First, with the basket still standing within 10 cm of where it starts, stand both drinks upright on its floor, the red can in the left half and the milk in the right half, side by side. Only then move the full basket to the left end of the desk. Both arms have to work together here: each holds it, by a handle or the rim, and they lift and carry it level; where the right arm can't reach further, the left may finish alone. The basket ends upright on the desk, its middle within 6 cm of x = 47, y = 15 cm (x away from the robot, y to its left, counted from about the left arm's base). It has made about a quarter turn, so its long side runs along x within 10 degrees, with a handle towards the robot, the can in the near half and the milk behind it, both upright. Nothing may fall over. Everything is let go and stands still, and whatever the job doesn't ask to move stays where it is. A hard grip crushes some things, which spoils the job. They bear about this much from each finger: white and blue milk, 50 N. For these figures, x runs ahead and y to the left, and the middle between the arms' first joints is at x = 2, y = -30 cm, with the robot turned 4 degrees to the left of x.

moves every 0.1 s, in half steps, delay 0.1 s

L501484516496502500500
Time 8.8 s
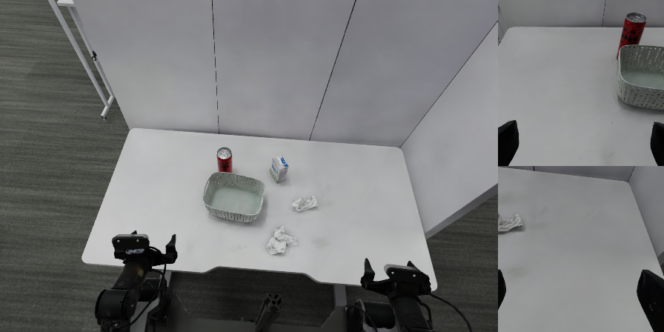C556 R600698310514549586599488491100 L445700327508552585600499492100

L505468532494504500500
L509446563490508501500
L515432589490510501500
L520438599490510501500
L520452597492508501500
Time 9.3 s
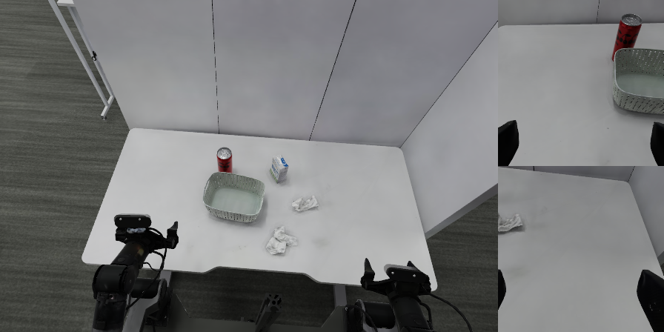C556 R600698310514549586599488491100 L446693336511559580599498488100

L521462591492508501500
L517474563496506500500
L519482565498504500495
L524488572496506500495
L527488586494506500500
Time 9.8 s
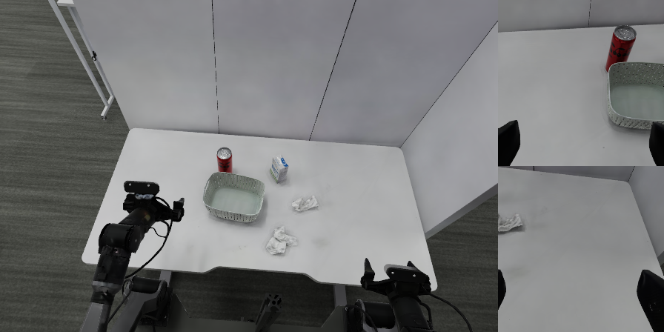C556 R600698310514549586599488491100 L450688351515564575598498483097

L519488565
L525494564498506500500
L532500570498506502500
L539504583496508502500
L527500564
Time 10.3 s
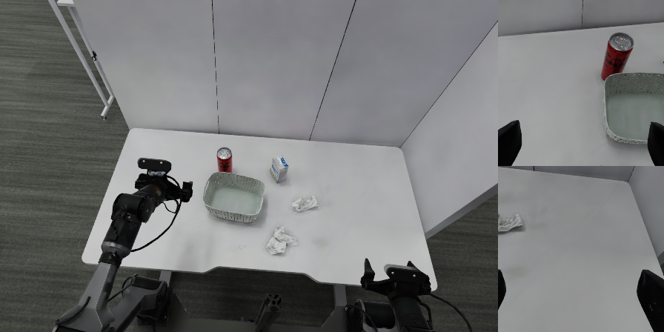C556 R600698310514549586599488491100 L455689365517569571598498479095

L527506562498504500500
L533514566498506500500
L540518577496506500500
L531512560
L533516558498504500500
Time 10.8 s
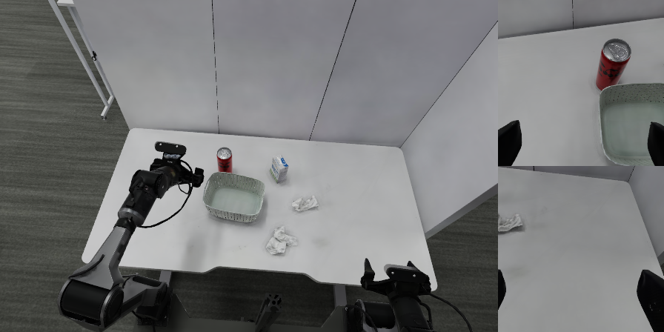C556 R600698310514549586599488491100 L462693378518573566597498475095

L537522561498506502500
L544530571498506502500
L532522554
L534526551500504500495
L540530553498506500495
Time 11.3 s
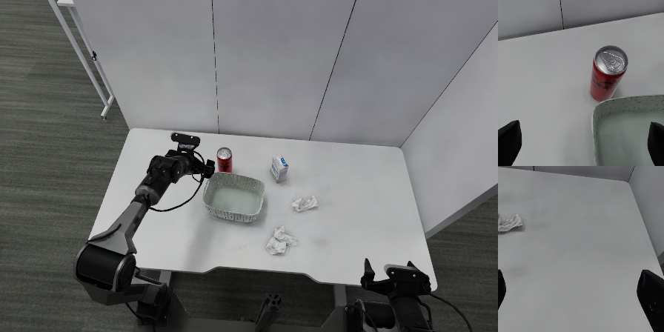C556 R600698310514549586599488491100 L468699388519576562596499471094

L547540562498506500500
L536530547
L533528541500504500500
L531526538500504500500
L533526537
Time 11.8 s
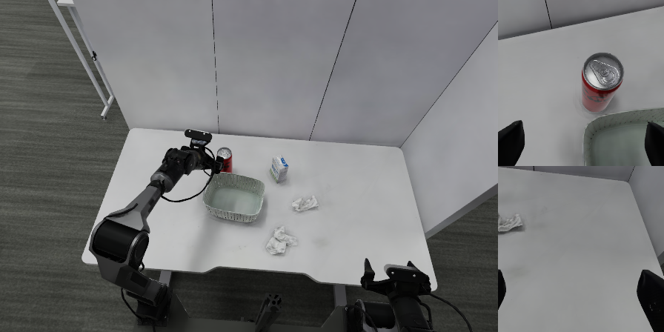C556 R600698310514549586599488491100 L475707397521578559595499468091

L529524534500504500500
L524518528
L520514524
L518510519
L515508517502502500500
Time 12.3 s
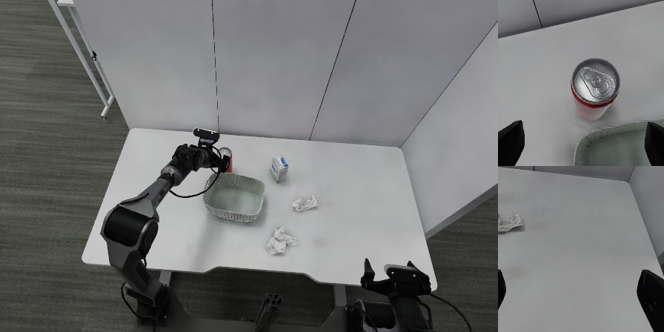C556 R600698310514549586599488491100 L479713402521580557594499466091

L515508517
L515508517
L515508517
L513504515
L509500511
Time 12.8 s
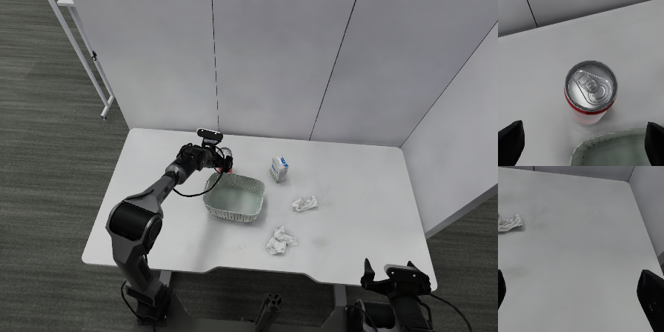C556 R600698310514549586599488491100 L481716403521580556594500465091

L507496509
L505494510
L505496508
L505496508
L504496506
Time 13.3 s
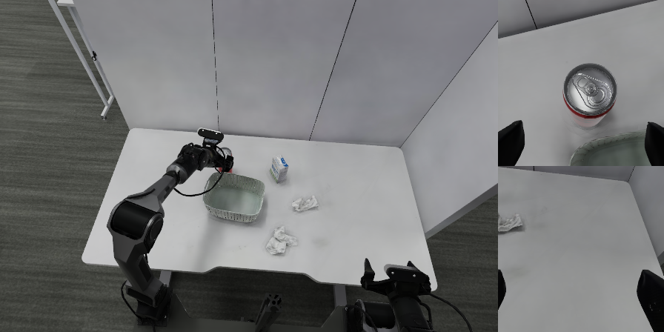C556 R600698310514549586599488491100 L482716404521580557594500465091

L504498504
hold
hold
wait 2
L507524515498502500494
L512544529498502500494
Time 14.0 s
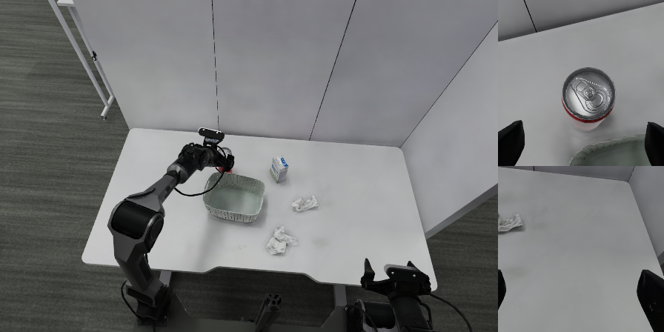C556 R600698310514549586599488491100 L482716405521579557594500465090

L512544529
L512542527500502500495
L512534525
L512530523
L510526519
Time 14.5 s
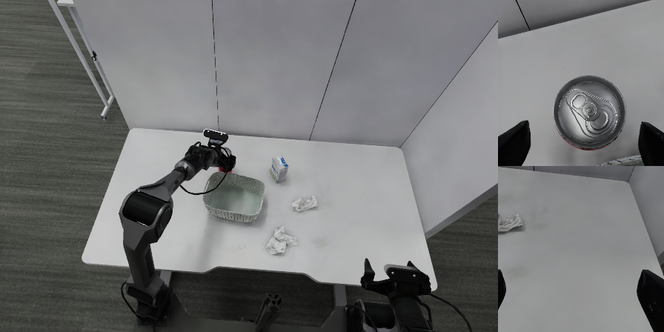C556 R600698310514549586599488491100 L485725411521580557593501464081

L509520515
L507516511
L507514509
L507512509
L507512509
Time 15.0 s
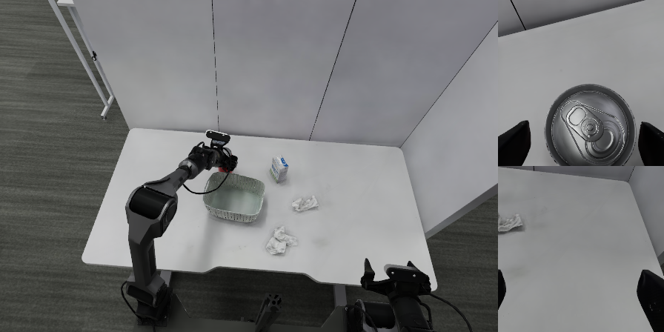C556 R600698310514549586599488491100 L486730414521580557593501464081

L507510507
L504510506
L504506504500500498492
L502502502500500498492
L502500500500500498485
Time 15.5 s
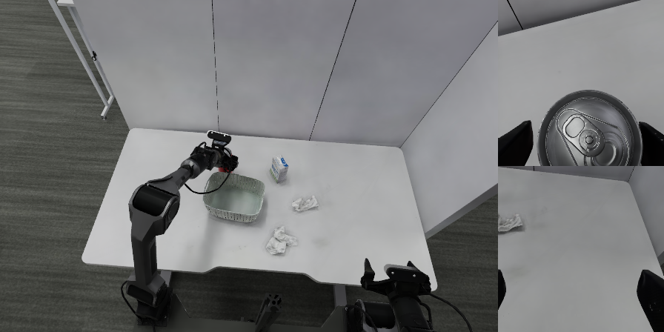C556 R600698310514549586599488491100 L487732415521580557593500464076

L502498500500500500485
L502498500500500500485
L502498500500500500485
L498500500500500500485
L498500500500500500492
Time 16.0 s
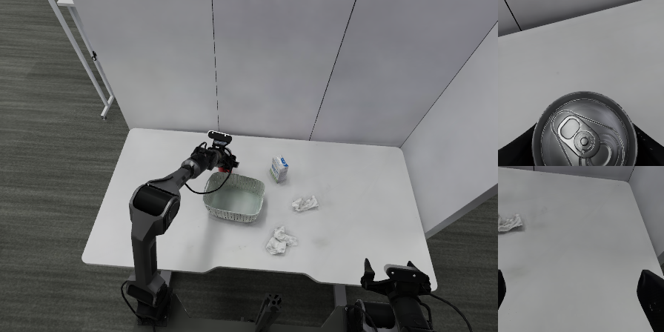C556 R600698310514549586599488491100 L487732415522579557593500464057

L498500500500500500492
L498500500500500500492
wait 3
L500480500
L502460500
L502426502
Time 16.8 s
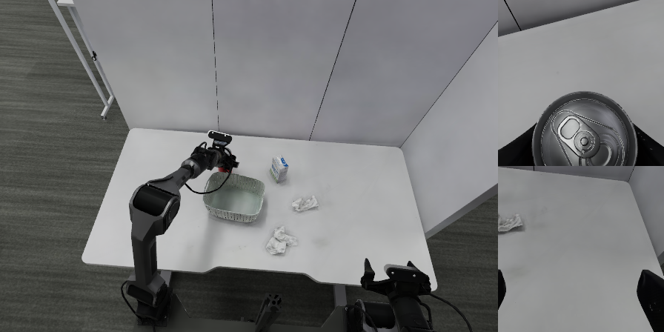C556 R600698310514549586599488491100 L487732415522580556593501463057

L502392504
L503356510508500495490
L505334514510500495490
L505336494510502495490
L504346470508504495490
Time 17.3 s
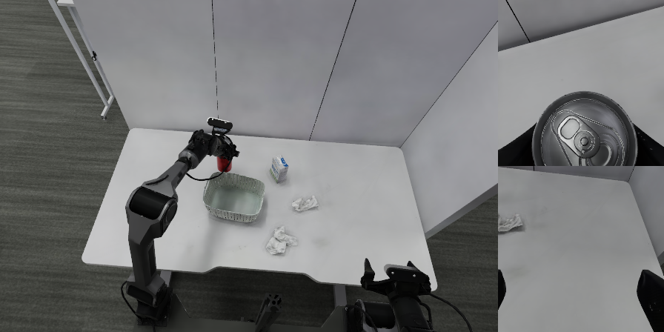C556 R600698310514549586599488491100 L487715415521582553593500463057

L503392442508506495490
L508432421508508495490
L509460419508510497490
L506476425508510497490
L505476441510508495490
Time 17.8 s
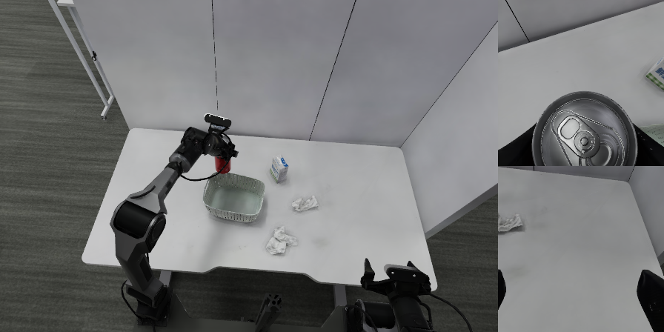C556 R600698310514549586599488491100 L487703402523583551591500459057

L502472454512506495490
L505470463511506493490
L506470473511504493490
L506472479511504493490
L505472486512504495490
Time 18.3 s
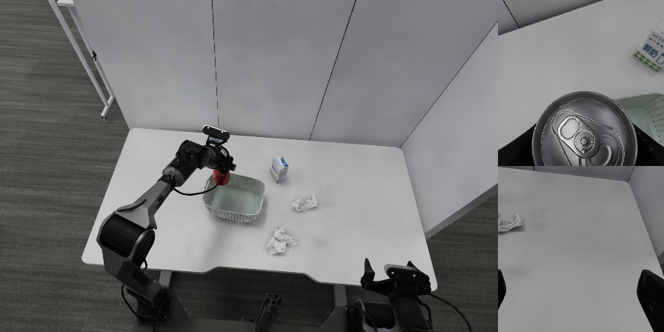C556 R600698310514549586599488491100 L487703392525583550590500456057

L505472488512504495490
L505472488512502495490
L505472488509502493490
L505472488509502493490
L505472492510502495490
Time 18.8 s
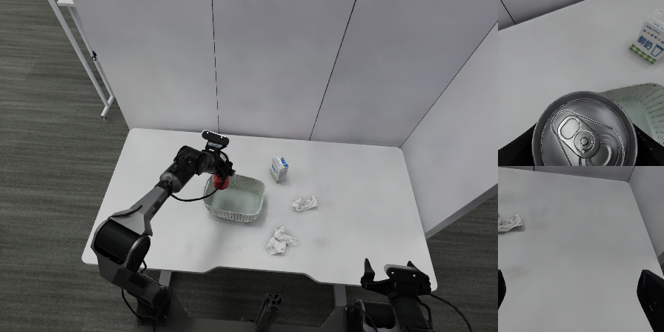C556 R600698310514549586599488491100 L486704388526583550589500454057

L506472498512502495490
L506470502512502495490
L504470506512500495490
L504470506510500495490
L506470505510500495490
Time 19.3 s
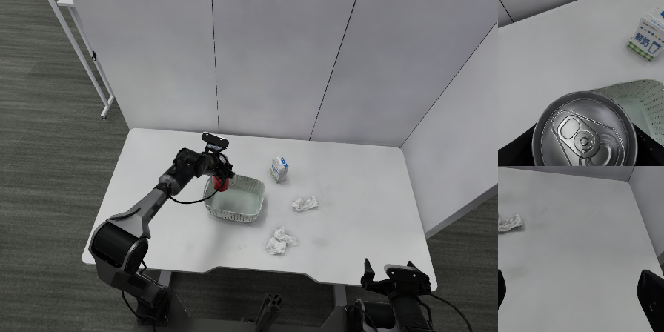C556 R600698310514549586599488491100 L487704387526582550589500454057

L504474506510500495490
L504480506508500497490
L502488506
L500494504
hold
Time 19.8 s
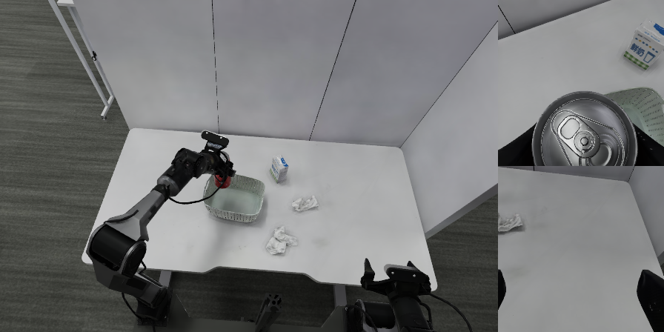C556 R600698310514549586599488491100 L488700387528580553588500453057

hold
hold
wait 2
L500528500
L500554500
L500580498
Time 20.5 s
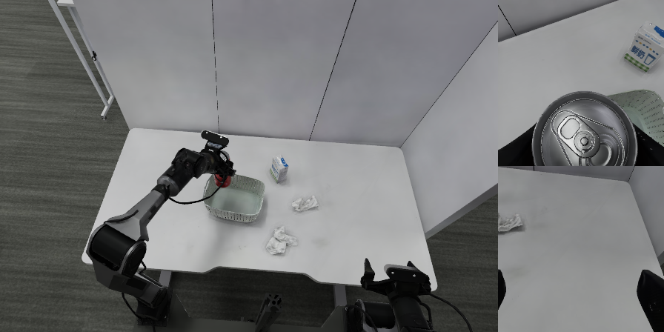C556 R600698310514549586599488491100 L488701388528579554589500454057

L500596498
L500584498
L500580500
L500574500
L500568500
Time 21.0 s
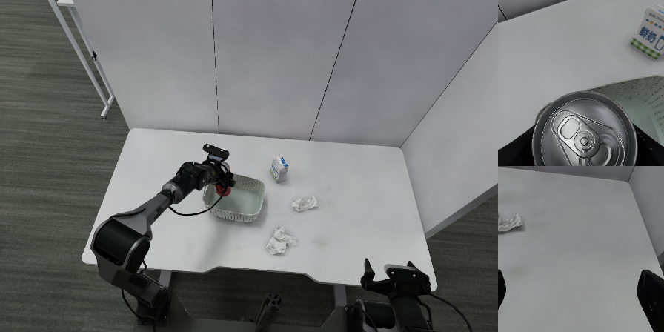C556 R600698310514549586599488491100 L488716387528579554589500454057

L500562498
L500552498
L498546498
L498536496
L498532496
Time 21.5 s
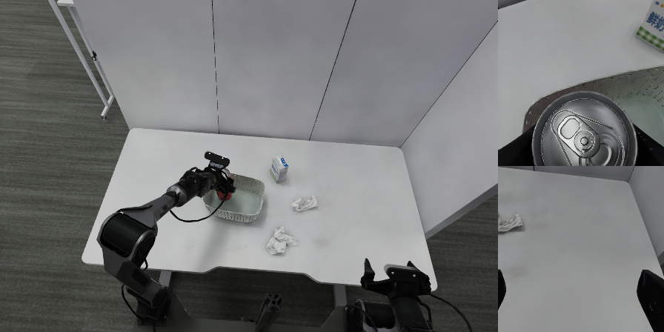C556 R600698310514549586599488491100 L488725388528579555589500454057

L498532496
L498532496
L496530494
L496530494
L496532494
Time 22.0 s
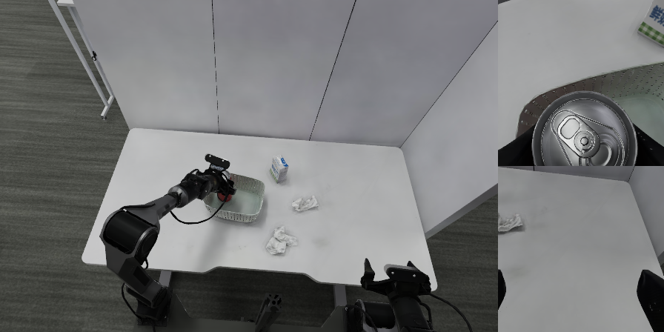C556 R600698310514549586599488491100 L488728388529578555589500454057

L498528494
L498522494496502502524
L496516494496502502524
L495516492496502502515
L493524487492500503500
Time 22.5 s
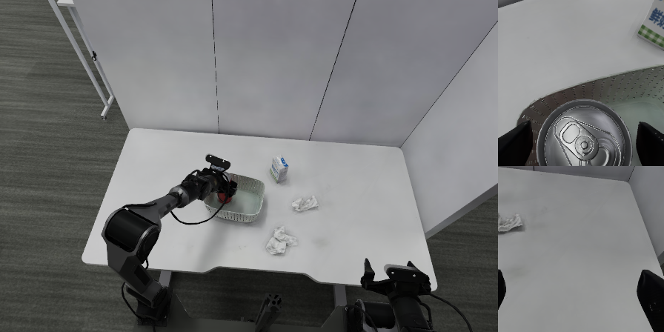C556 R600698310514549586599488491100 L489728389530577557588501453079

L493526485490500503500
L493526485490500503500
L493524487490500503500
L493520489492500503500
L495516492494500502500
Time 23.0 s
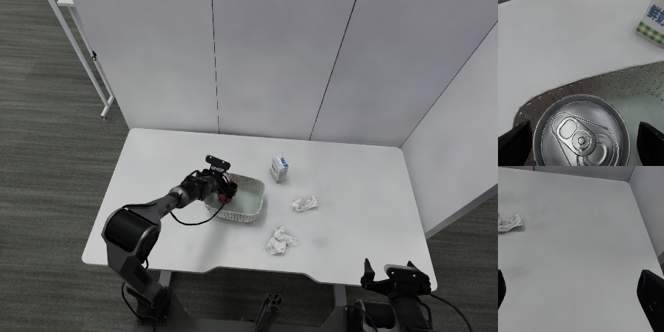C556 R600698310514549586599488491100 L488730388530578555588500452079

L498510496
L498504498
hold
hold
hold
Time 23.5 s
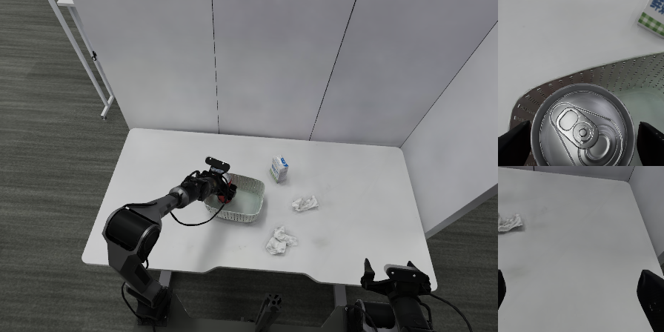C556 R600698310514549586599488491100 L488731387529579554588500452079

hold
R495482514496496500500 L495482490
R492464529494492502500 L490466481
R483440560488486503500 L484446471
R477422584488482503500 L481432467
R473430592488482503493 L477440468500496500495
R471444591490484505493 L476452472496492500495
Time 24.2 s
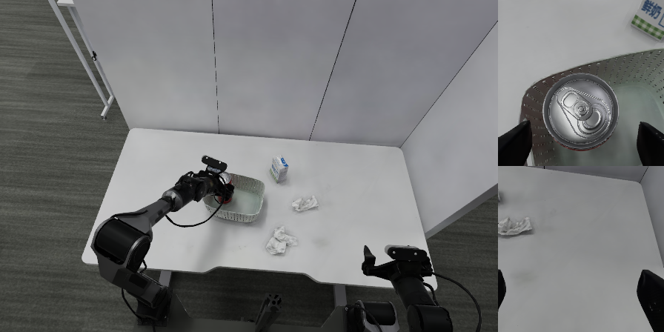C556 R598690319507556583599489499098 L486724382530580553588499452078

R471456585490486505500 L474460476496490500500
R479468562494490502500 L481470486498492500500
R477474562496490500500 L481478493498490500492
R474480570494490500500 L482488497494488500492
R469478583492490503500 L478492498492486499500
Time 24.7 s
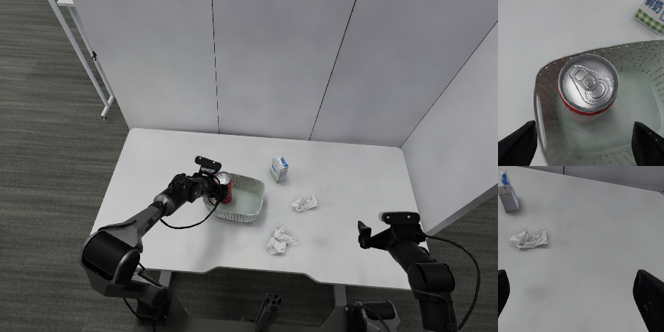C556 R593683333498562578599492509093 L482720377526583550591497458069

R479482566496492500500 L482490499496490498500
R475488564496492500495 L484494501496490498492
R468494571496490500495 L484496503496488498492
R460496581494490500500 L482500501494484498495
R471496565496492502500 L486498503496488498500
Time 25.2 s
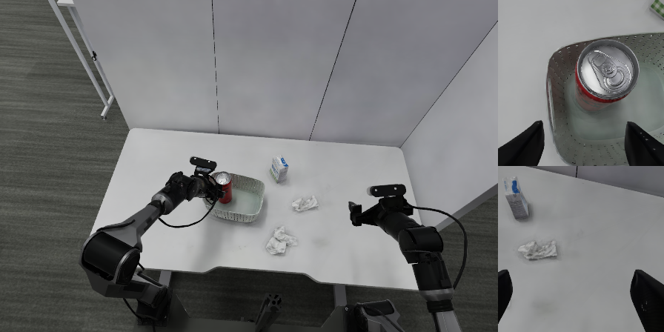C556 R587682347493567574599493515089 L478721376522586546594495465060

R469500563496494502500 L486500503494488498492
R465506569494492500500 L484504505492488501492
R456510580494490500500 L482508503490484499495
R467506561496492502500 L486506503494488500500
R465512559496494502495 L486504503494488500492
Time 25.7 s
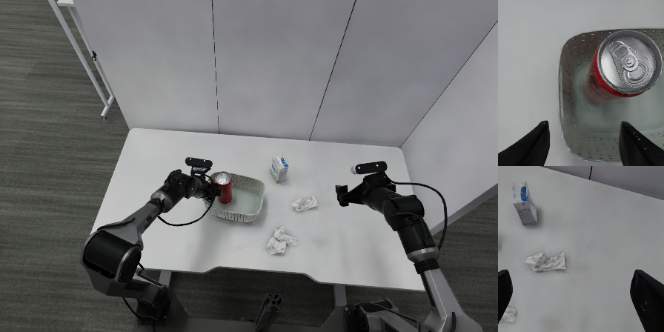C556 R581684361490572569598494521089 L475723375519588543596492474051

R459514562496492502495 L484506503494488500492
R452520572496492500500 L482508503492488501500
R462516555496494500500 L486504505494490500500
R460522553496494500500 L488502505496492500495
R457526558496494502500 L490502505496492500495
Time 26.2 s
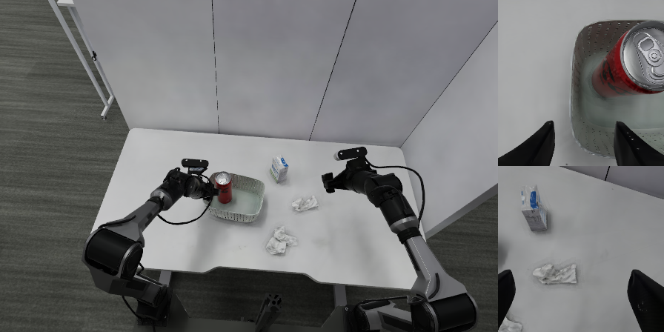C556 R573689373486575564596496526085 L472725375516591539598491481043

R449534566496492502500 L488504505496492500500
R462524551498494502500 L490502505496492500500
R460528547498494500500 L492500505498494500500
R454532550496494500500 L494500504498494500500
R446542557496494500500 L494500504498494500500
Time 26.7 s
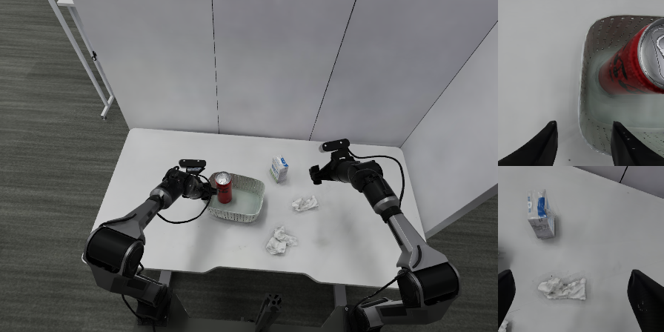C556 R566696383483578561595497530085 L470726375514592536598490485039

R459532543496496502500 L495500506498494500500
R459536541496494502494 L496498506
R457540544496494500494 L498496506
R448548548496492500500 L498496506
R457538536498494500500 L498496506
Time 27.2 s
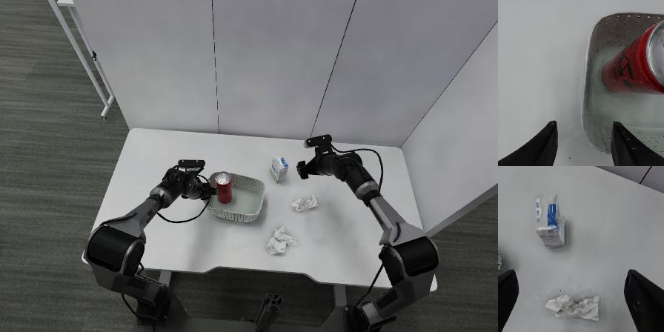C556 R557706392481581556594498534080 L469727374514593535599490488039

R460536531498496500500 L498496506
R462534529498496502500 L500496506
R464534529 L500496504
R468530525500496502500
R474522520
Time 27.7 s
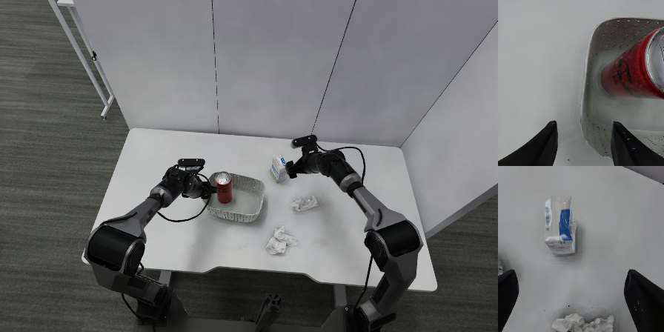C556 R550715397480583552593499537080 L469726375514592536599490489039

R477516518500498502500
R479512516
R481512514500498502500
R483510511
R483510511
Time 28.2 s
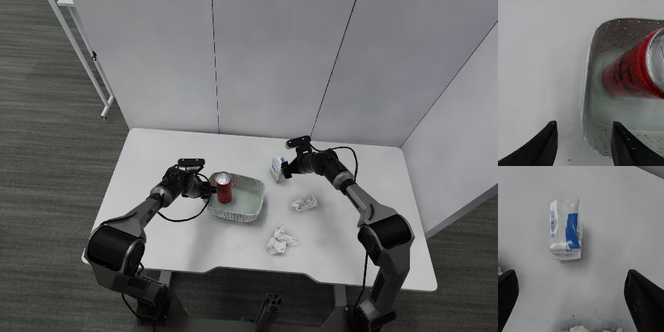C556 R547720399479584551592499539080 L469726375513592536599490489039

R483510511500498502500
R485506509
R489502507
R490498505
R492498505
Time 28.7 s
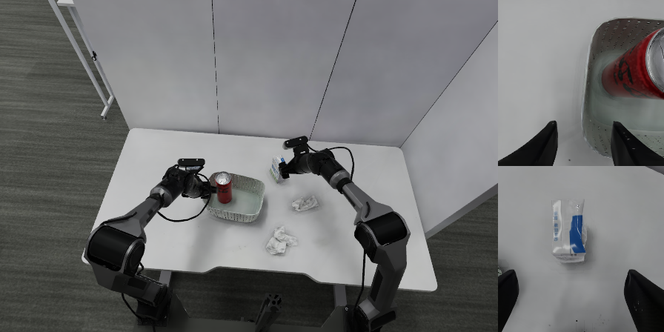C556 R546722400479584550592500539080 L469726375513592536599490489039

R492498505
R494498504
R496498502
hold
hold
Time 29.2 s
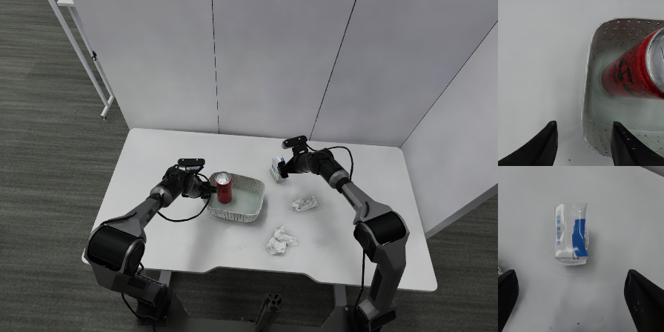C556 R545721401478584550592500539080 L469726375513592536599490489039

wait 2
R493522517500500500495
R484542531500498498495
R477560542500498498490
R477562542500498500492
R481552538500498500495
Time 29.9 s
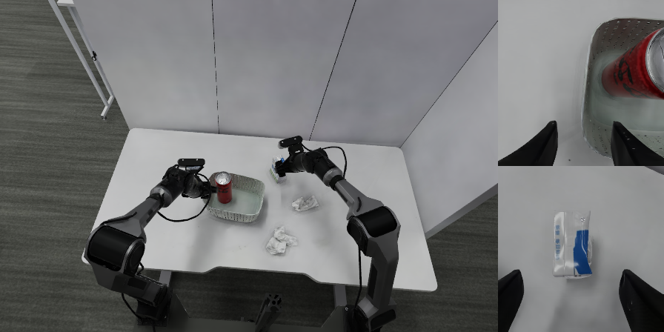C556 R542728406478584550592500540070 L469726375513592536599490489039

R487540533502498500495
R488530527502498500495
R492524523
R493520519
R495514512
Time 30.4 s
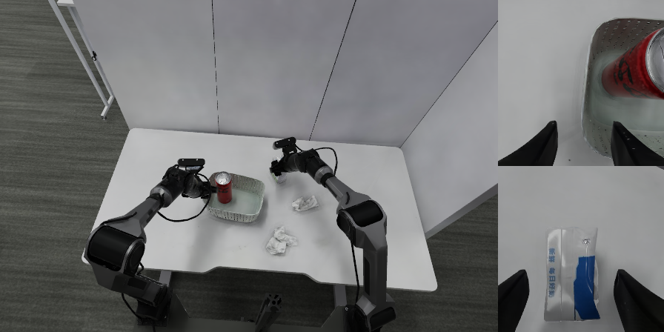C556 R539737412478584550592500540064 L469726375513592536599490489039

R497512510
R497512510
R495512510
R497510508
R496508506
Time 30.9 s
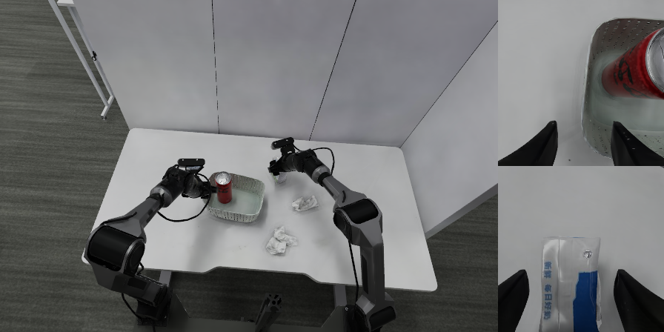C556 R538740414477583550592501540064 L469726375513592536599490489039

R498508506
R498504504500498498495
R500502502500498498495
R500500500500498498490
R502500500500498498490
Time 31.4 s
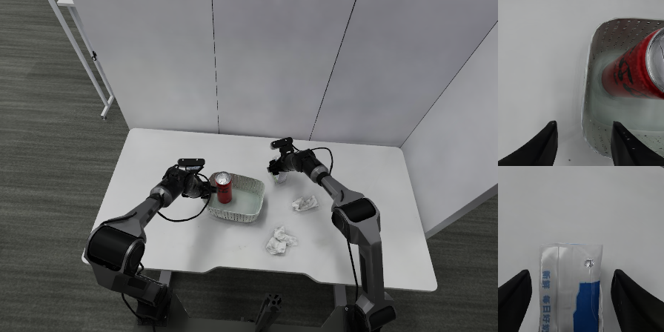C556 R537741415477583550591500540058 L469726375513592536599490489039

R502502498500500498490
R502502498500500498490
R502502498500500498490
R502502498500500500490
R502502498500500500490
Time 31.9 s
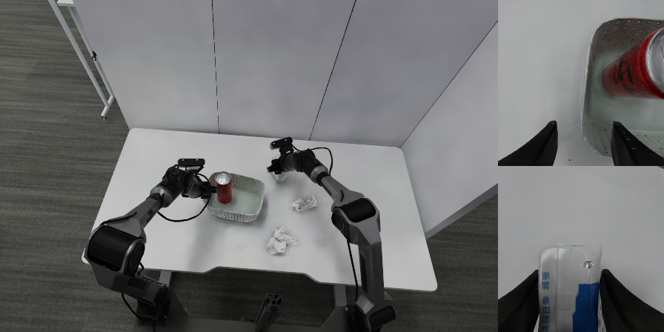C556 R537741415477583551591500541040 L469726375513592536599490489039

R502502498498500500490
R502502498498500500490
R502502498500500500490
R502502500500500500490
R502500500500500500495
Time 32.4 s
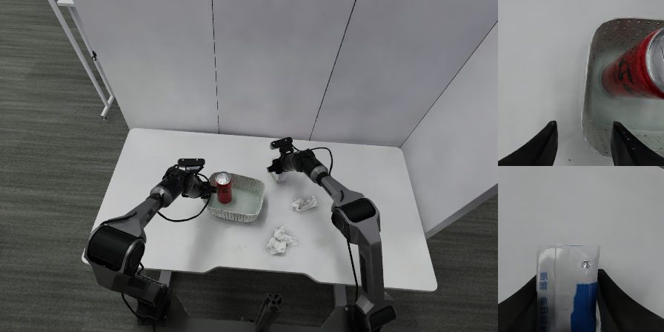C556 R537741415477583551591500541034 L469726375513592536599490489039

R502500500500500500495
R502500500500500500495
R502500498500500500505
hold
hold
hold
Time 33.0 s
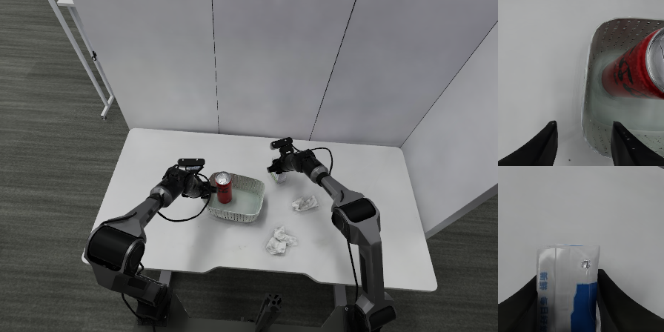C556 R537741415477583551591500541033 L469726375513592536599490489039

hold
R500480500
R500460500
R498426496498498498500
R494394498
R479360492506488504500
R461340487511480507500
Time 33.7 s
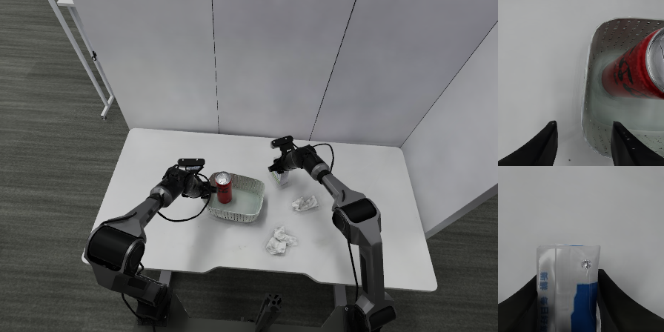C556 R538736412480587545591500542033 L469726375513592536599490489039

R441352469513468507500
R428374454511462507500
R425404444508458505500
R425424442506456505500
R447440462509470507500
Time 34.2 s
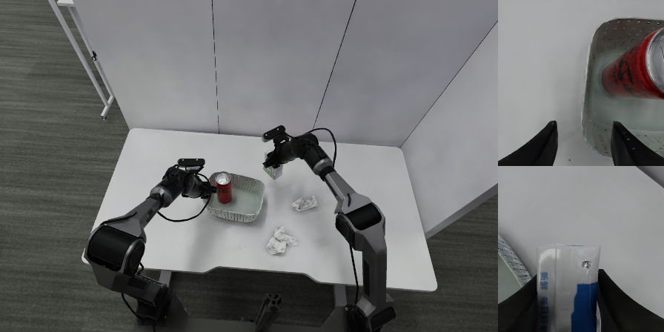C556 R528718404468586539579501562034 L469726375513592536599490489039

R447448464509470507500
R440450459509466507500
R455458468509474507500
R451460460509472507500
R453462460509472507500
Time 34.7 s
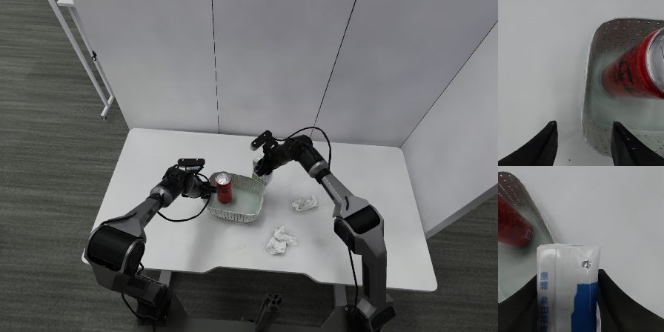C556 R518715395459586531563502578034 L469726375513592536599490489039

R459464463507472507500
R461466465507476507500
R467468469505480508500
R472468472507482507500
R474466476507484507500
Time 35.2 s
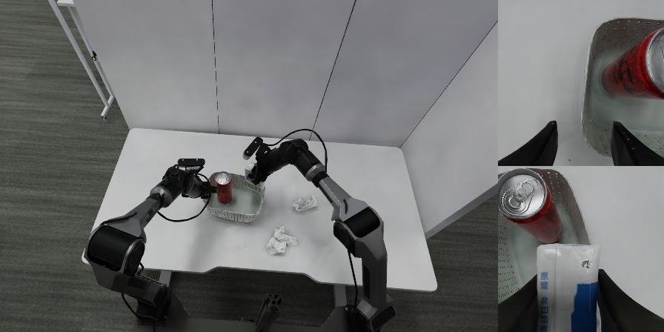C556 R511714387454585523548502588034 L469726375513592536599490489039

R478466482506488505500
R481466486504490506500
R483466485504492506500
R481466486505492508500
R481466488507492507500
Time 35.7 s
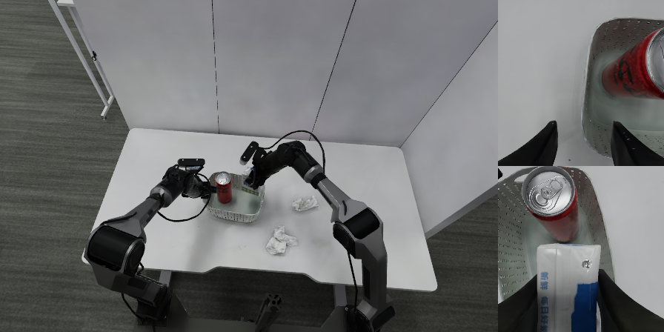C556 R509714383452586519541503591034 L469726375513592536599490489039

R483466489507492507500
R488468495507496507500
R490466499505498508500
R490468501505500508500
R490466501505500508500
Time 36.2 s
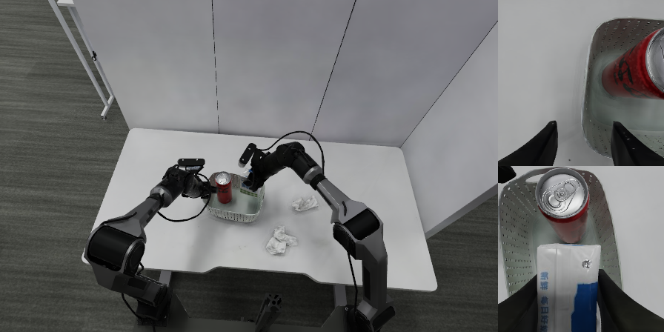C556 R508714381451585517537502593034 L469726375513592536599490489039

R492466503507500507500
R492470503506500505500
R494476504504500506500
R494484504
R496494502
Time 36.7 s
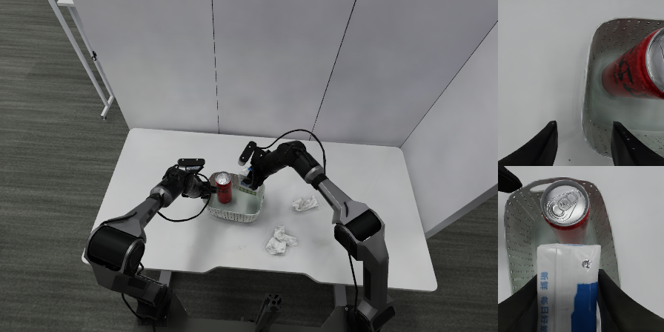C556 R507711381449584519537502593034 L469726375513592536599490489039

hold
hold
hold
R500530500
R498560498
R498568498
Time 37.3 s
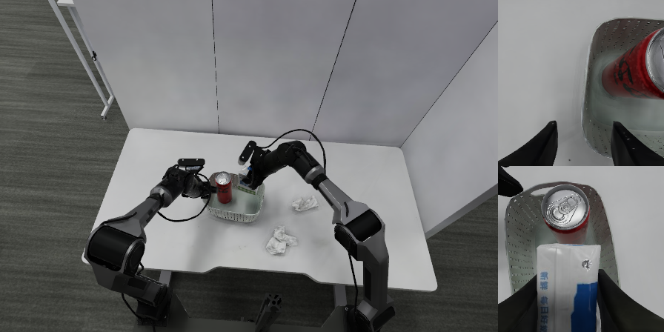C556 R506711382448583519537502593034 L469726375513592536599490489039

R498582498
R496584498
R494588496
R496574496
R498566496
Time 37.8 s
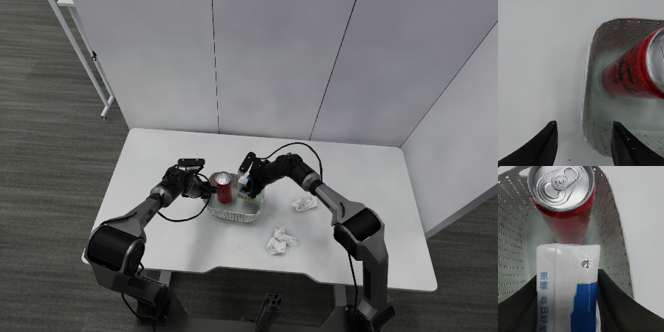C556 R506725381447583520537501593034 L469726375513592536599490489039

R498560496
R498556496
R500554496
R502544494
R502538494
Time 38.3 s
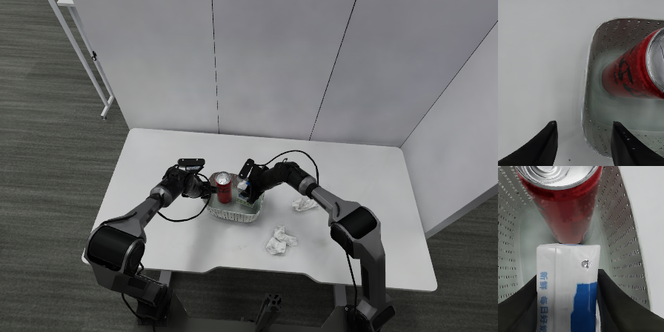C556 R505733381447582520537501593034 L469726375513592536599490489039

R502536494
R502538494
R502536494
R504536494
R504538494
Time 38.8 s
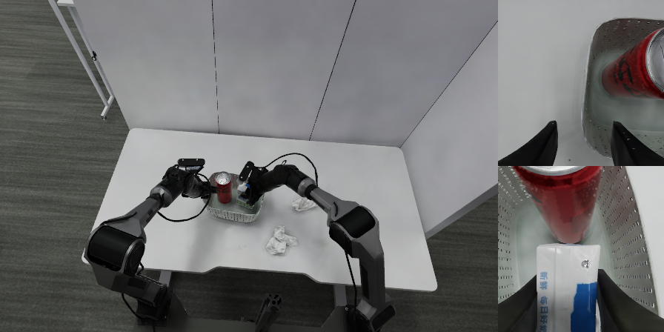C556 R505736381447582521537501593034 L469726375513592536599490489039

R504534494496500496523
R504528494496500496523
R504526494496500496514
R505526492496498496500
R505526490496498494500
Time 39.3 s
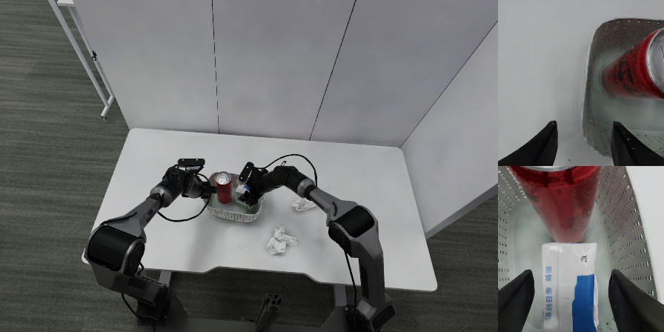C556 R505737381446582521537500593056 L469726375513592536599490489039

R505528490496498494500
R505526490494500495500
R507524491496500494500
R507522493496500496500
R506516496
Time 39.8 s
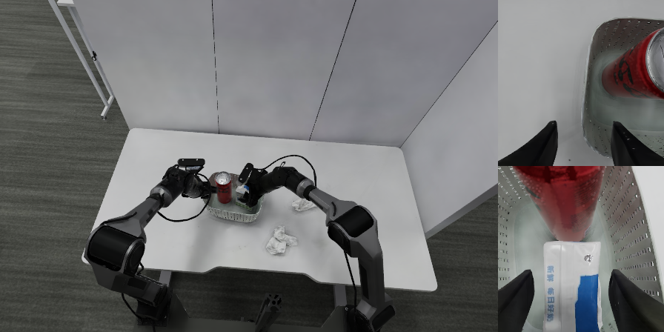C556 R505738381447582520537501593056 L469726375513592536599490489039

R502508498
hold
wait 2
R508482497
R516466495
R527438490
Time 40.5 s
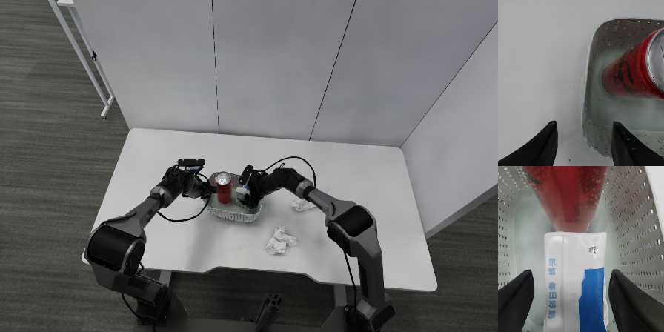C556 R506740380448583519536501593056 L469726375513592536599490489039

R539414485
R546402474502496502500
R547400462504492504500
R530438443509484511495
R511472435511480515495
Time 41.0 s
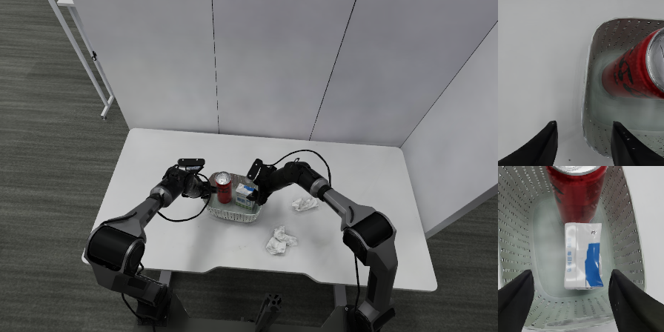C556 R512724375446582520534500594055 L469726375513592536599490489039

R497494444511482515491
R490498457511484515490
R487494465513486515490
R487492469511488513495
R488490473511490511500
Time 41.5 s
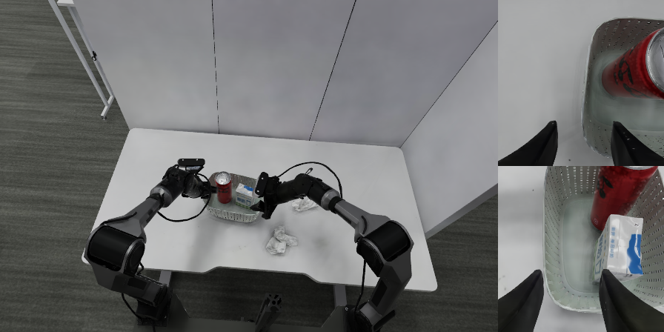C556 R513724365437576517523497597041 L469726375513592536599490489039

R490490481509492509500
R491490483507494509500
R493490485507494509500
R493490483507494507500
R493490483507494507500
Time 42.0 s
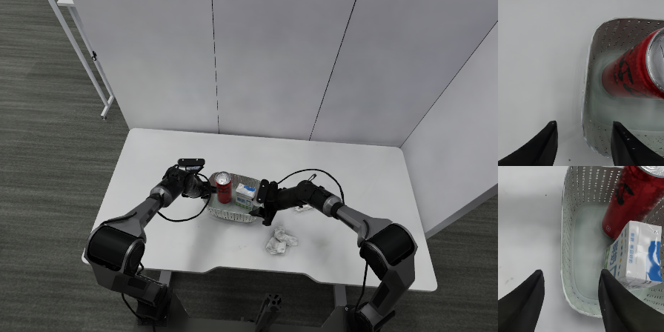C556 R512725360433572517519495598040 L469726375513592536599490489039

R493488485505494508500
R493488491504496506500
R496488494
R496488496
R496486498
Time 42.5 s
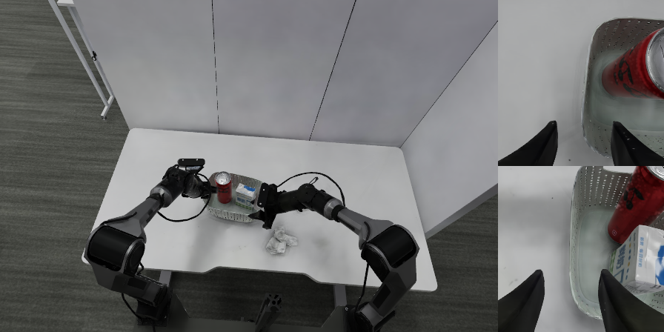C556 R511725359431570517517493598040 L469726375513592536599490489039

R496486498
R496486498
R496488498
R498492498
R498496500
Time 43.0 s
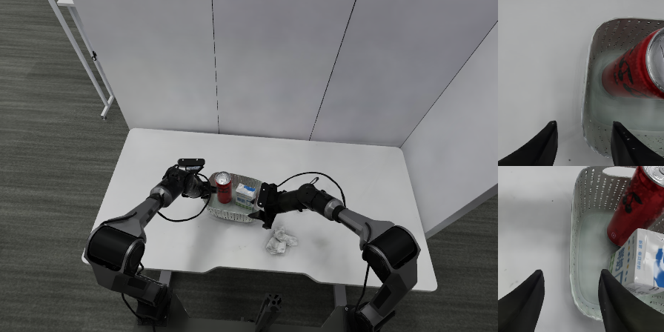C556 R511724358430569517517492598040 L469726375513592536599490489039

hold
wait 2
R480522504500498500491 L503528512500500500492
R464542507500498500491 L506550520500500500492
R464546507500498500495 L506550522
R467546511500500500495 L506548520502502500495
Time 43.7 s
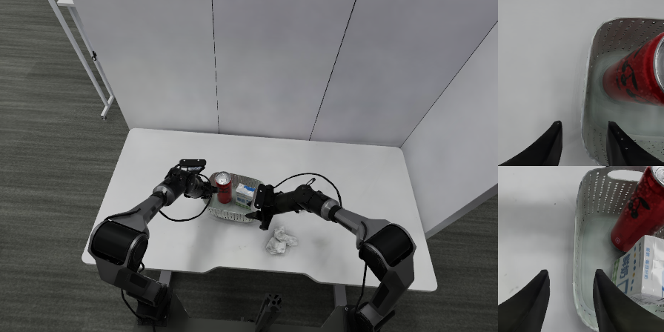C556 R508727358429569516515493599032 L470730377513593535599490489032

R471540512 L503542518
R471538510 L503540516
R475534508 L501536514
R481528508500498498500 L501528510
R485522509 L501524508
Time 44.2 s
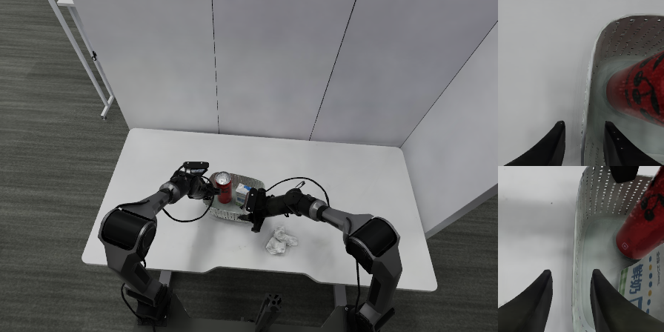C556 R503734359429569517515492598028 L471737380513592536599490488027

R487520507 L500520506
R488520503 L500520506
R488522503 L500520504
R490516505 L500516502
R490514505 L500514502
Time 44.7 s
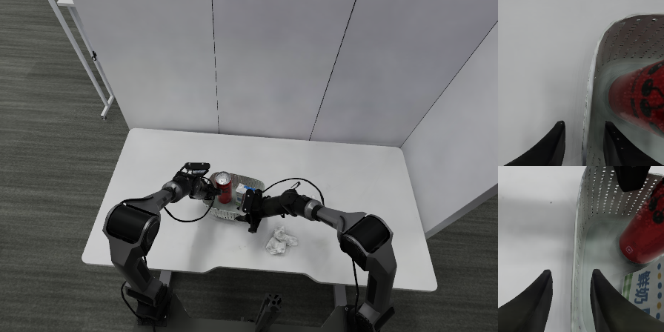C556 R500737360430569516514492599028 L471741382513592536599491488027

R491514507 L500514502
R492512505500500500472 L500512502500500498472
R496510504500500500472 L498508500500500498472
R498508504500500500486 L498506498500500498487
R498508502 L498504498
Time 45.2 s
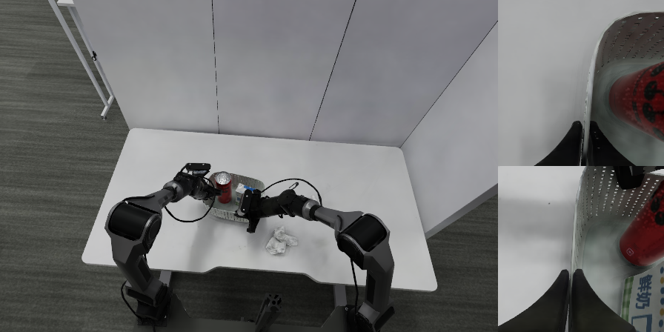C556 R499738360429569516515492599002 L471743383514592536599491487003

R498508502 L498504498
R498508502 L498506498
R498508502 L498504498
R498506502 L500504498
R500506502
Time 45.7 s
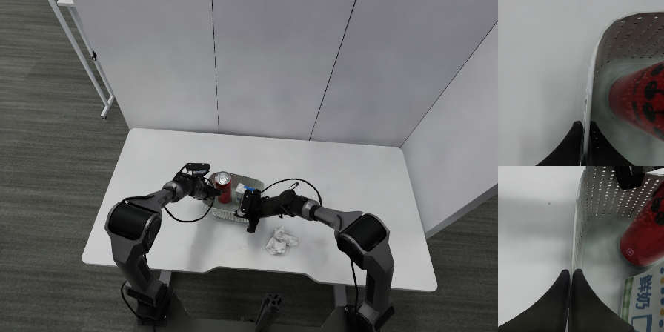C556 R499738360429569516514492599001 L471743383514592536599490486002

R500506502
R500506502
R500506502
R500506502
R500506502
R500490500 L500488498498498498499
R500476500 L500474500498498494499
R496452500 L496450498498498494499
R492432501 L492428501497498492499
R468424507 L470418506
R445420515506500502499 L452412522510500495499
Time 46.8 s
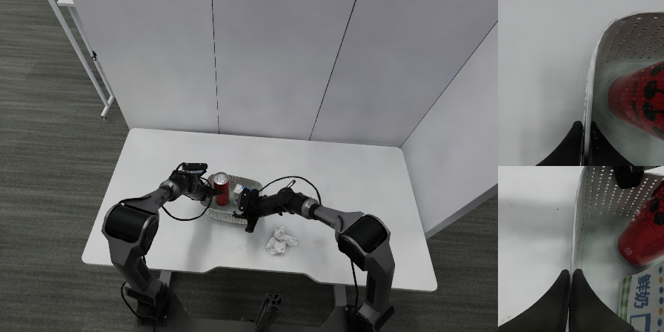C556 R497735359430570512514496599001 L469740380515594530599488489002

R451436518508502501499 L456424526512500495499
R443454517508502501499 L446444524512502497499
R431470514506502502499 L436460523510502497499
R433474515506502502499 L438464523510500497499
R427474516506502502499 L434466523510500497499
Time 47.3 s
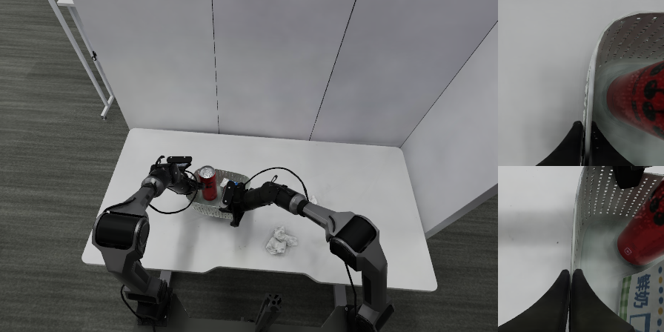C556 R485728360430570513514496599001 L457734382516594530598487488002

R423474516506500502499 L428464524512500497499
R431474518508502501499 L436464525512500497499
R429476518508502501499 L436464525512502497499
R427476518506502502499 L434466525510502497499
R433478517504502502499 L440468525510502497499
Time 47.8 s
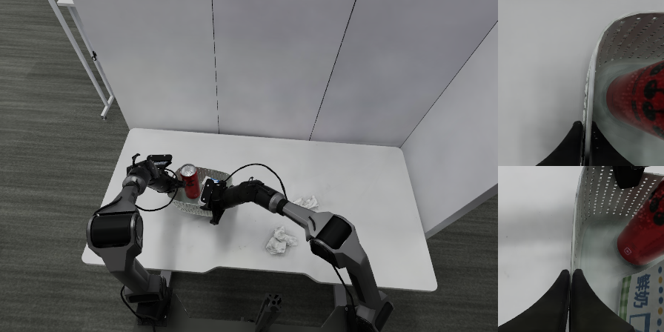C556 R469728362430571513513495599001 L441734383517594531598486489002

R441480515504502502499 L448468522510502499499
R451480514504504502499 L458470522510502499499
R459478513504504502499 L464468523510502499499
R467478513504504502499 L472468522508504499499
R479478512504504502499 L484466519508502497499
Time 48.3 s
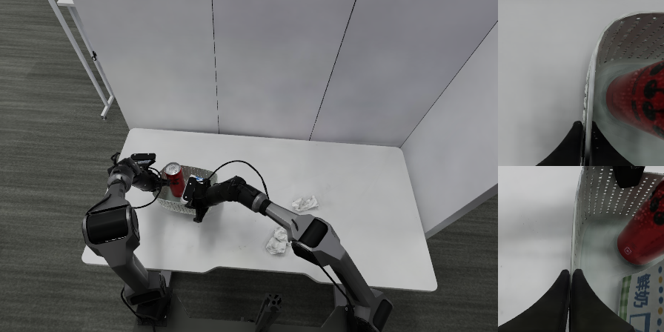C556 R457728363431571512512495599001 L429734384517594531598486490002

R483478511506504502499 L488466519508502497499
R485478511506502502499 L491466519510502497499
R483478511506502502499 L491468519510502499499
R483478509504502502499 L491468517510502499499
R483478509504504504499 L491468517508502499499
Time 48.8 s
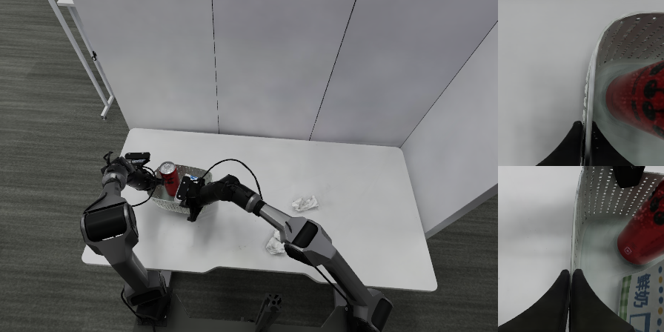C556 R453728364431571512512495599001 L425734385517593531598485490002

R487478509504504504499 L491468517508502499499
R493478511506504504499 L497466518508502497499
R497476510506504502499 L503466518508502497499
R499476510506502502499 L507466517508502497499
R499476508506502502499 L507466515510502499499
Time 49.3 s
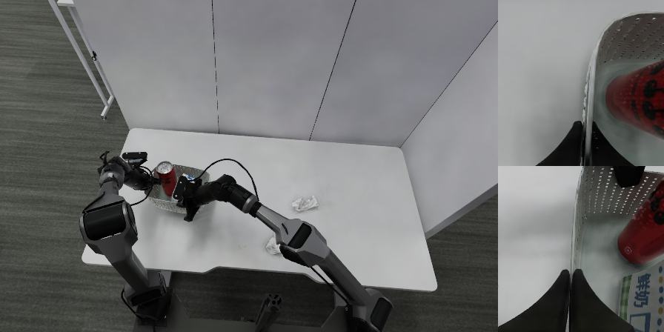C556 R451728364431571512513495599001 L423734385517593531598485489002

R501478508506502504499 L509468515508502499499
R501480508504502504499 L507468515508502499499
R501482508 L505470514508500499499
R500486506 L505476510506500500499
R500490504 L505484508
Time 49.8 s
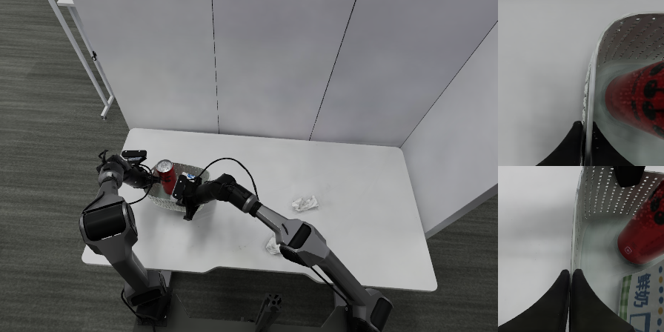C556 R451727364431571514514494599001 L423732386518593532598485488002

R500496500 L504490506
L504496504
L504498502
hold
hold
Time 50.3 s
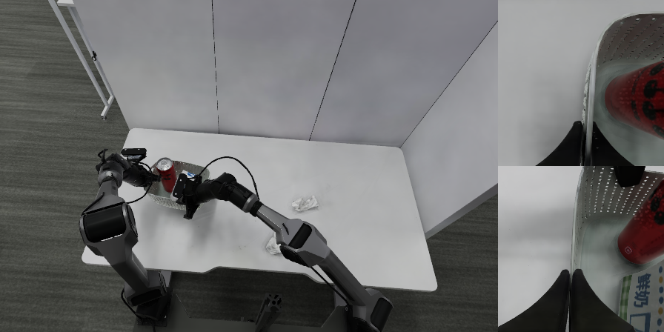C556 R451726365430570515514492599001 L423730387518592534598486488002

hold
hold
hold
R498502500500500500529 L500500500500500498499
R498502500500500500529 L500498500500500496499
R498502500500500500520 L500496500500500494499
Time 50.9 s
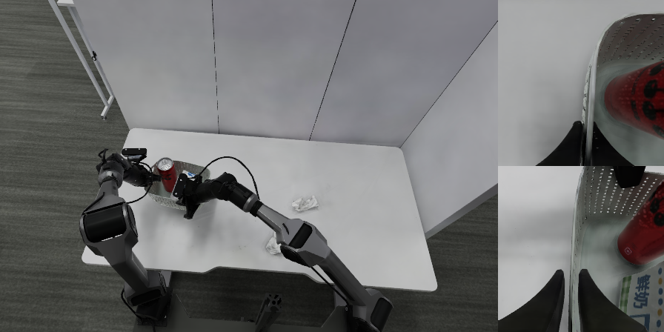C556 R451725365430570515514492599018 L424730387518592534598485488002

L498496498500500494499
R518480495 L496496498
R533456491 L494498498
R535452491 L492500501
R545446488 L492500501500496500499
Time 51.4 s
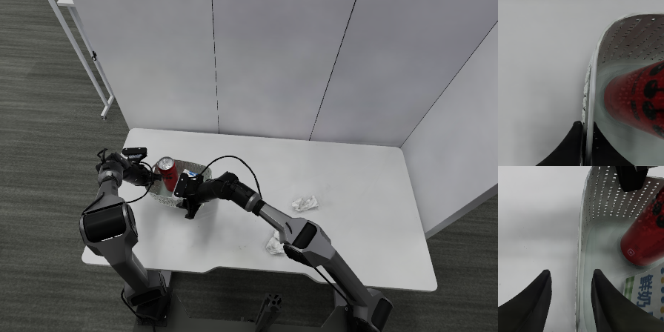C556 R453721364430570515513492599029 L425730387521592534598483487002

R557450487 L492500501500494500499
R567452487 L492500501500492500499
R550466492 L494502500498492498499
R553474488 L496502500498490500499
R562482479 L494502500500488500499
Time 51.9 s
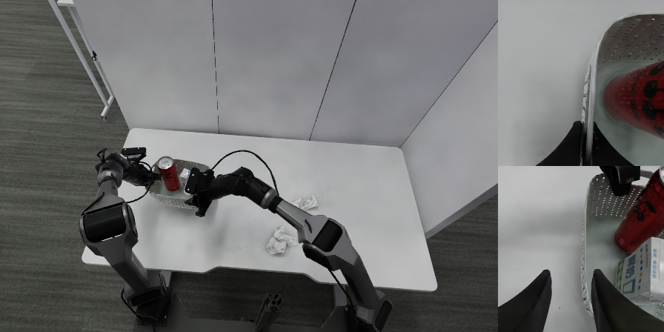C556 R463709360429569515513492599029 L425730387520592534598482490002

R576480472 L494502500500486500499
R555484482 L494502500500490502499
R557482481 L494502500500484504499
R564482479 L494502500500476504499
R555490482 L494502500500480504499
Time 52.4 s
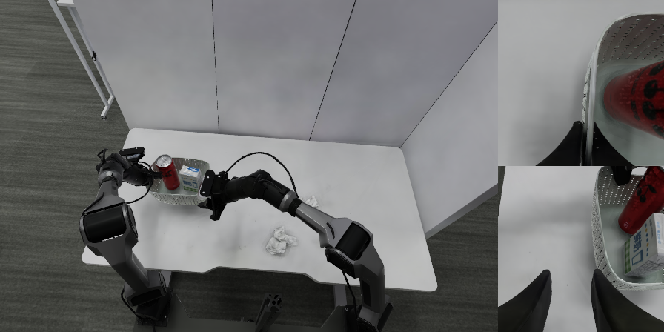C556 R474704355429569515513492599029 L424730387518592535598480500002

R543492486 L492500503500474504499
R535496489 L492500503502468506499
R526502494 L490498505502462506499
R516506499 L491498507504460506499
R510508501 L489496511504458506499
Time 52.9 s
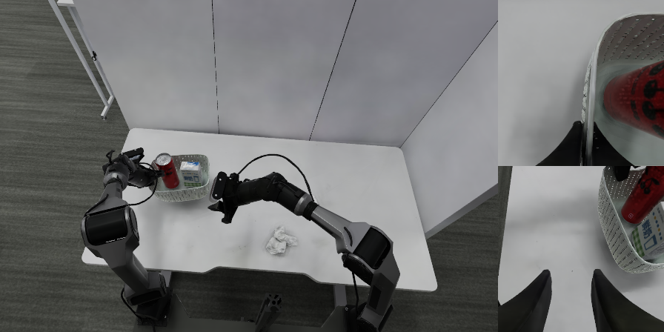C556 R481700352429569515513491599029 L424731386511593535596481521002

R508510501 L487494513507458507499
R508510501 L485492515507458507499
R508510501 L483490515509460509499
R506508502 L483488517511460509499
R504504502 L484488521511460509499
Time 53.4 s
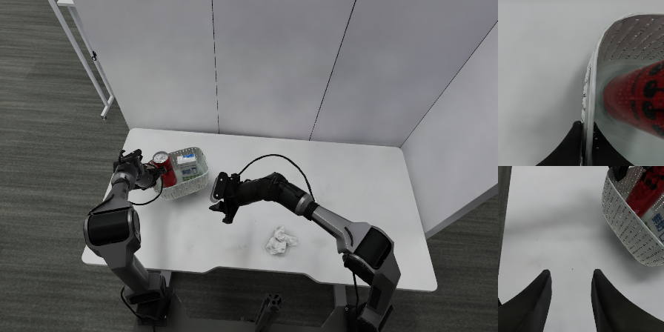C556 R482701352429569515513492599029 L424732386500594533586483549002

L484486523513460509499
L486484527513462511499
L486484527513462511499
L486484529513464511499
L484484529513464509499
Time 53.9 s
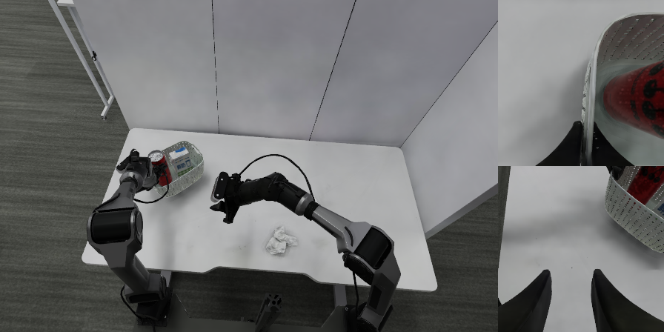C556 R482702352430569515513492599029 L424733385487595529567487573002

L484484531513466509499
L487484533513466511499
L487484533513466511499
L487482533513466511499
L487482533513468511499
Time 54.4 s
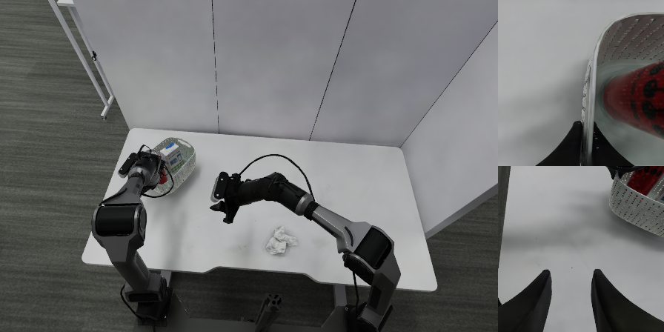C556 R482702352430569515513492599029 L423733385477595523542489590002

L487482533513468511499
L486482531513468511499
L484484531511470511499
L484484529511470513499
L482494528511474513499
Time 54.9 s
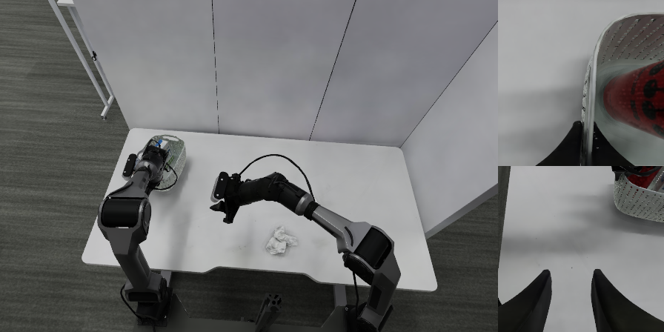C556 R482702352430569515513492599029 L423734386470594515515489598002

L482504528511478513499
L482516526509490513499
L482518526509500513499
L482516526509508513499
L482514526511510511499
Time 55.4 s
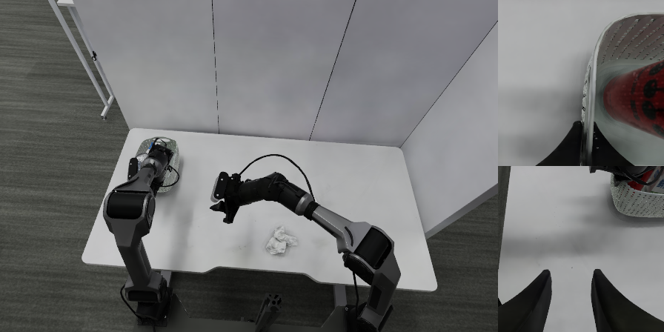C556 R482702352430569515513492599029 L423738386467594509498490599002

L484504525511512511499
L484504523509512511499
L484508521507512511499
L484512519505512512499
L483516517505512512499
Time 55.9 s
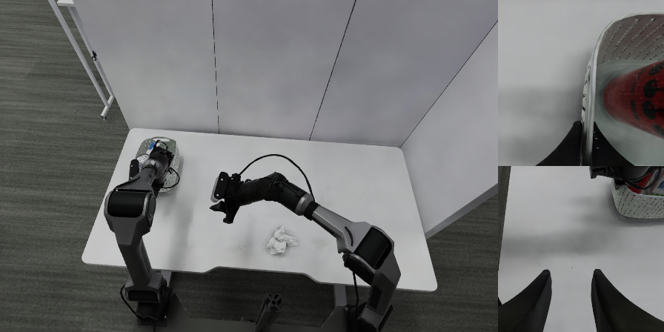C556 R482702352430569515513492599029 L423740388466594511497487599002

L483518513503512512499
L483514511501512512499
L485510509501514512499
L485508507499514512499
L485508507499514510499
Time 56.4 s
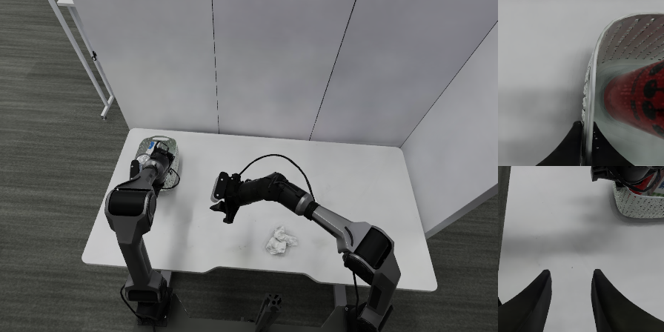C556 R482702352430569515513492599029 L423742389466593513497485599002

L487508507499514510499
L487508507499514510499
L489508507499512510499
L490504505499508508499
L494504502498506504499
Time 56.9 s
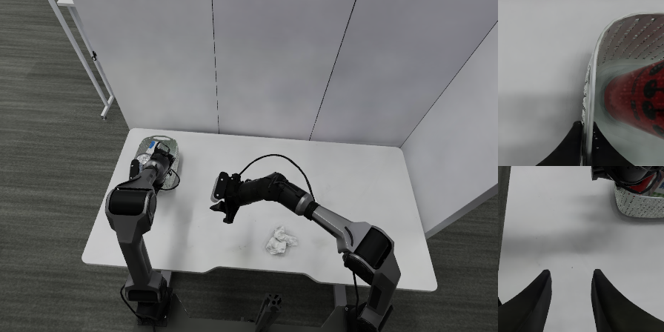C556 R482702352430569515513492599029 L422742390463592515501485599002

hold
hold
hold
L500502498500500500525
L500500498500500500525
L500500498498500500516
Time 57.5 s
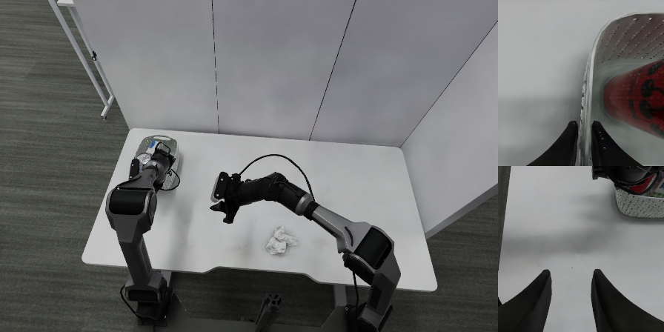C556 R482702352430569515513492599029 L421742391462591516504484599016

L499502492
L499502490
L499504490
L499504492
L509482489
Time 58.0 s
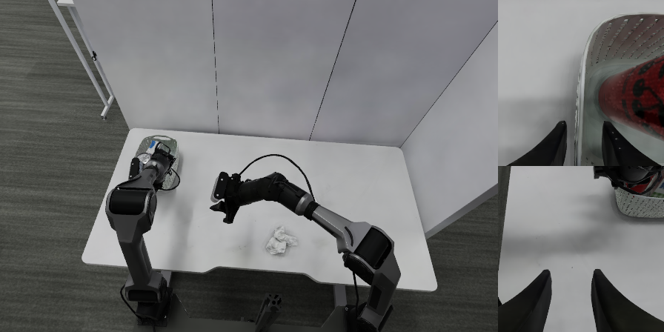C556 R482702352430569515513492599029 L421742391462591517505484599025

L519458486
L531428485502498498500
L539410485
L537404485506500500510
L533404483508500501510
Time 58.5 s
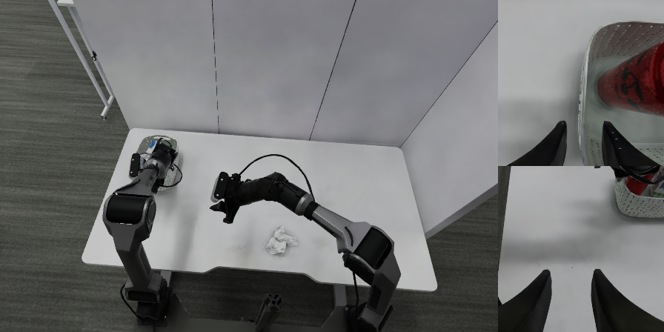C556 R482702352430569515513492599029 L425730389462591517504483598027

L527418486508500501510
L521432488506500500505
L513460493
L508482497
L506496500
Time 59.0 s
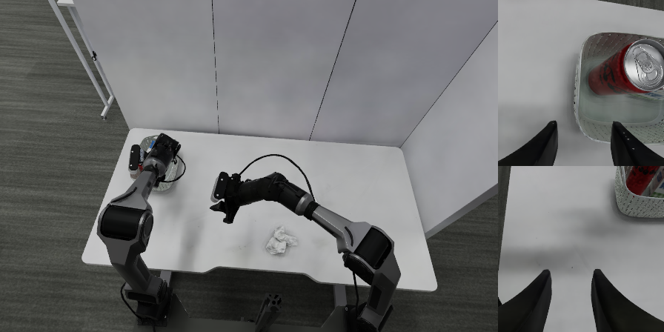C556 R482702352430569515513492599029 L429716387461590521504478598039

L504500502
L504500502
L504500502
L504500502
hold
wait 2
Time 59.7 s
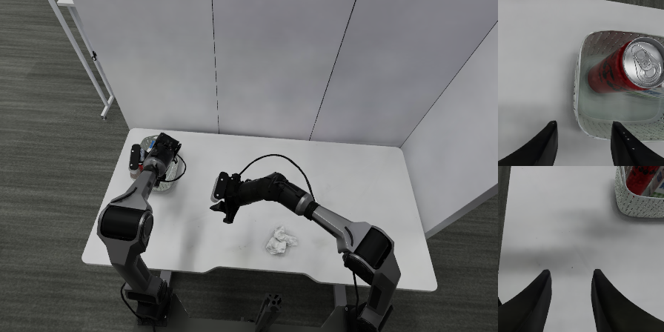C556 R482702352430569515513492599029 L430716387462590521504478598039

hold
hold
hold
hold
hold
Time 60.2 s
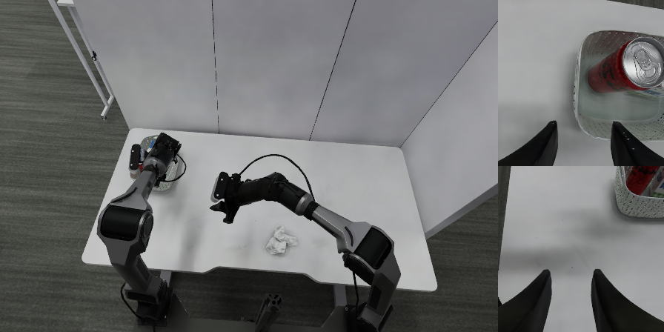C556 R482702352430569515513492599029 L430716387462590521504478598039

hold
hold
hold
hold
hold
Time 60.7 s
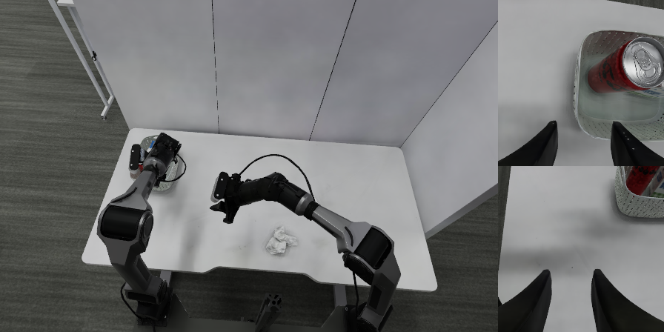C556 R482702352430569515513492599029 L430716387462590521504478598039

done
